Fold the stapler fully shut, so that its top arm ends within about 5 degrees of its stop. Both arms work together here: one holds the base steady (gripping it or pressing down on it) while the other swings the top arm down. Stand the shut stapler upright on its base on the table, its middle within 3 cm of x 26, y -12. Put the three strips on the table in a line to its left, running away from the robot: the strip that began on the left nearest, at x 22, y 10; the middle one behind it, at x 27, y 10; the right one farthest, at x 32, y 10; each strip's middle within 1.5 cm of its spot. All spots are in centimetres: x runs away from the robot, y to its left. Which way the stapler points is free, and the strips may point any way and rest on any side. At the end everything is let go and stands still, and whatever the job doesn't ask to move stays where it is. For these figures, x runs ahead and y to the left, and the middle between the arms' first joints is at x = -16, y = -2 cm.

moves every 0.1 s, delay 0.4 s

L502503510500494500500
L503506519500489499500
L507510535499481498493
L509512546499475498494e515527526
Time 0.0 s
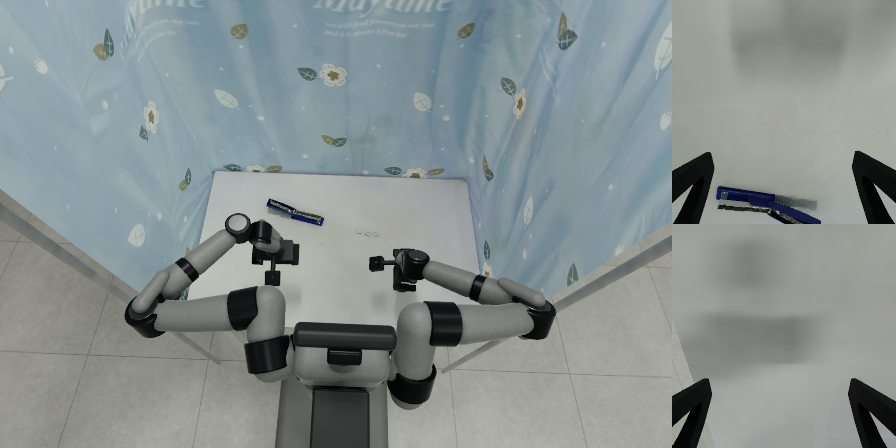C561 R559794361502600498507502600089e609705306 L461781367497600500400497500089e402717310

L513514555499470498490e521525532
L513511561501469498494
L514509565502468498491
L515514560500468497495e533519537
L516515559499469497491e536509539
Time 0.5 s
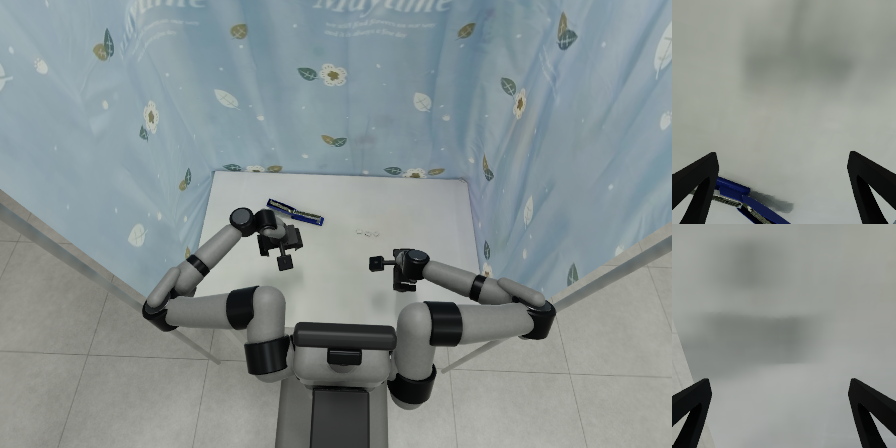C561 R559794361502600498507502600089e609705306 L464786382499600496405498469082e407728317

L515512562500469498494
L516511563501468497491
L518514559501468497494
L515521540501480498500e541493529
L514525524501491498500e530490520
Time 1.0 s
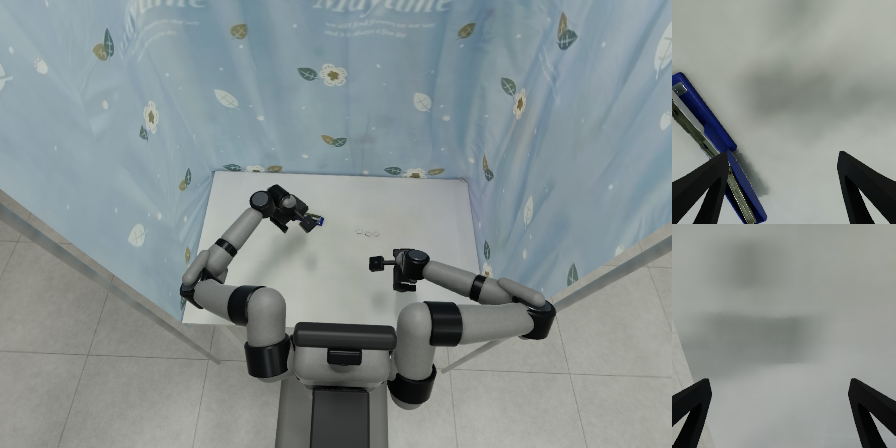C561 R559794361502600498507502600089e609705306 L469794411503600495438498421068e423737333

L506519511
L501513505
L501506501
L501503501
L499503501
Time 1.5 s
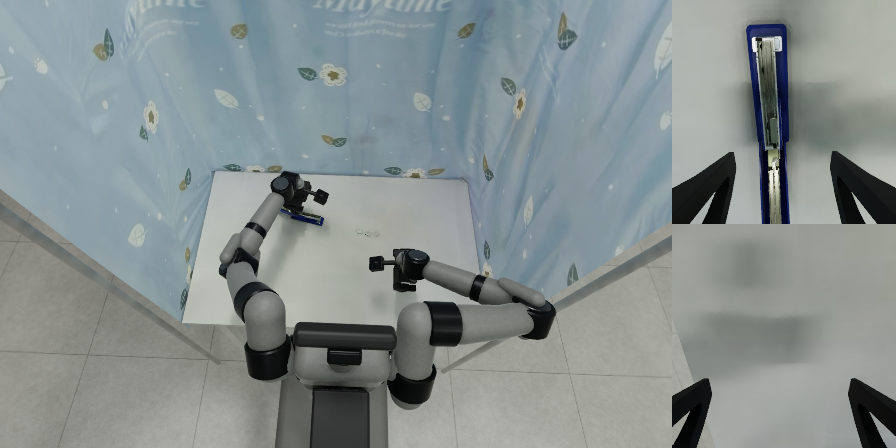C561 R559794361502600498507502600089e609705306 L475804432507600497472499404060e442738347

L499502501
hold
hold
hold
L500502499
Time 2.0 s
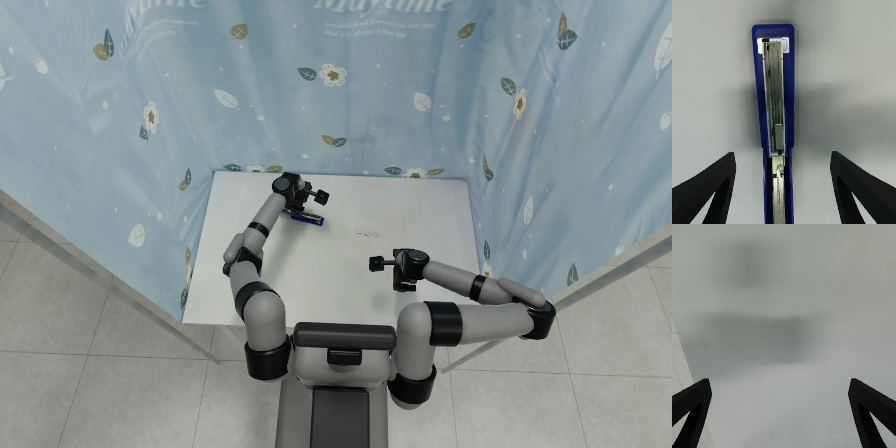C561 R559794361502600498507502600089e609705306 L475806433507600497472499404060e444738347

hold
hold
hold
hold
L501508501500500500493
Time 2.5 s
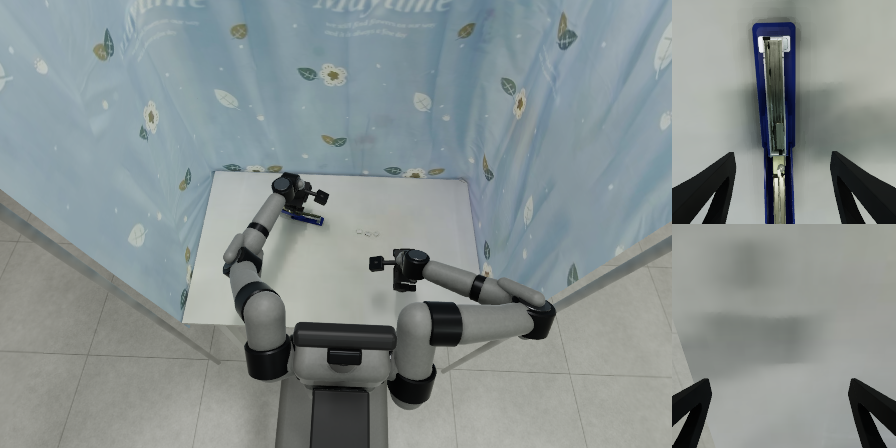C561 R559794361502600498507502600089e609705306 L475806433507600498472500404060e444738347

L502516503500499500493
L504526502500499500488
L507532501499499499492
L506527500499499499494
L506519499
L505510500
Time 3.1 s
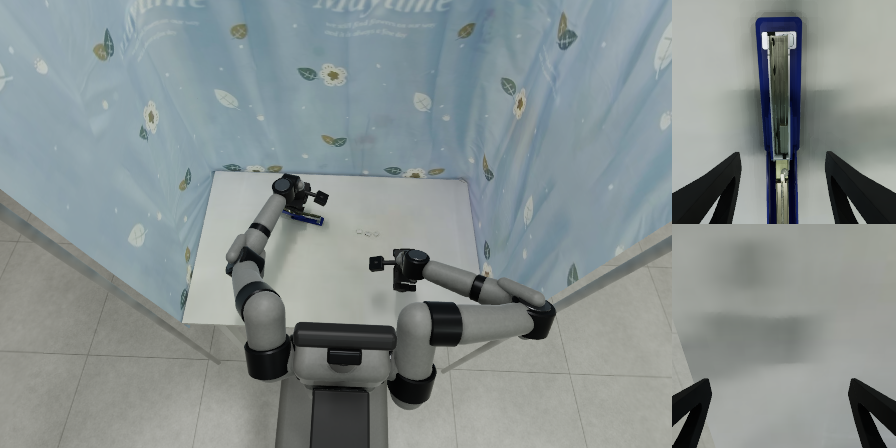C561 R559794361502600498507502600089e609705306 L475810434506600499473501404052e447739348

L504506501e508495504
L501503500500501500460e505495503
L501500500500501500460
L503496502501501500469
L502497502500500500481
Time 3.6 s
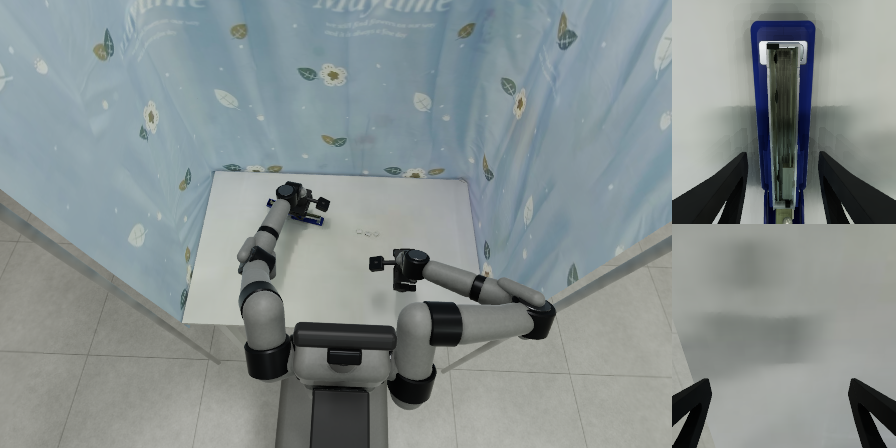C561 R559794361502600498507502600089e609705306 L476821434507600498474500403045e453741350

L502497502500500500481
L501497502500500500481
L501497502
L501497501
hold
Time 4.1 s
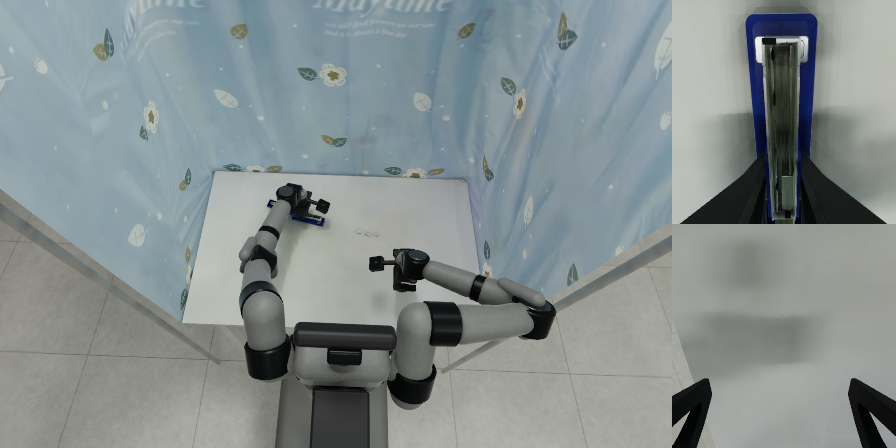C561 R559794361502600498507502600089e609705306 L476822433507600497474499404019e454740350

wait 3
R501502503500500503500 L501491499500499500490
R502503506500500506500 L503482498500498500490
R506506511501500510500 L514482488500497500490
R511509514501501512500 L522487479500495501490
R513512517500501515491e503494492 L535497468499495500490
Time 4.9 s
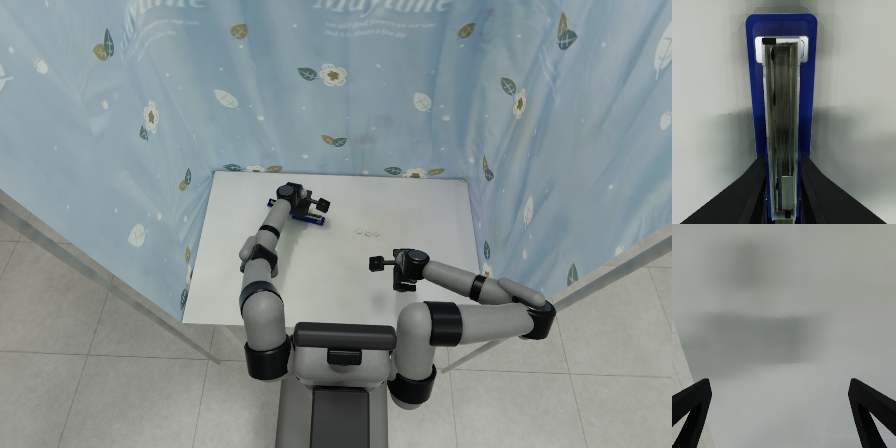C561 R559794361502600498507502600089e609705306 L476821434507600498473500404019e454740350

R513513519500501517491e502498495 L541505463498495500490
R514511523501501519489 L543508461497496500490
R512511524501501521495 L543506463498495500490
R514516521500501521492 L544504464499495500490e508504499
R512516520500500521494 L547504464499496499490e512503501
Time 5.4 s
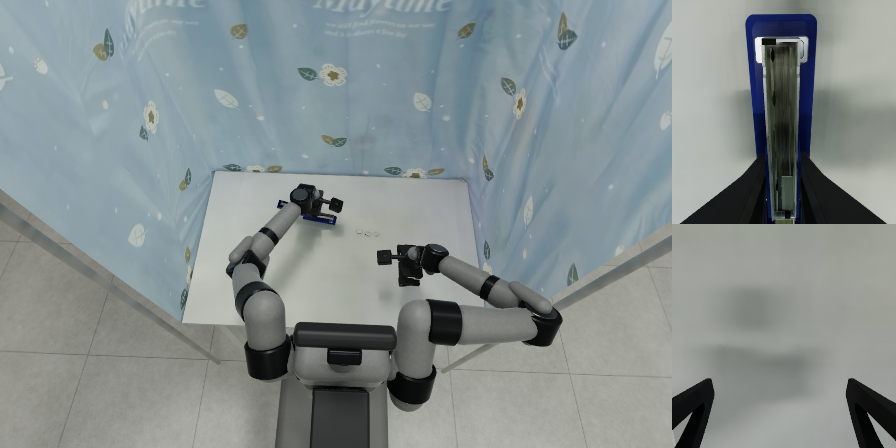C561 R560798368479598498504503600083e611705303 L490812426507600501480503402019e446741346

R509515520499499521491 L550502465500497499490
R506515520499499522494 L551497470501496499490
R505515517499500520493 L549500470501496499490
R504514515499500519500 L547504469500496499490
R501510512499499515495 L533511478500497499490
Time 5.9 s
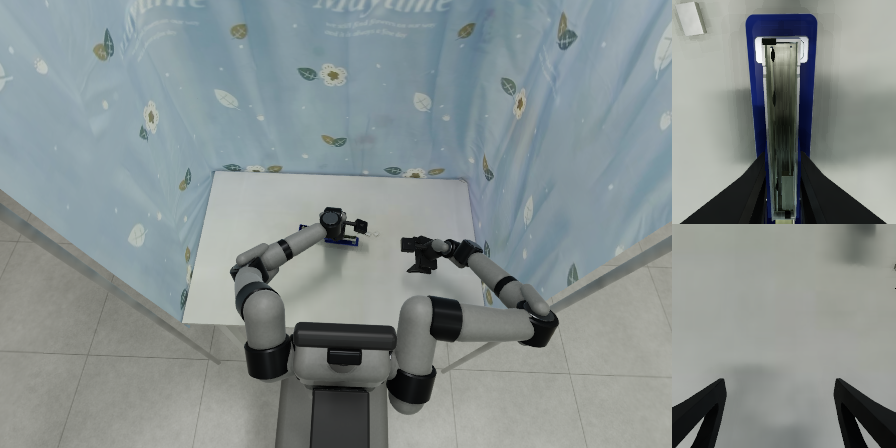C561 R568803380446584502504500600068e612712304 L510816406506600498488499401019e449745345

R500508510500499512500 L520517486500498499490
R498505506500499509500 L506518494
R498503505500499507500 L500515497499497500490
R500502503500500504500 L501508498
R499500503 L503504499
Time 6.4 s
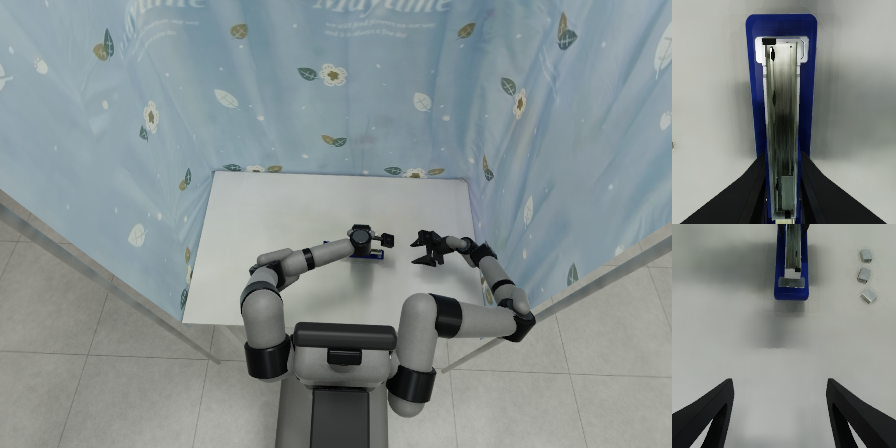C561 R573808389424565503503500600059e609729310 L530816393507600500493500400019e460749345

R499500502 L501503501501499500523
R500499501 L502502500500500500523
L501502499500500500521
L500502499
L500502499
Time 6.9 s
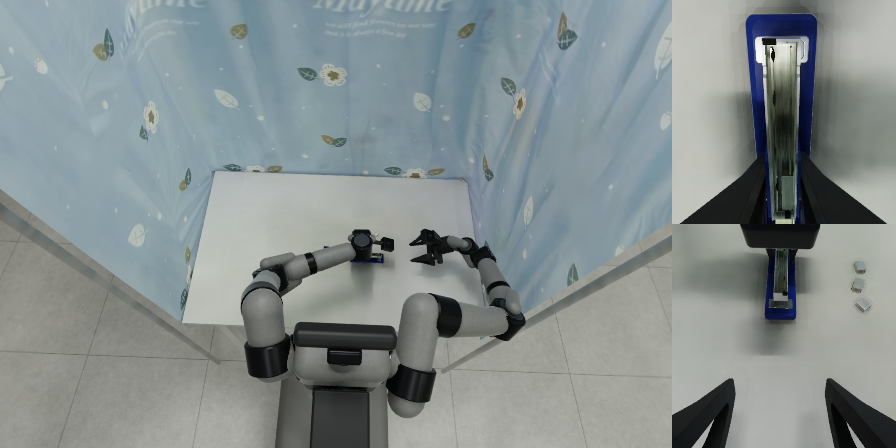C561 R572810391419559502503500600058e607735312 L530821392507600499495500400020e461752344

L499502499
L500502499
L500502499
hold
hold
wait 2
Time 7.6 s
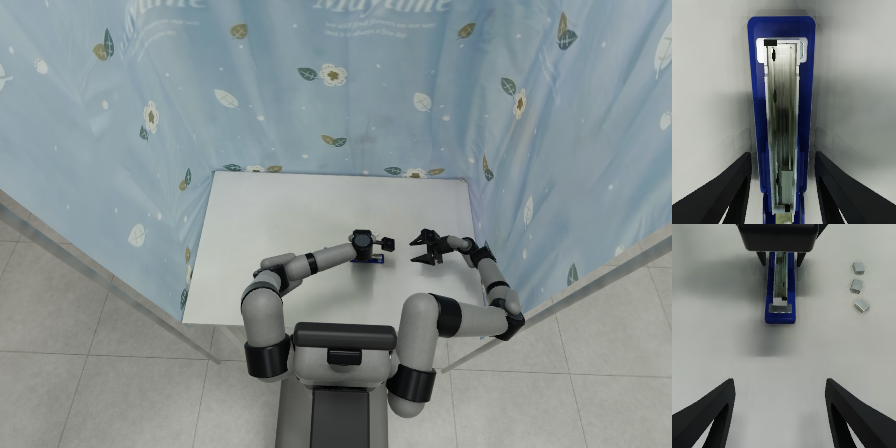C561 R572810391419558502503500600058e607735312 L530821392507600500496500400040e462752344

L500489500
L500478500
L494470501504507497500
L487470501508514494500
L475478500511520491500
L469482502513524489500
L466487501514525488500
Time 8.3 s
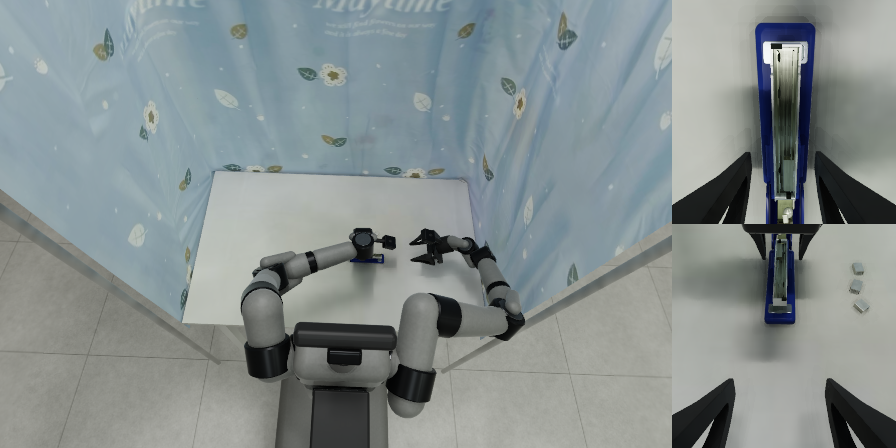C561 R572809391419558503503499600058e607735312 L531818392508600501496501400040e461751344

L466492497513525489500
R495502501500499501500 L466495496513525489505
R490503501 L465495497514525489505
R480508500 L464498497514525488500
R474511499 L464501496513525488500
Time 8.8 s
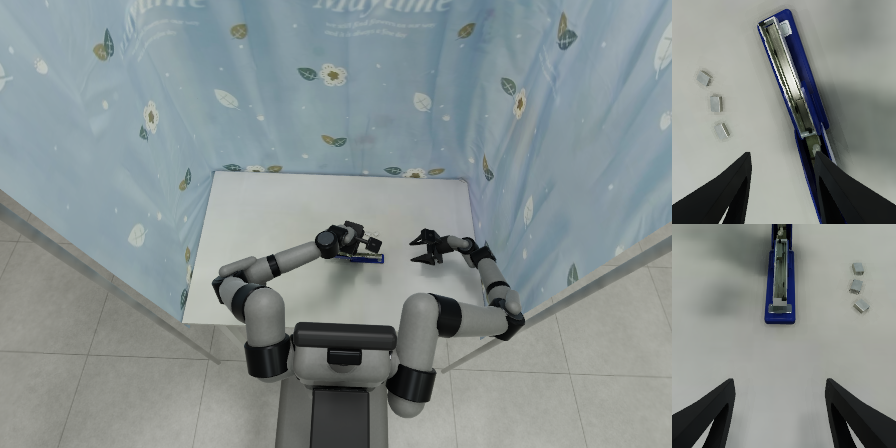C561 R572809391419558503503499600058e607735312 L523803394533593515459528413040e435747336

R463515499 L463503498513525489500
R458516499 L465502498513525489500
R462514500 L469505499514525488500
R468512500 L472509498514525488500
R479509501 L483512496510521489505
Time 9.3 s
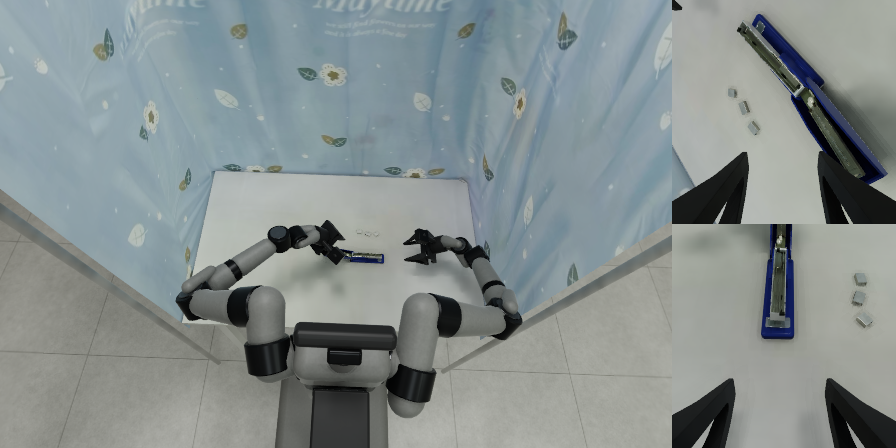C561 R565811392418557502502499600058e606737313 L509800394562577515437560451044e418742325

R484507499 L491511496508517490505
R490506500 L498507498505512493500
R493505499 L500505498502507496500
R496504499 L503500498501504497500
R498504499
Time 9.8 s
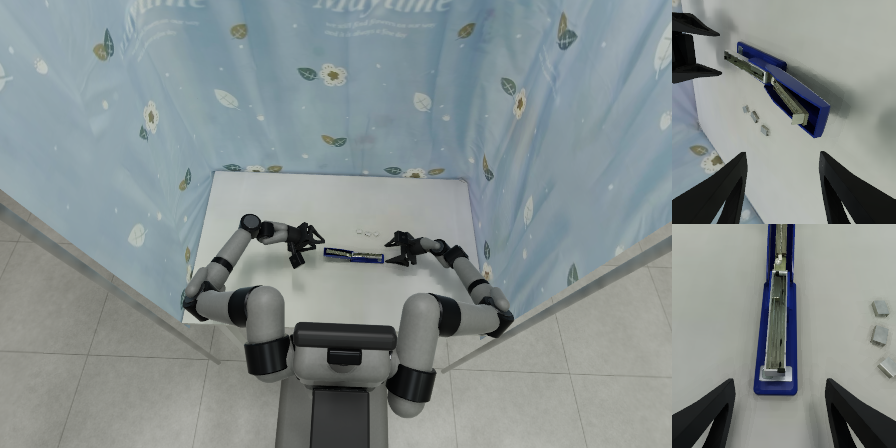C561 R551816392418557502502499600058e603741315 L493803395579562502439579494047e421747327

R499504499
R499504499
R499504499
R499504499
R498503499
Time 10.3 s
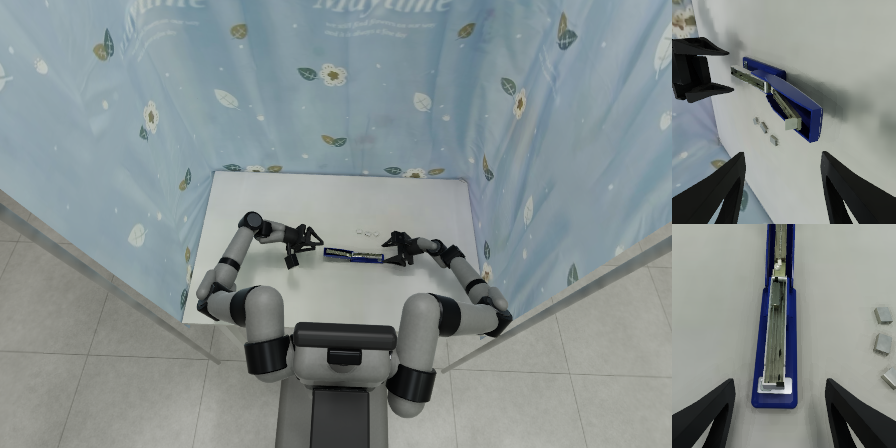C561 R549816392418557502502499600058e603741316 L493805394582557497443582502048e426753328

hold
hold
hold
hold
R497506499499501500494 L504504500
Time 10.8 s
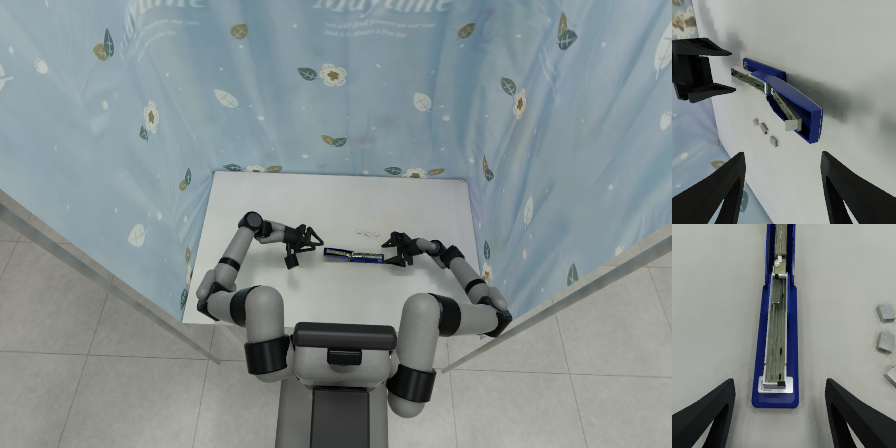C561 R549817392418557502502499600058e603742316 L493805394582557496443582502048e427753328

R493512498499502500494 L508509500
R493515497499502500494 L512513499
R495515496 L514515499500501500500
R500511499 L515515500e509504504
R502508500 L516515500e509503505
R502504501 L514514499
R502503501 L512509502
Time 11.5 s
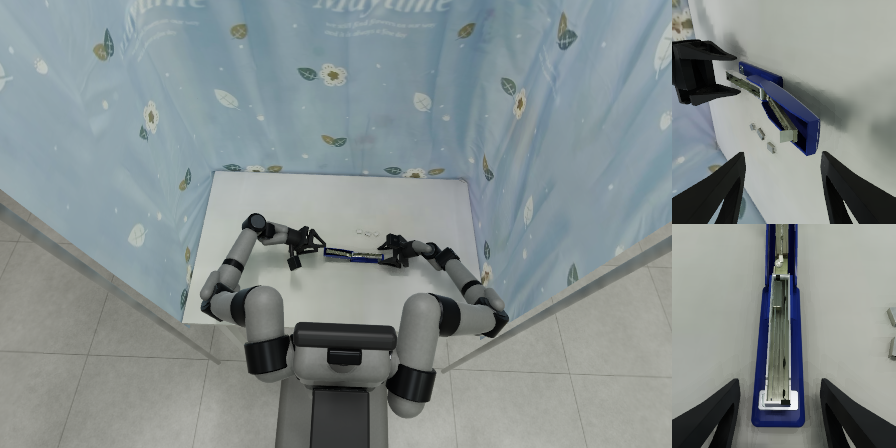C561 R545821392418557503503500600051e601744316 L495808393582557496443582503048e429755329

R502502502500501500492 L509506501
R502502501500501500492 L506505500
R502502500500500500485 L503504500
R503502500500500500485 L503503499
R503502500500500500485 L502502499
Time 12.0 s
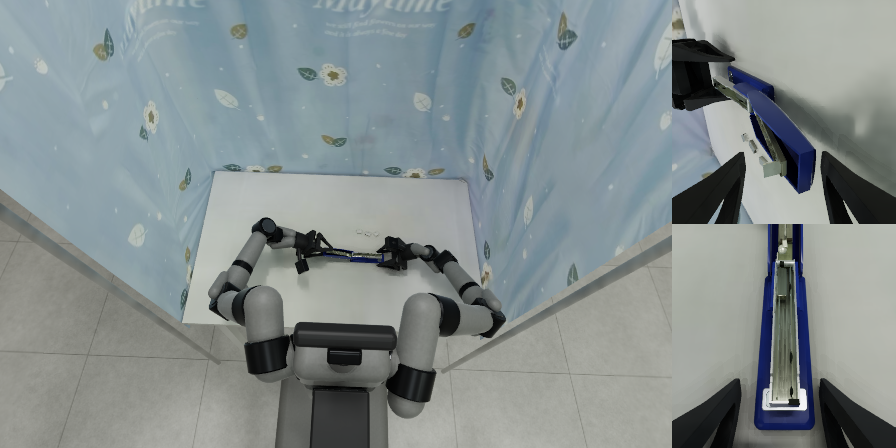C561 R545824391418557503503500600049e600745316 L501814393582557496443582503048e433758330

R503502499500500500485 L502501499
R503502499500500499492
R503502499499500499492
R502501499500500500492
R502501499
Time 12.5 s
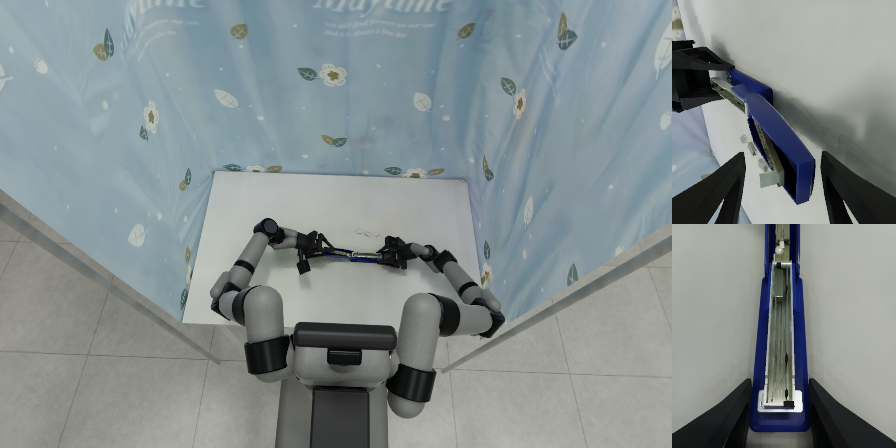C561 R545824392418557503504500600036e600746316 L502815393582557496443582503048e434758330

R502501499
hold
hold
L501492500501501500500
L502484500
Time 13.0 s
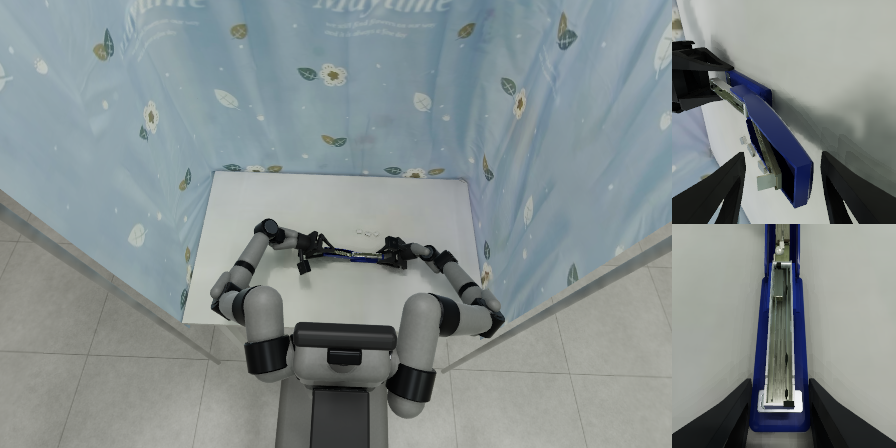C561 R545824391418557504504499600036e600746316 L502816393582557496443582503048e434758330

L506473501
L508467501
L518461503
L523463503
L531470502
L536475501
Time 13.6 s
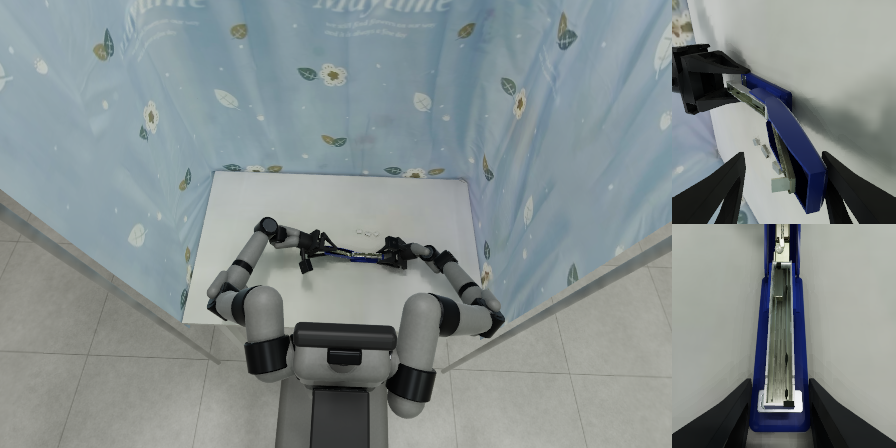C561 R545824391418557504504499600036e600746316 L505809392583556495444583502048e432756330

L541487501
L546494500
L542511499500501500492
L536524499500501500492
L526531501500500500485
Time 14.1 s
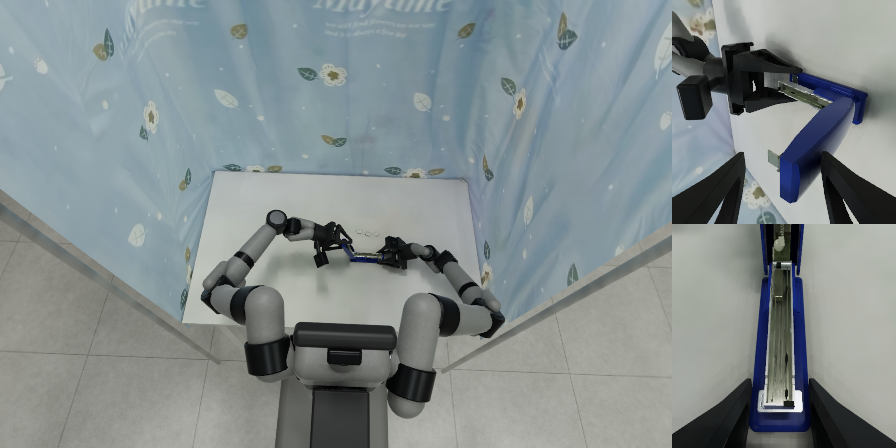C561 R545824392418557504504499600036e600746316 L519796392582557496443582503048e431751333

L521531498499500499485
L513523498500500499485
L508516499500500499485
L504510500500500499486
L502507501500500499490
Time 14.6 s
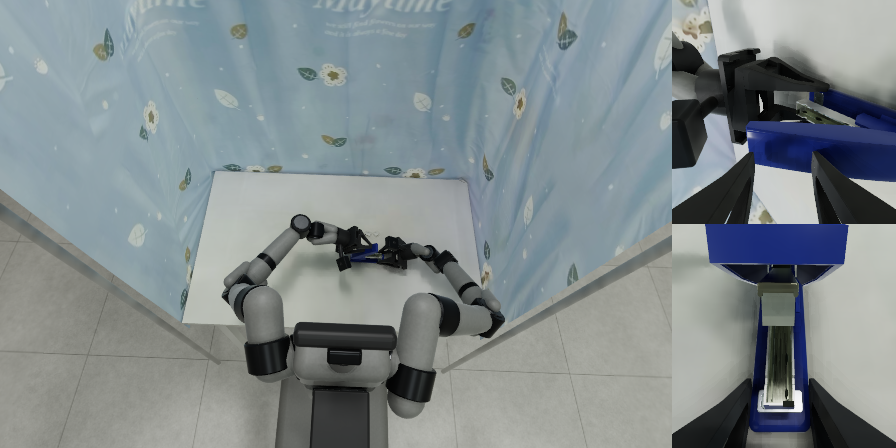C561 R545824392418557504504499600036e600746316 L536805391581558495442581504032e442757336

L501504501
L501504500
L500503499
L500503499
L499503499
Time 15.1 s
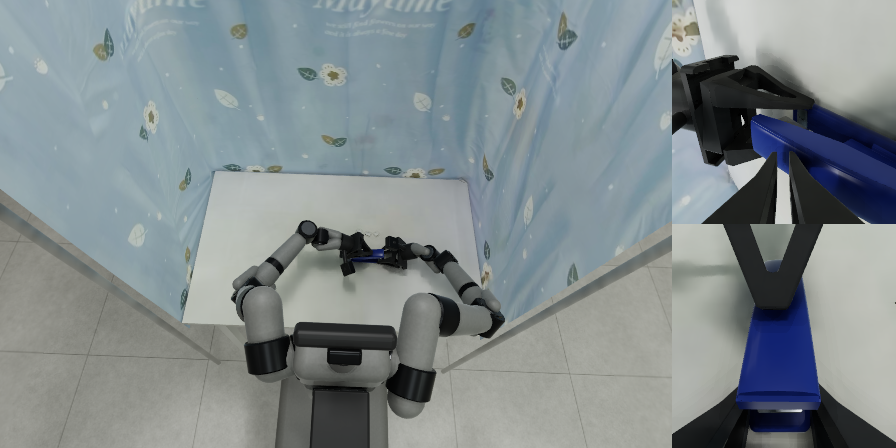C561 R545824392418557504504499600036e600746316 L539812391582558496443582504006e447761335

L499503499
L500503499
L499503499
L499503499
L499503499
L499503499
R499500500500500500518 L497494499
R499500500500500500518 L495487499
R509493500500500495515 L479480499500500503505
R519487499500500490500 L462480498500500506505
R531477512501500480500 L444486498501500509512
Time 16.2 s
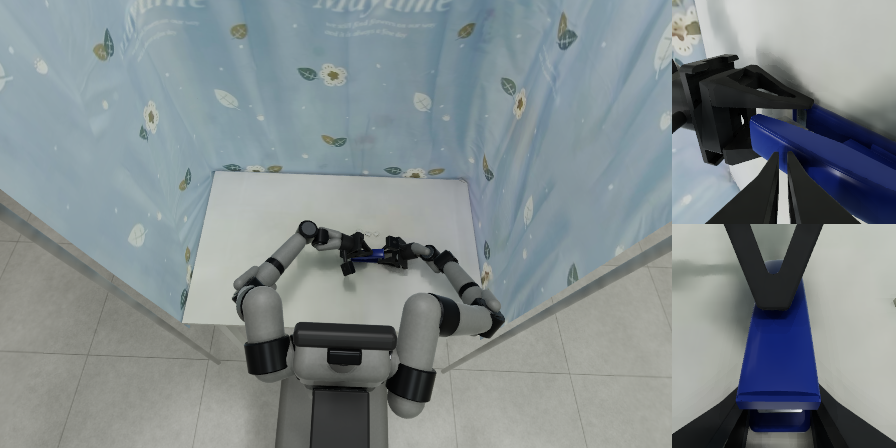C561 R545824392418557504504499600037e600745316 L539812391582557496443582504005e446760335

R539467529502501472500 L435492497501500511510
R518464556505500470494 L431496495500499512514
R497471571505499470494 L431494495501499511510
R458484556502497472489 L433493494501500511514
R433491536501497473494 L432492495501500511510
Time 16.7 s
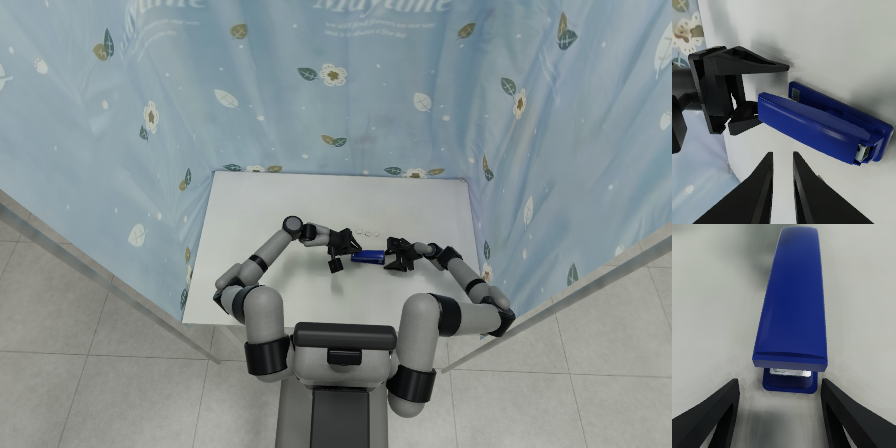C561 R553822390431572499504505600053e602738317 L525804389579562495438579504015e434754333

R424493525501496474492 L433491495501500511514
R428492524502497475495 L434489495501499510510e477476483
R450499519502498484500 L435490495501499509514e480478483
R467509511501498493500 L435492494500500509510
R489512505 L435496489499500510514
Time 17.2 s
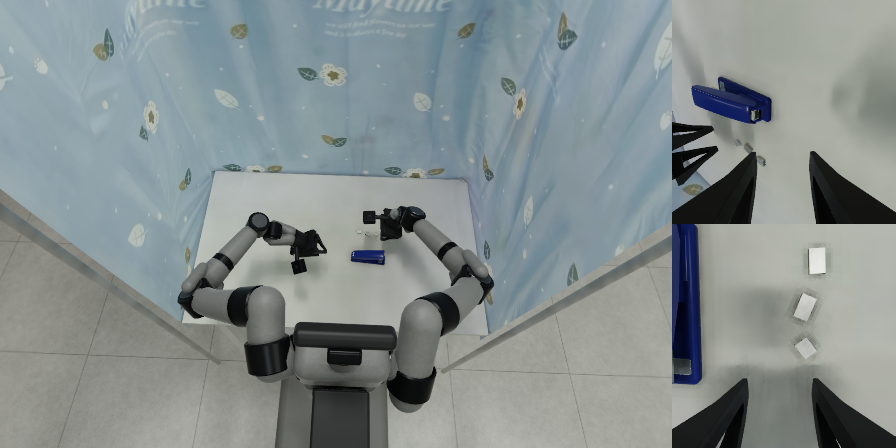C561 R550816411474597499505502600041e591731333 L496803387567574496426567503033e419742327

R500511501 L434493492500499510510
R497502502 L437492493500499510513
R496497504 L444494492499500509508
R496495505 L459497494499500506508
R497496505 L469497496500499504500
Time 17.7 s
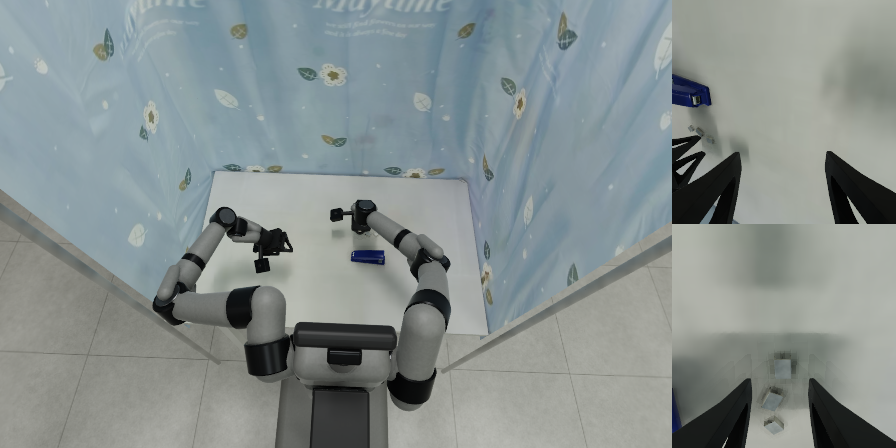C561 R530820418500600499504501600036e566733346 L465799385555584497416555504054e409730320

R498496504 L486498497
R499497503 L493499497
R499497503 L499499499
R500498502
R499498501 L499498499
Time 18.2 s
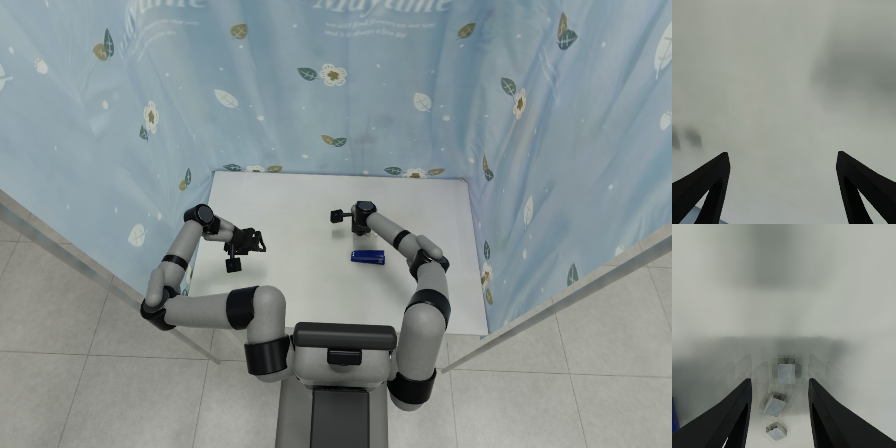C561 R530821418501600498503502600036e566734346 L440796384543590499410543504068e405725315

L499498499
hold
hold
hold
hold
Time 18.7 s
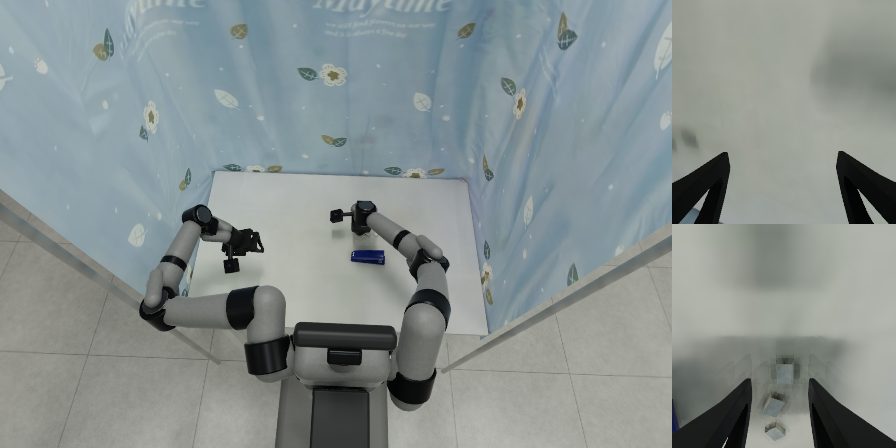C561 R530821418500600498503502600036e566734346 L440796383543590499410543503068e405725315

R501506502501500500495
R502513503501500500495
R501513503501500500495
R499513498
R497507499
R498504501
R500503501500500500495
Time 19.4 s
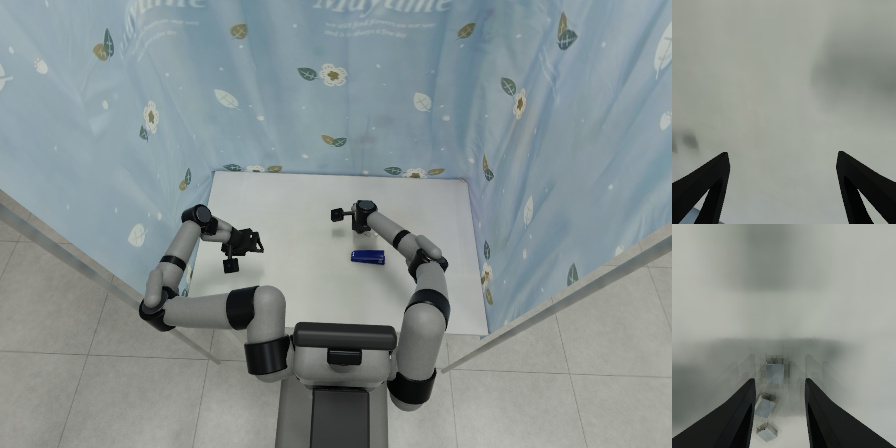C561 R530823420500600500503500600032e565734346 L439796383543590499410543504068e405724315

R500503500500500500495
R499502500500500500492
R499502499500499500492
R499502499500499500492
R499501499500500500492
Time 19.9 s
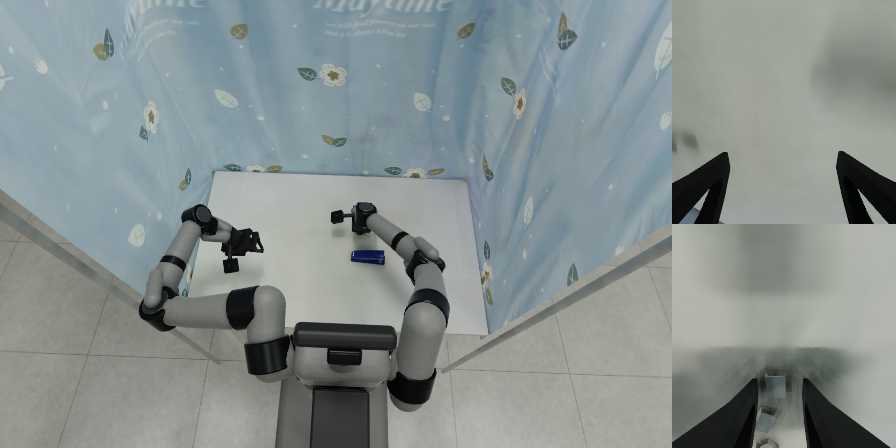C561 R530825419500600499504501600027e564736346 L439796383543590499410543504068e405724315

R500501500500500500493
R500501500500500500494
R500500500500500500495
R500500500500500500495
R500500500500500500495
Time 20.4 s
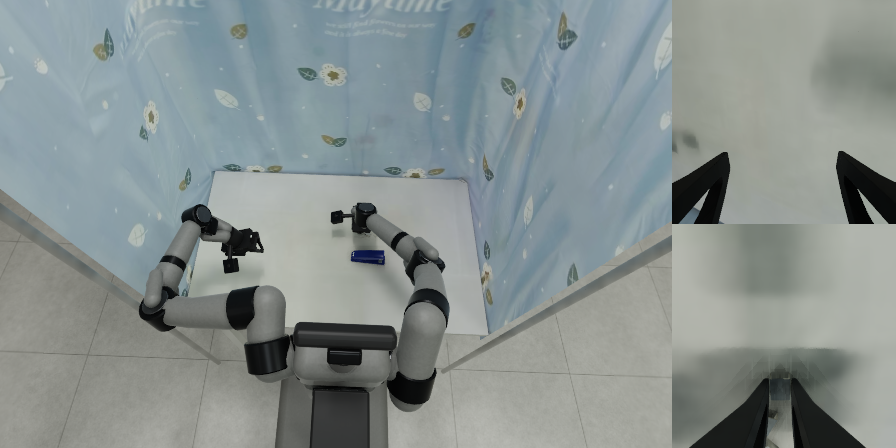C561 R530825419500600499503501600014e564736346 L439796383543590499410543504068e405724315

R500500500500500500506
hold
hold
hold
R498491498
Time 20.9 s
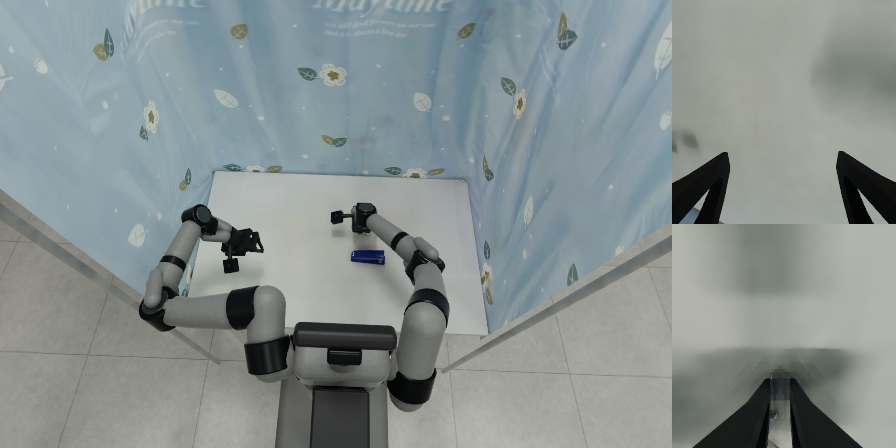C561 R530825419500600499503501600012e564736346 L439796383543590499410543504068e405724315

R495482497
R480481485500497500500
R471485475499495499500
R458494464498493500500
R453500460498492500500
R448500459499492500500
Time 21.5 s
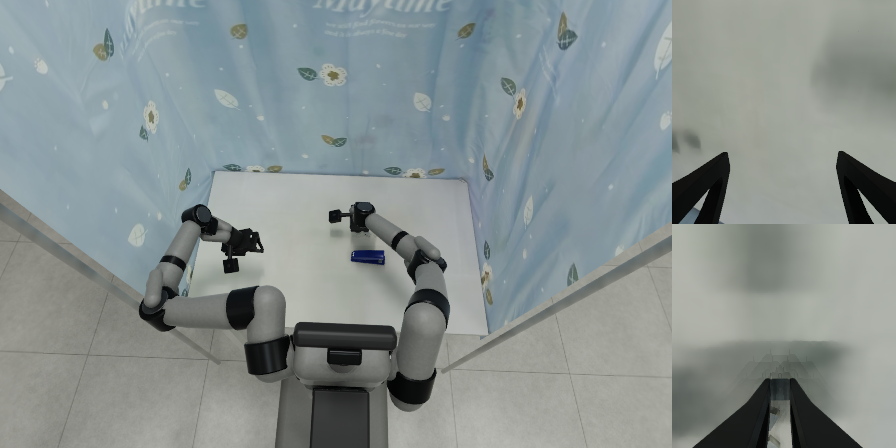C561 R527822419500600501502499600012e564735346 L439796383543590499410543504068e405724315

R446499459499492501500
R447500458499492501500
R448501459499492500500
R452502462499492500500
R455502466500492501500
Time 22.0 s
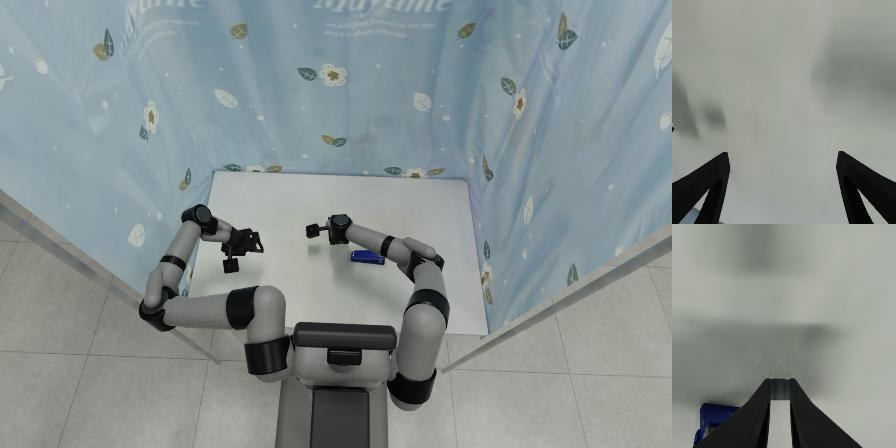C561 R509819405501600500492500600012e563734346 L439796383543590499410543504068e405724315

R472508479500495500500
R485514487
R497514495
R501512497
R502508498
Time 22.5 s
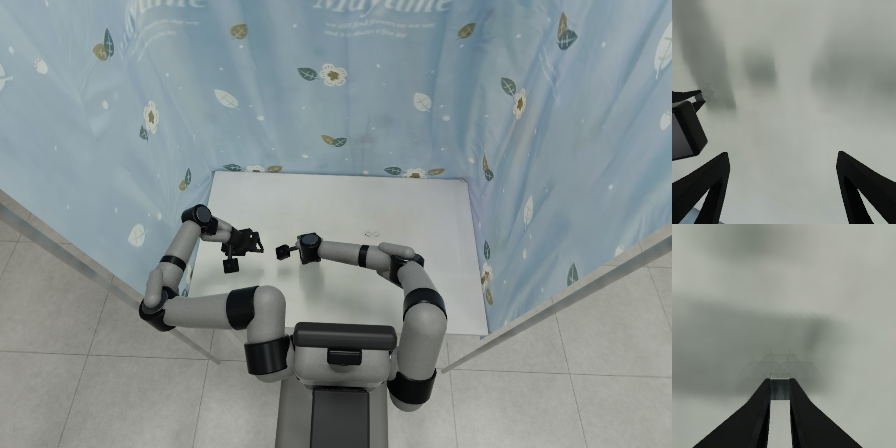C561 R484820388500600500479501598012e552737346 L439796383543590499410543504068e405724315

R502505499
R500503499501499500523
R500502499501499500523
R501502498500499499516
R502502499
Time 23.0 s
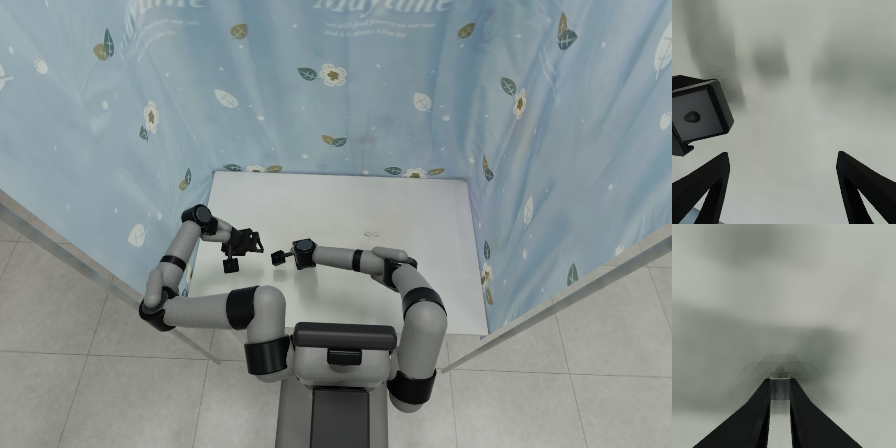C561 R480824385500600499479501598012e548741346 L439796383543590499410543504068e405724315

R501501498
hold
hold
hold
hold
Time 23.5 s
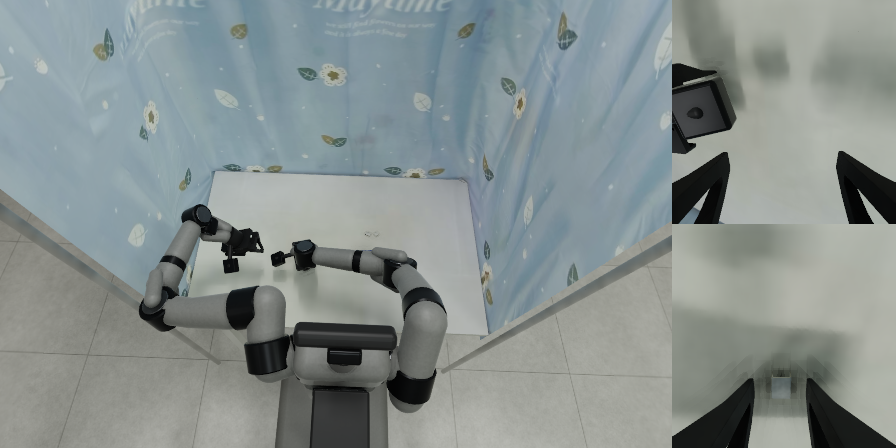C561 R480825384500600500478500598033e548741345 L439796383543590499410543504068e405724315

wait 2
R502489501
R503478502
R521476513500508500500
R541483524499517500500
R559493534499523500500
R563497536500524499500
R561498535500524500500
R559498535500523500500
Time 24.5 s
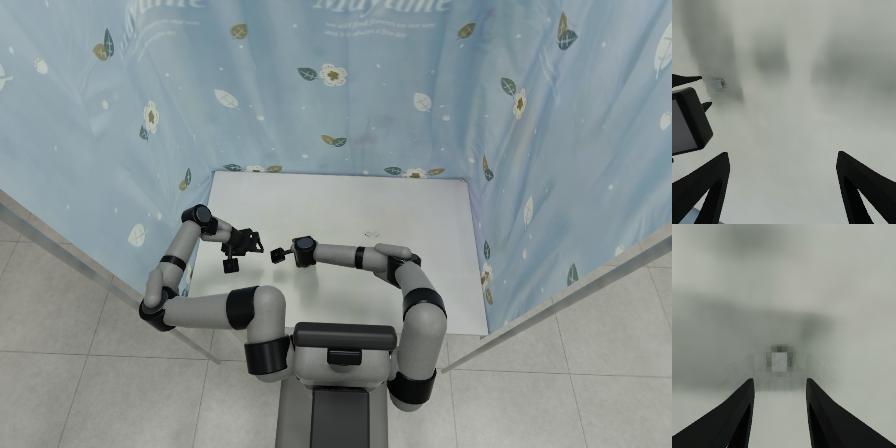C561 R483818386500600500481500598033e551738346 L439796383543590499410543504068e405724315

R561499535500523500500
R562501534499524500500
R560501532500524500500
R556501530500522500500
R537510519499515500500
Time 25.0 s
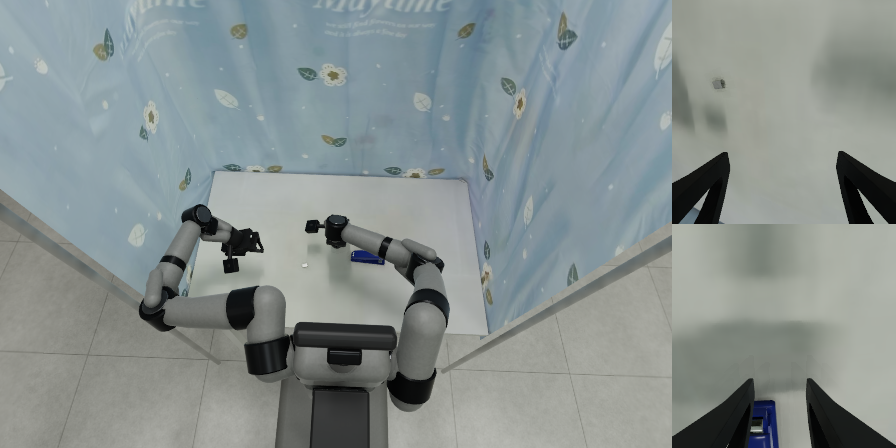C561 R512815403500600500520500598033e564736345 L439796383543590499410543504068e405724315

R521519510499508500500
R505519502
R497512501
R499503503
R501499504
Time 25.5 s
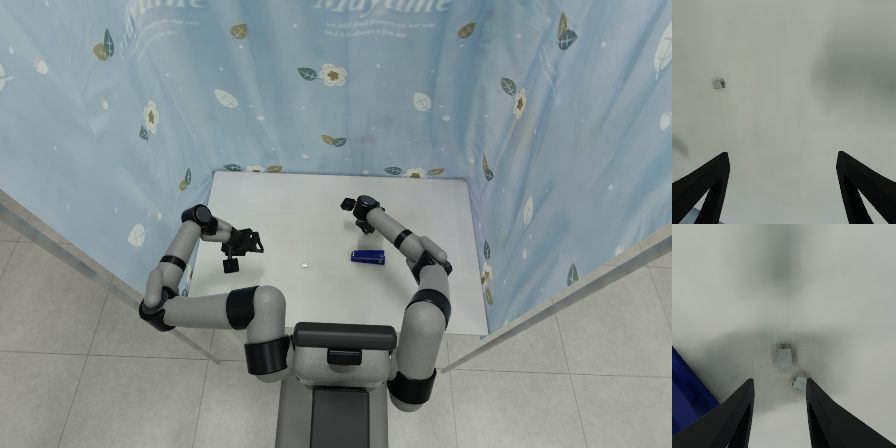C561 R537815416500600500551500586033e568736345 L439796383543590499410543504068e405724315

R502498504
R502499504
R502499504
R501500502
hold
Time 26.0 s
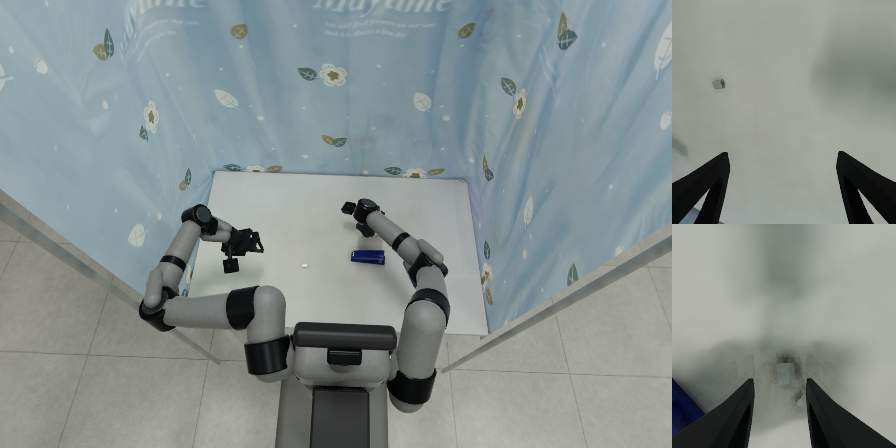C561 R538821415500600498552502585033e566739345 L439796383543590499410543504068e405724315

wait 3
R501506500501493500496
R500512500501485500500
R503513498500489499500
R504511496498497499500
R503508496
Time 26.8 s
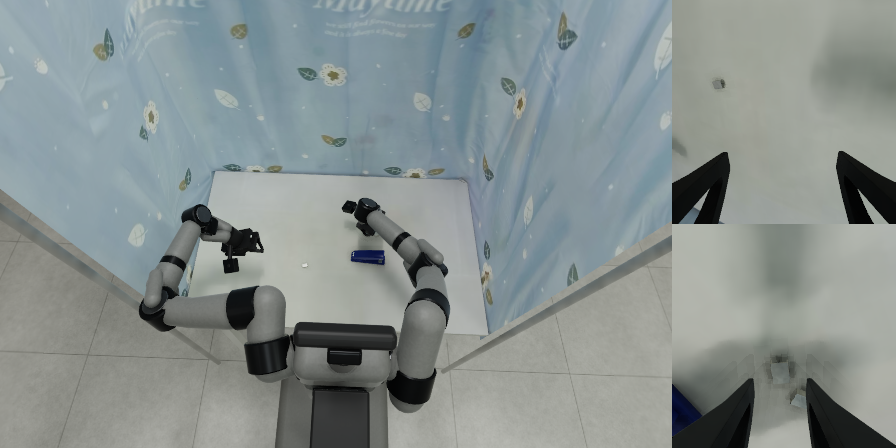C561 R537821417499600500551501586033e566739345 L439796383543590499410543504068e405724315

R500506496
R496503496499499501495
R498502497499500501495
R500502497499500500492
R499501497499500500492
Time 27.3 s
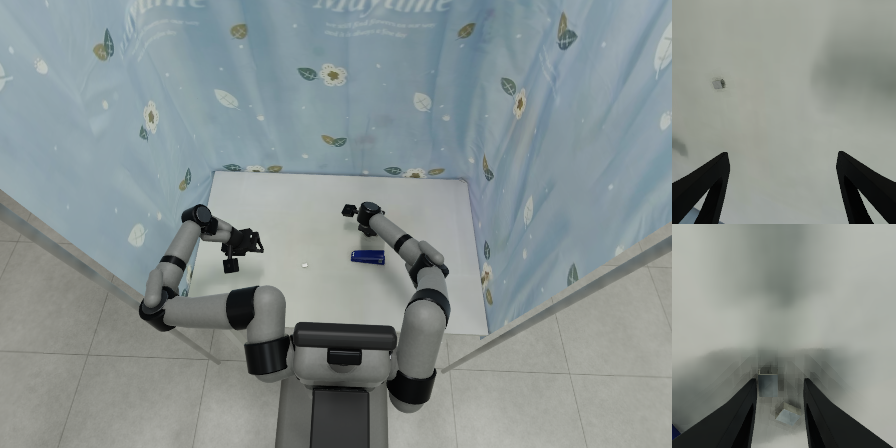C561 R539825418501600501541499591030e567739345 L439796383543590499410543504068e405724315

R500501497499500500492
R500501498499500500492
R499500498499500500493
R499501498499500500494
R500500499500500500495
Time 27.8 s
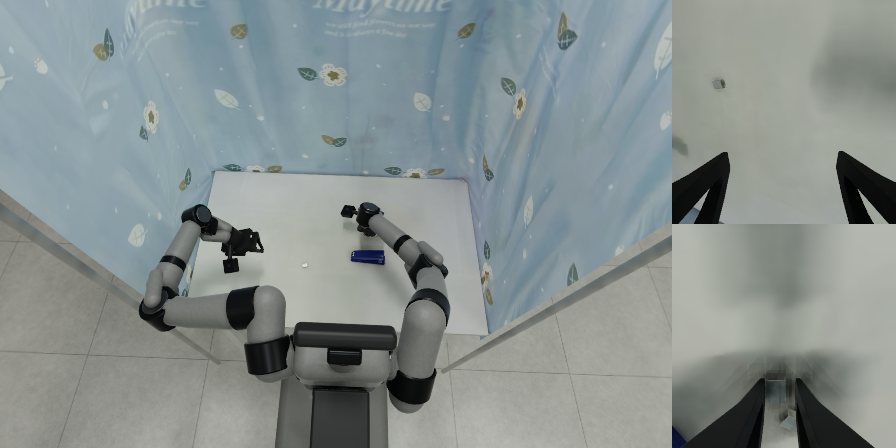C561 R538825417500600501541499591018e566739344 L439796383543590499410543504068e405724315

R500500499500500500495
R499500500500500500495
R500501500500500500506
hold
hold
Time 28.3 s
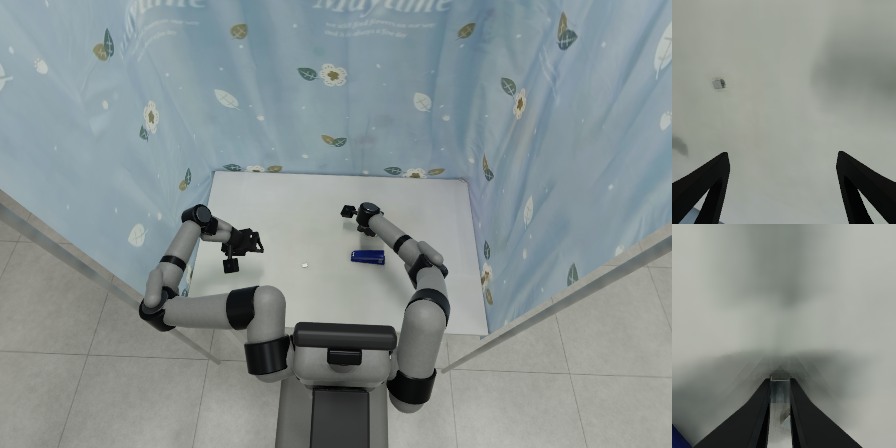C561 R538825417500600500541500591012e566739344 L439796383543590499410543504068e405724315

hold
R498491499
R496481498
R478481491499495501500
R463484488500490500500
R449493480499487500500
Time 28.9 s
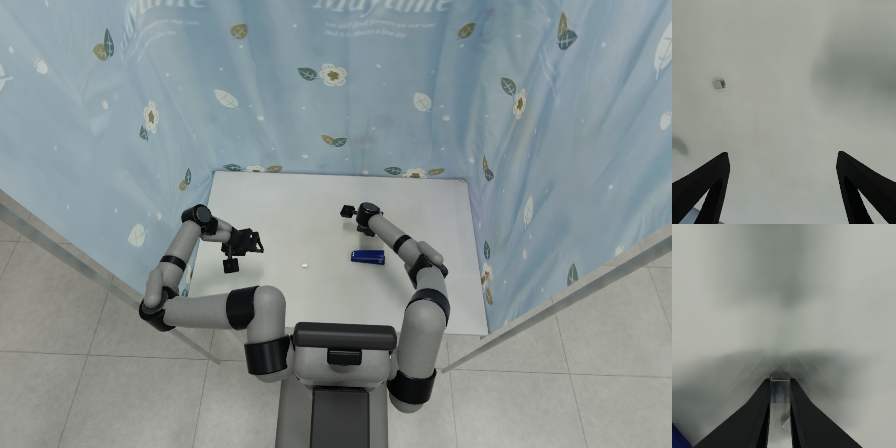C561 R538825417500600500541500591012e566739345 L439796383543590499410543504068e405724315

R438498476499485501500
R436498476500485501500
R437497477500485501500
R438497478500485500500
R437497478500485500500
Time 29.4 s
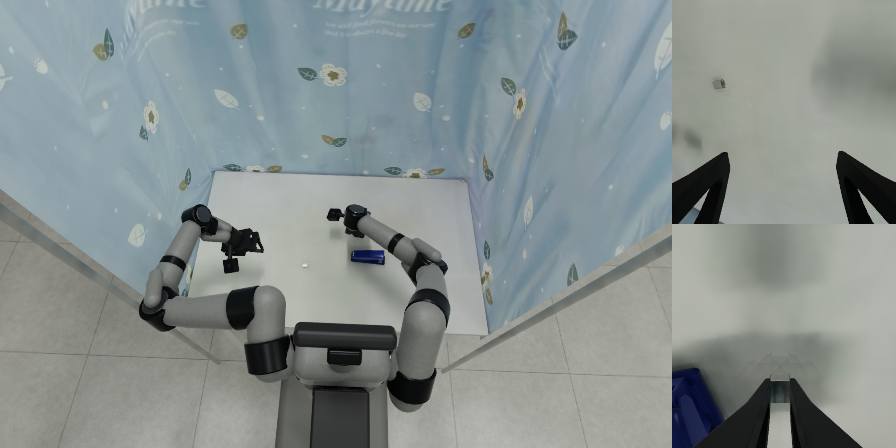C561 R523820411501600500529500596012e564737345 L439796383543590499410543504068e405724315

R444499480501487500500
R449501482501487501500
R467508488500492501500
R482514492499496500500
R494513498
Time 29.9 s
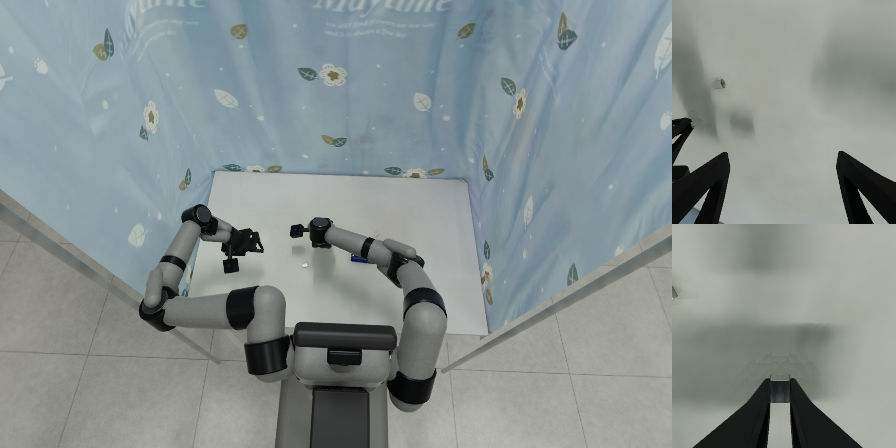C561 R493819401500600499505501600012e550738347 L439796383543590499410543504068e405724315

R499510500
R499506500
R497503501
R498501502502499500523
R500501503502499500523
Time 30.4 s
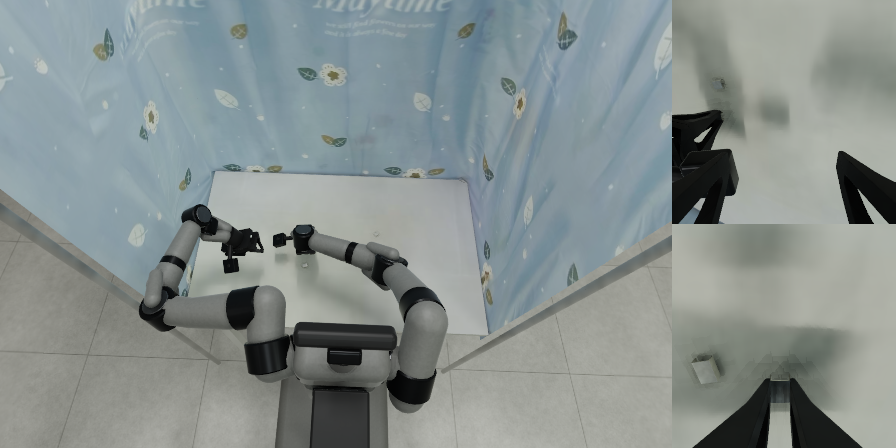C561 R481824397500600498495502600012e541740346 L439796383543590499410543504068e405724315

R500500503502499500516
R499500502
R500500502
R500501502
hold
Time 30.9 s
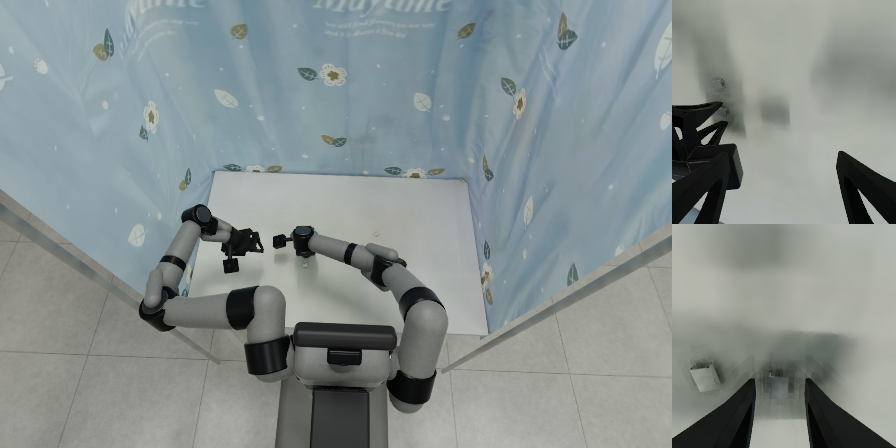C561 R481825396500600498495502600032e540740346 L439796383543590499410543504068e405724315

hold
hold
hold
hold
R502488501
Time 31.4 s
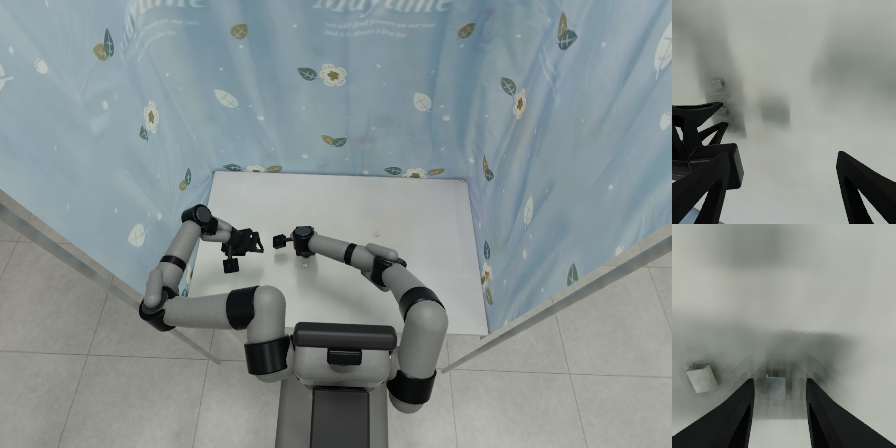C561 R481825397500600499494501600033e541740346 L439796383543590499410543504068e405724315

R504477502
R524475509500495500500
R547482515499490499500
R569494520498488498500
R576498523498488498500
R574498522498487498500
R569495521499486499500
R568494523499486499500
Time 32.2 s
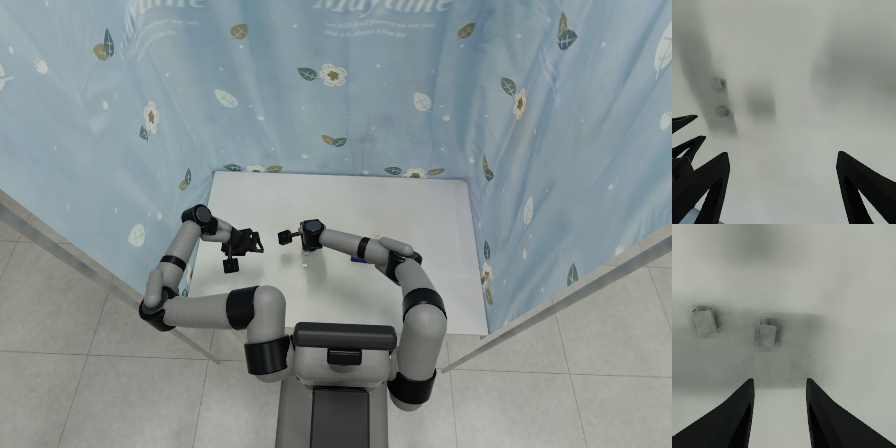C561 R486816399498600501484498599033e550735348 L439796383543590499410543504068e405724315

R569494525500486499500
R570494525500487499500
R569495523500488499500
R547505516500493499500
R526514510500497499500
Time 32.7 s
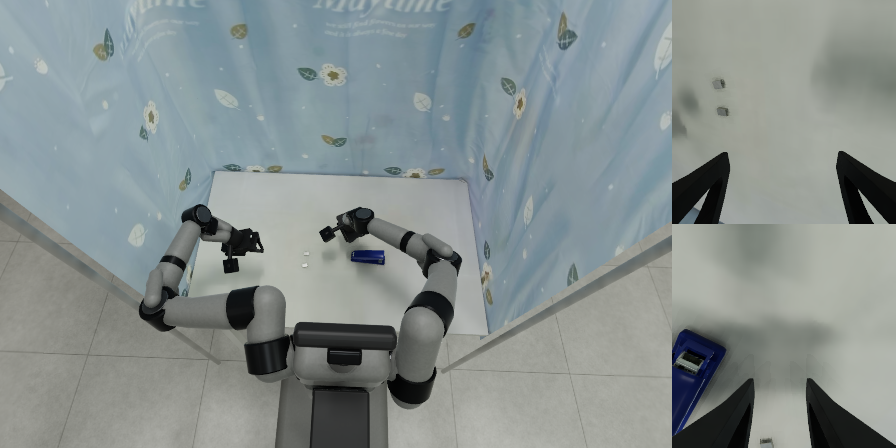C561 R522816409499600500455500589033e573727344 L439796383543590499410543504068e405724315

R504515503
R494511500
R494502502
R498498504
R501497504
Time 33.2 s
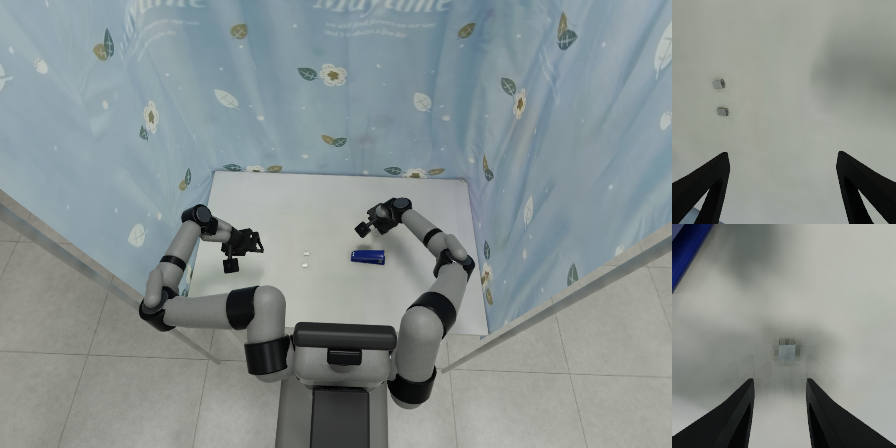C561 R548819416502600499442502582033e579725342 L439796383543590499410543504068e405724315

R500497504
R500497503
R500497503
R500498502
R500498502
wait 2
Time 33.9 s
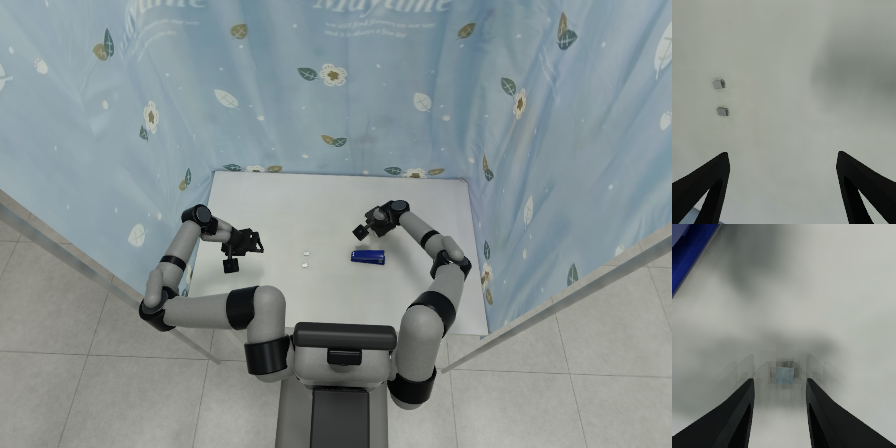C561 R546821415501600499441502581033e577728342 L439796383543590499410543504068e405724315

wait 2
R500506501500508500496
R500512501500515500500
R498513499499511501500
R496514495499503501500
R498508498
R498505498
R499503499499500500495
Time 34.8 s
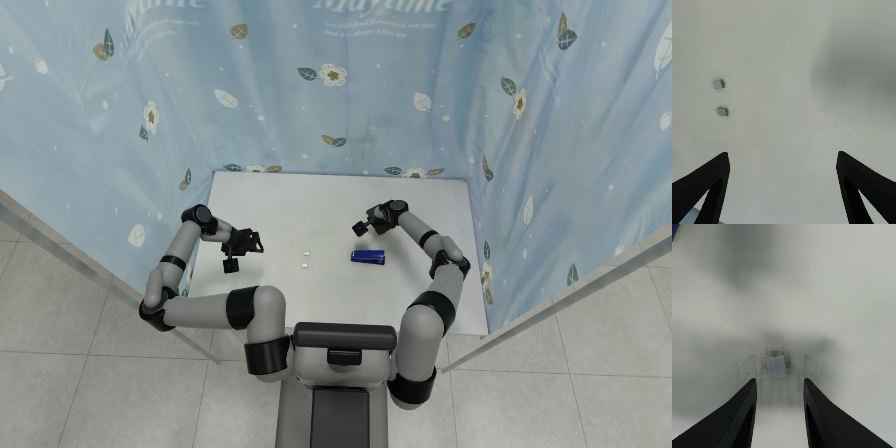C561 R547822418502600500451501587030e577728342 L439796383543590499410543504068e405724315

R499503499499500500495
R499502498499500500492
R498502497499499500492
R499502497499499500492
R500502498500499499492
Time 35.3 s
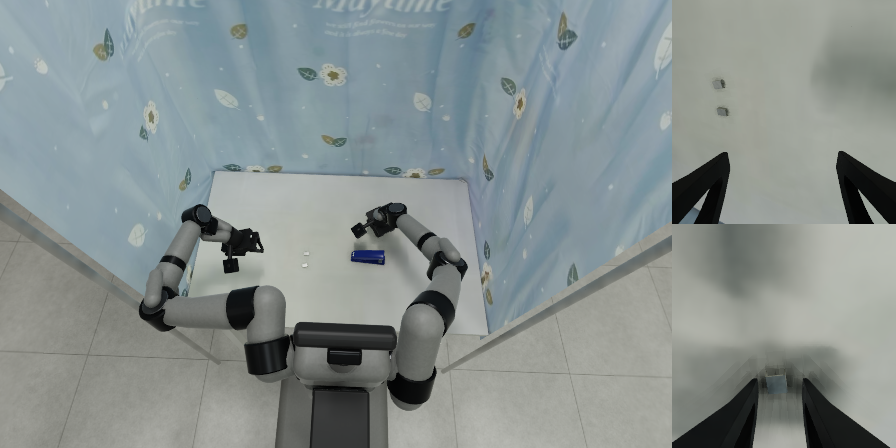C561 R546825417501600500453500588027e576730343 L439796383543590499410543504068e405724315

R499501499500500500493
R500500500500500500494
R500500499500500500495
R500501499500500500495
R499500499500500500506
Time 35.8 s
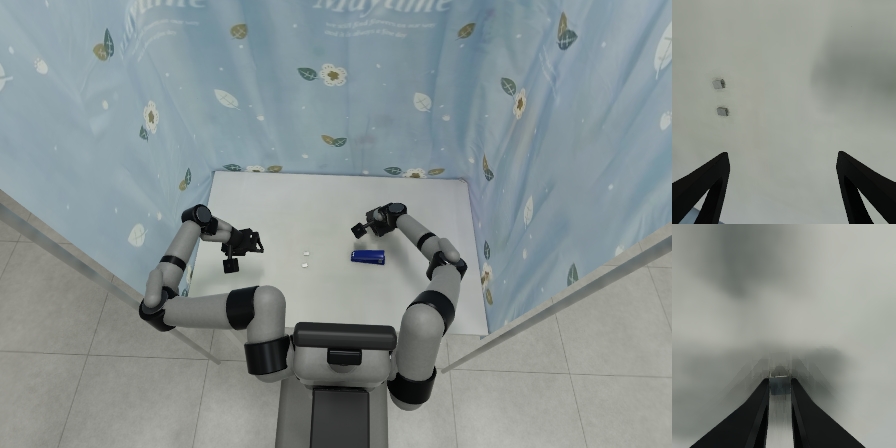C561 R546825417501600500453501588014e576730343 L439796383543590499410543504068e405724315

hold
hold
hold
hold
R497490500
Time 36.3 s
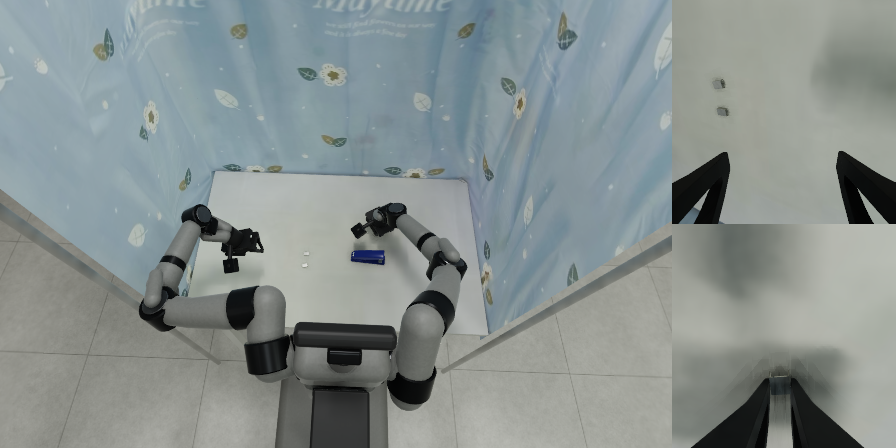C561 R546825417501600500453500588013e576730343 L439796383543590499410543504068e405724315

R494480499
R475480497500497500500
R462484497500495500500
R444493491499493500500
R431498488499491500500
R429498489500491500500
R431499489500492500500
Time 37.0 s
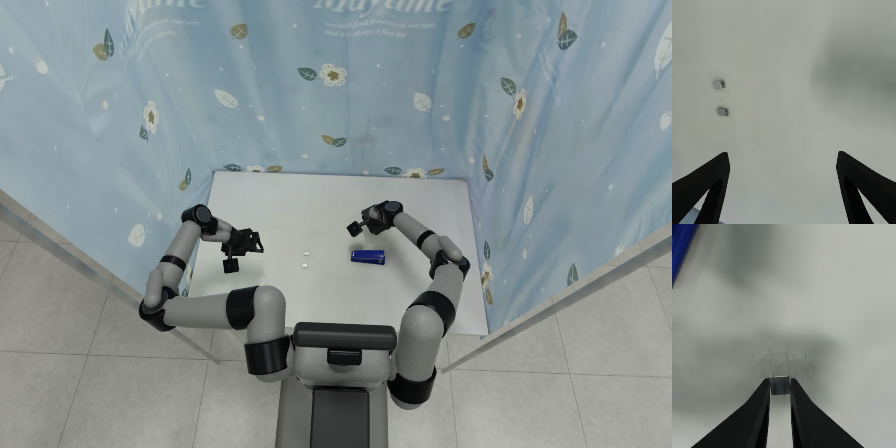C561 R540820417501600500451500587013e575728343 L439796383543590499410543504068e405724315

R434501489500492500500
R435501489499492500500
R438501489499493500500
R440501489499493500500
R458506493500495500500
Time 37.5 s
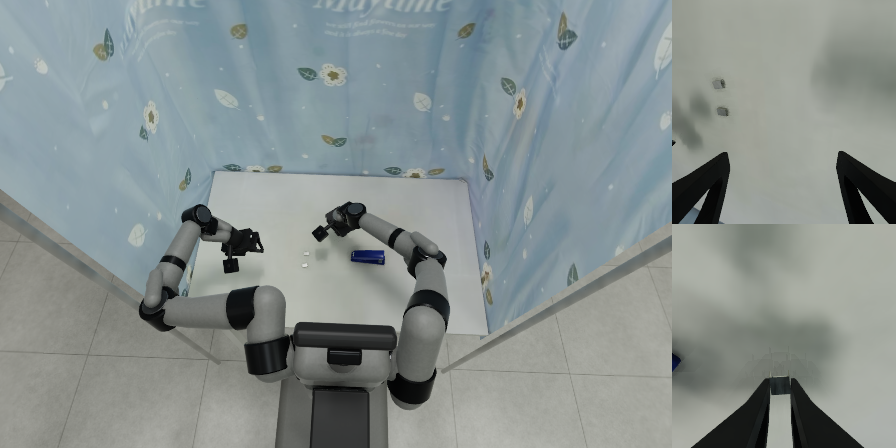C561 R508818413500600501440500580013e561731347 L439796383543590499410543504068e405724315

R474511496500497500500
R490512498
R498511501
R498506502
R498503502
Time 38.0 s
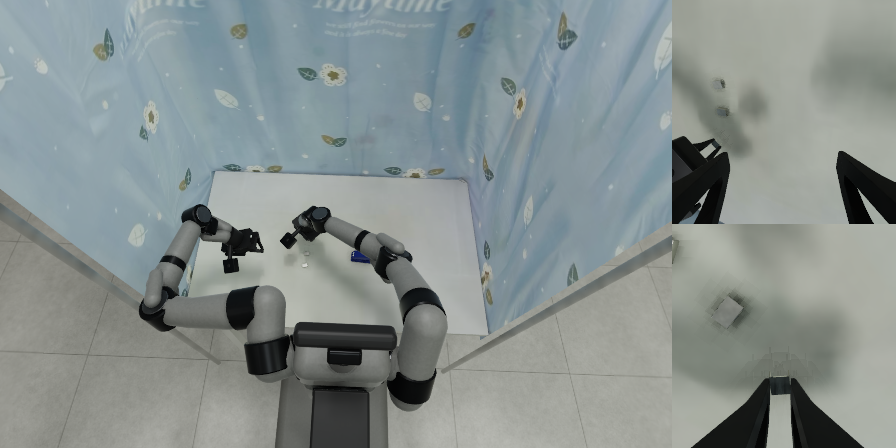C561 R482821409502600500431501573013e542734349 L439796383543590499410543504068e405724315

R496500501500500502522
R498499502500500501522
R500500503500500501516
R499499502
R499499502
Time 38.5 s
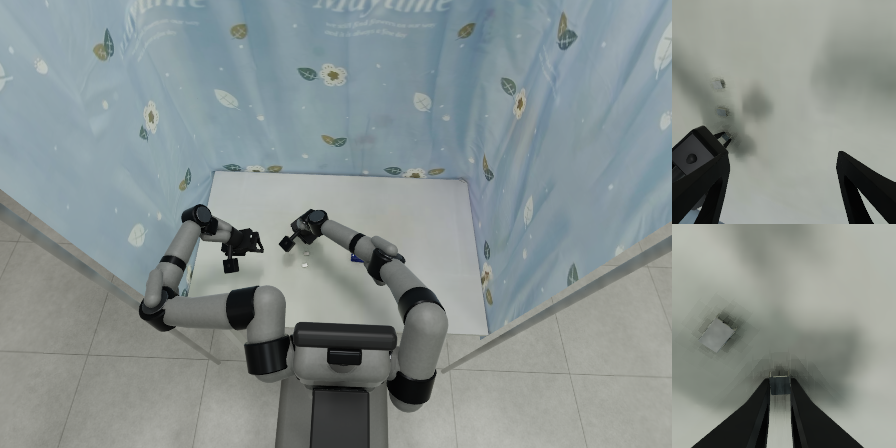C561 R482825409503600500431502573013e538736348 L439796383543590499410543504068e405724315

hold
hold
hold
hold
hold
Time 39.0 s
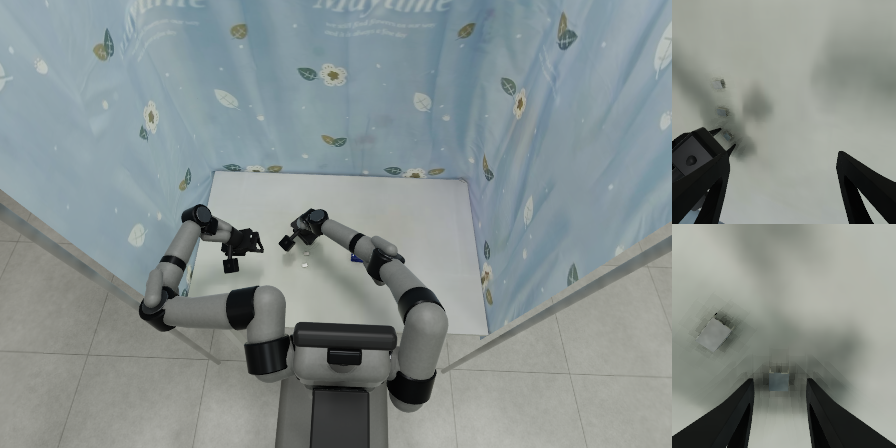C561 R481825409502600499431502573034e538736348 L439796383543590499410543504068e405724315

hold
R500491500
R500482500
R504468497500500500505
R512460494500500498505
R524457488499501497520
R533457483499501497518
R535464481499501498522
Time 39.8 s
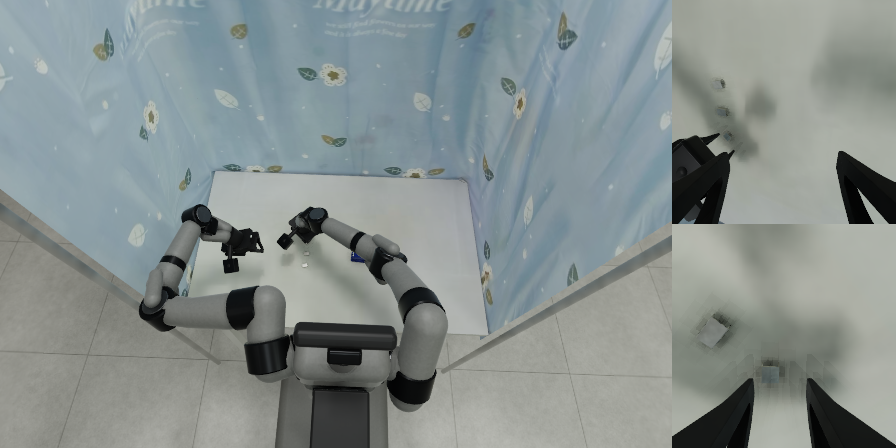C561 R479820409499600500431499572034e541734348 L439796383543590499410543504068e405724315

R533470484499501498513
R525480488499501497512
R518487490499501497506
R511496492
R506501493
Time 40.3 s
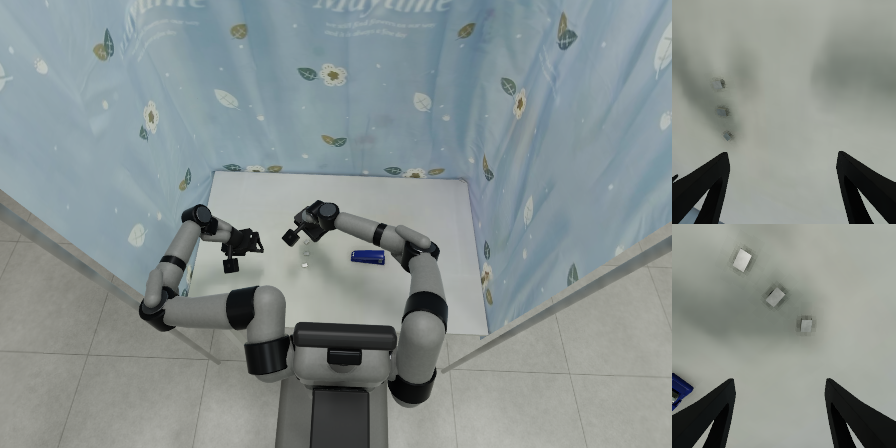C561 R487799402498600501430498572061e559724349 L439796383543590499410543504068e405724315

R505503495498501498500
R505503495
R505503495
R504503495
R503501496
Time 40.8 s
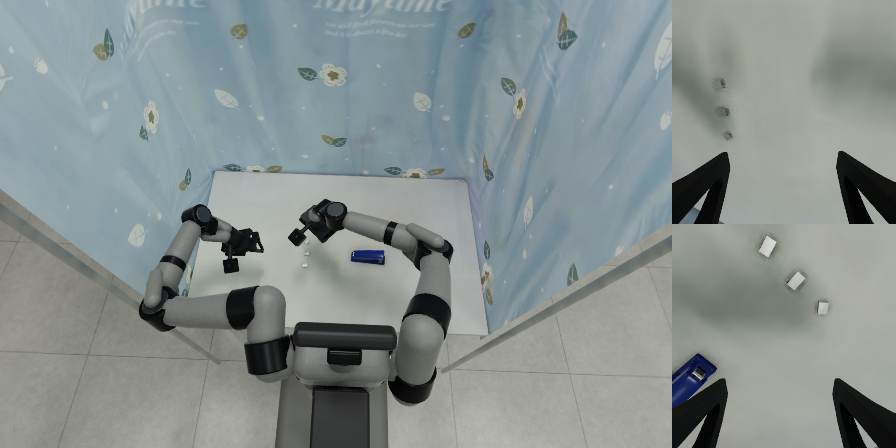C561 R492794400499600502431498572068e565719348 L439796383543590499410543504068e405724315

R501500498
hold
hold
hold
hold
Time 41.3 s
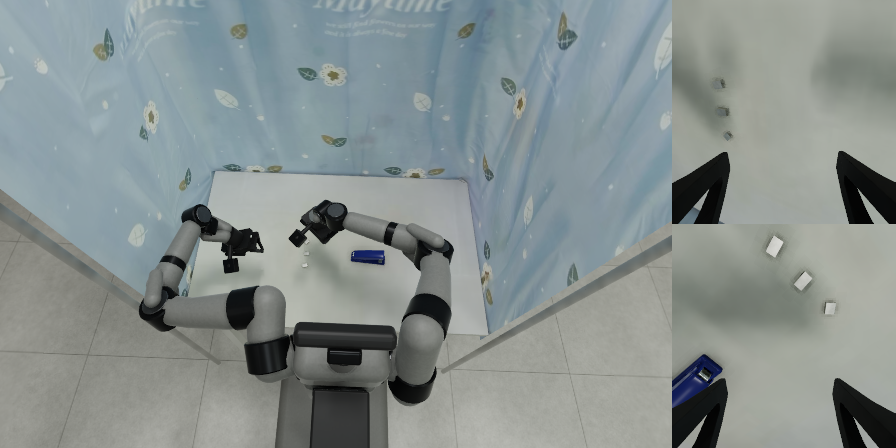C561 R493794399501600500431500573068e565719348 L439796383543590499410543504068e405724315

hold
hold
hold
hold
hold
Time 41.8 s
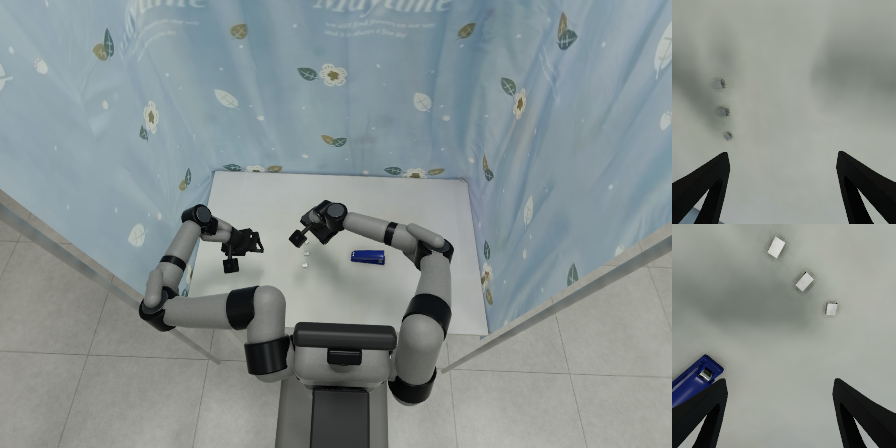C561 R493794398501600500431501573068e565719348 L439796383543590499410543504068e405724315

hold
hold
hold
hold
hold
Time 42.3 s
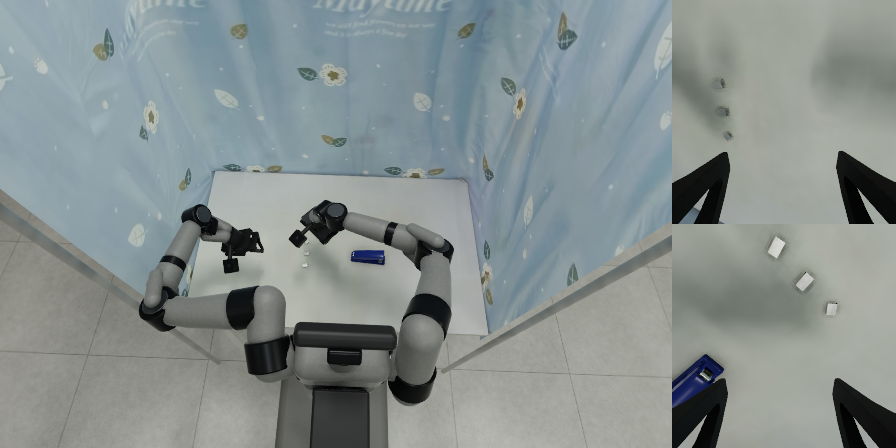C561 R493794398501600500431501573068e565719348 L439796383543590499410543504068e405724315

done
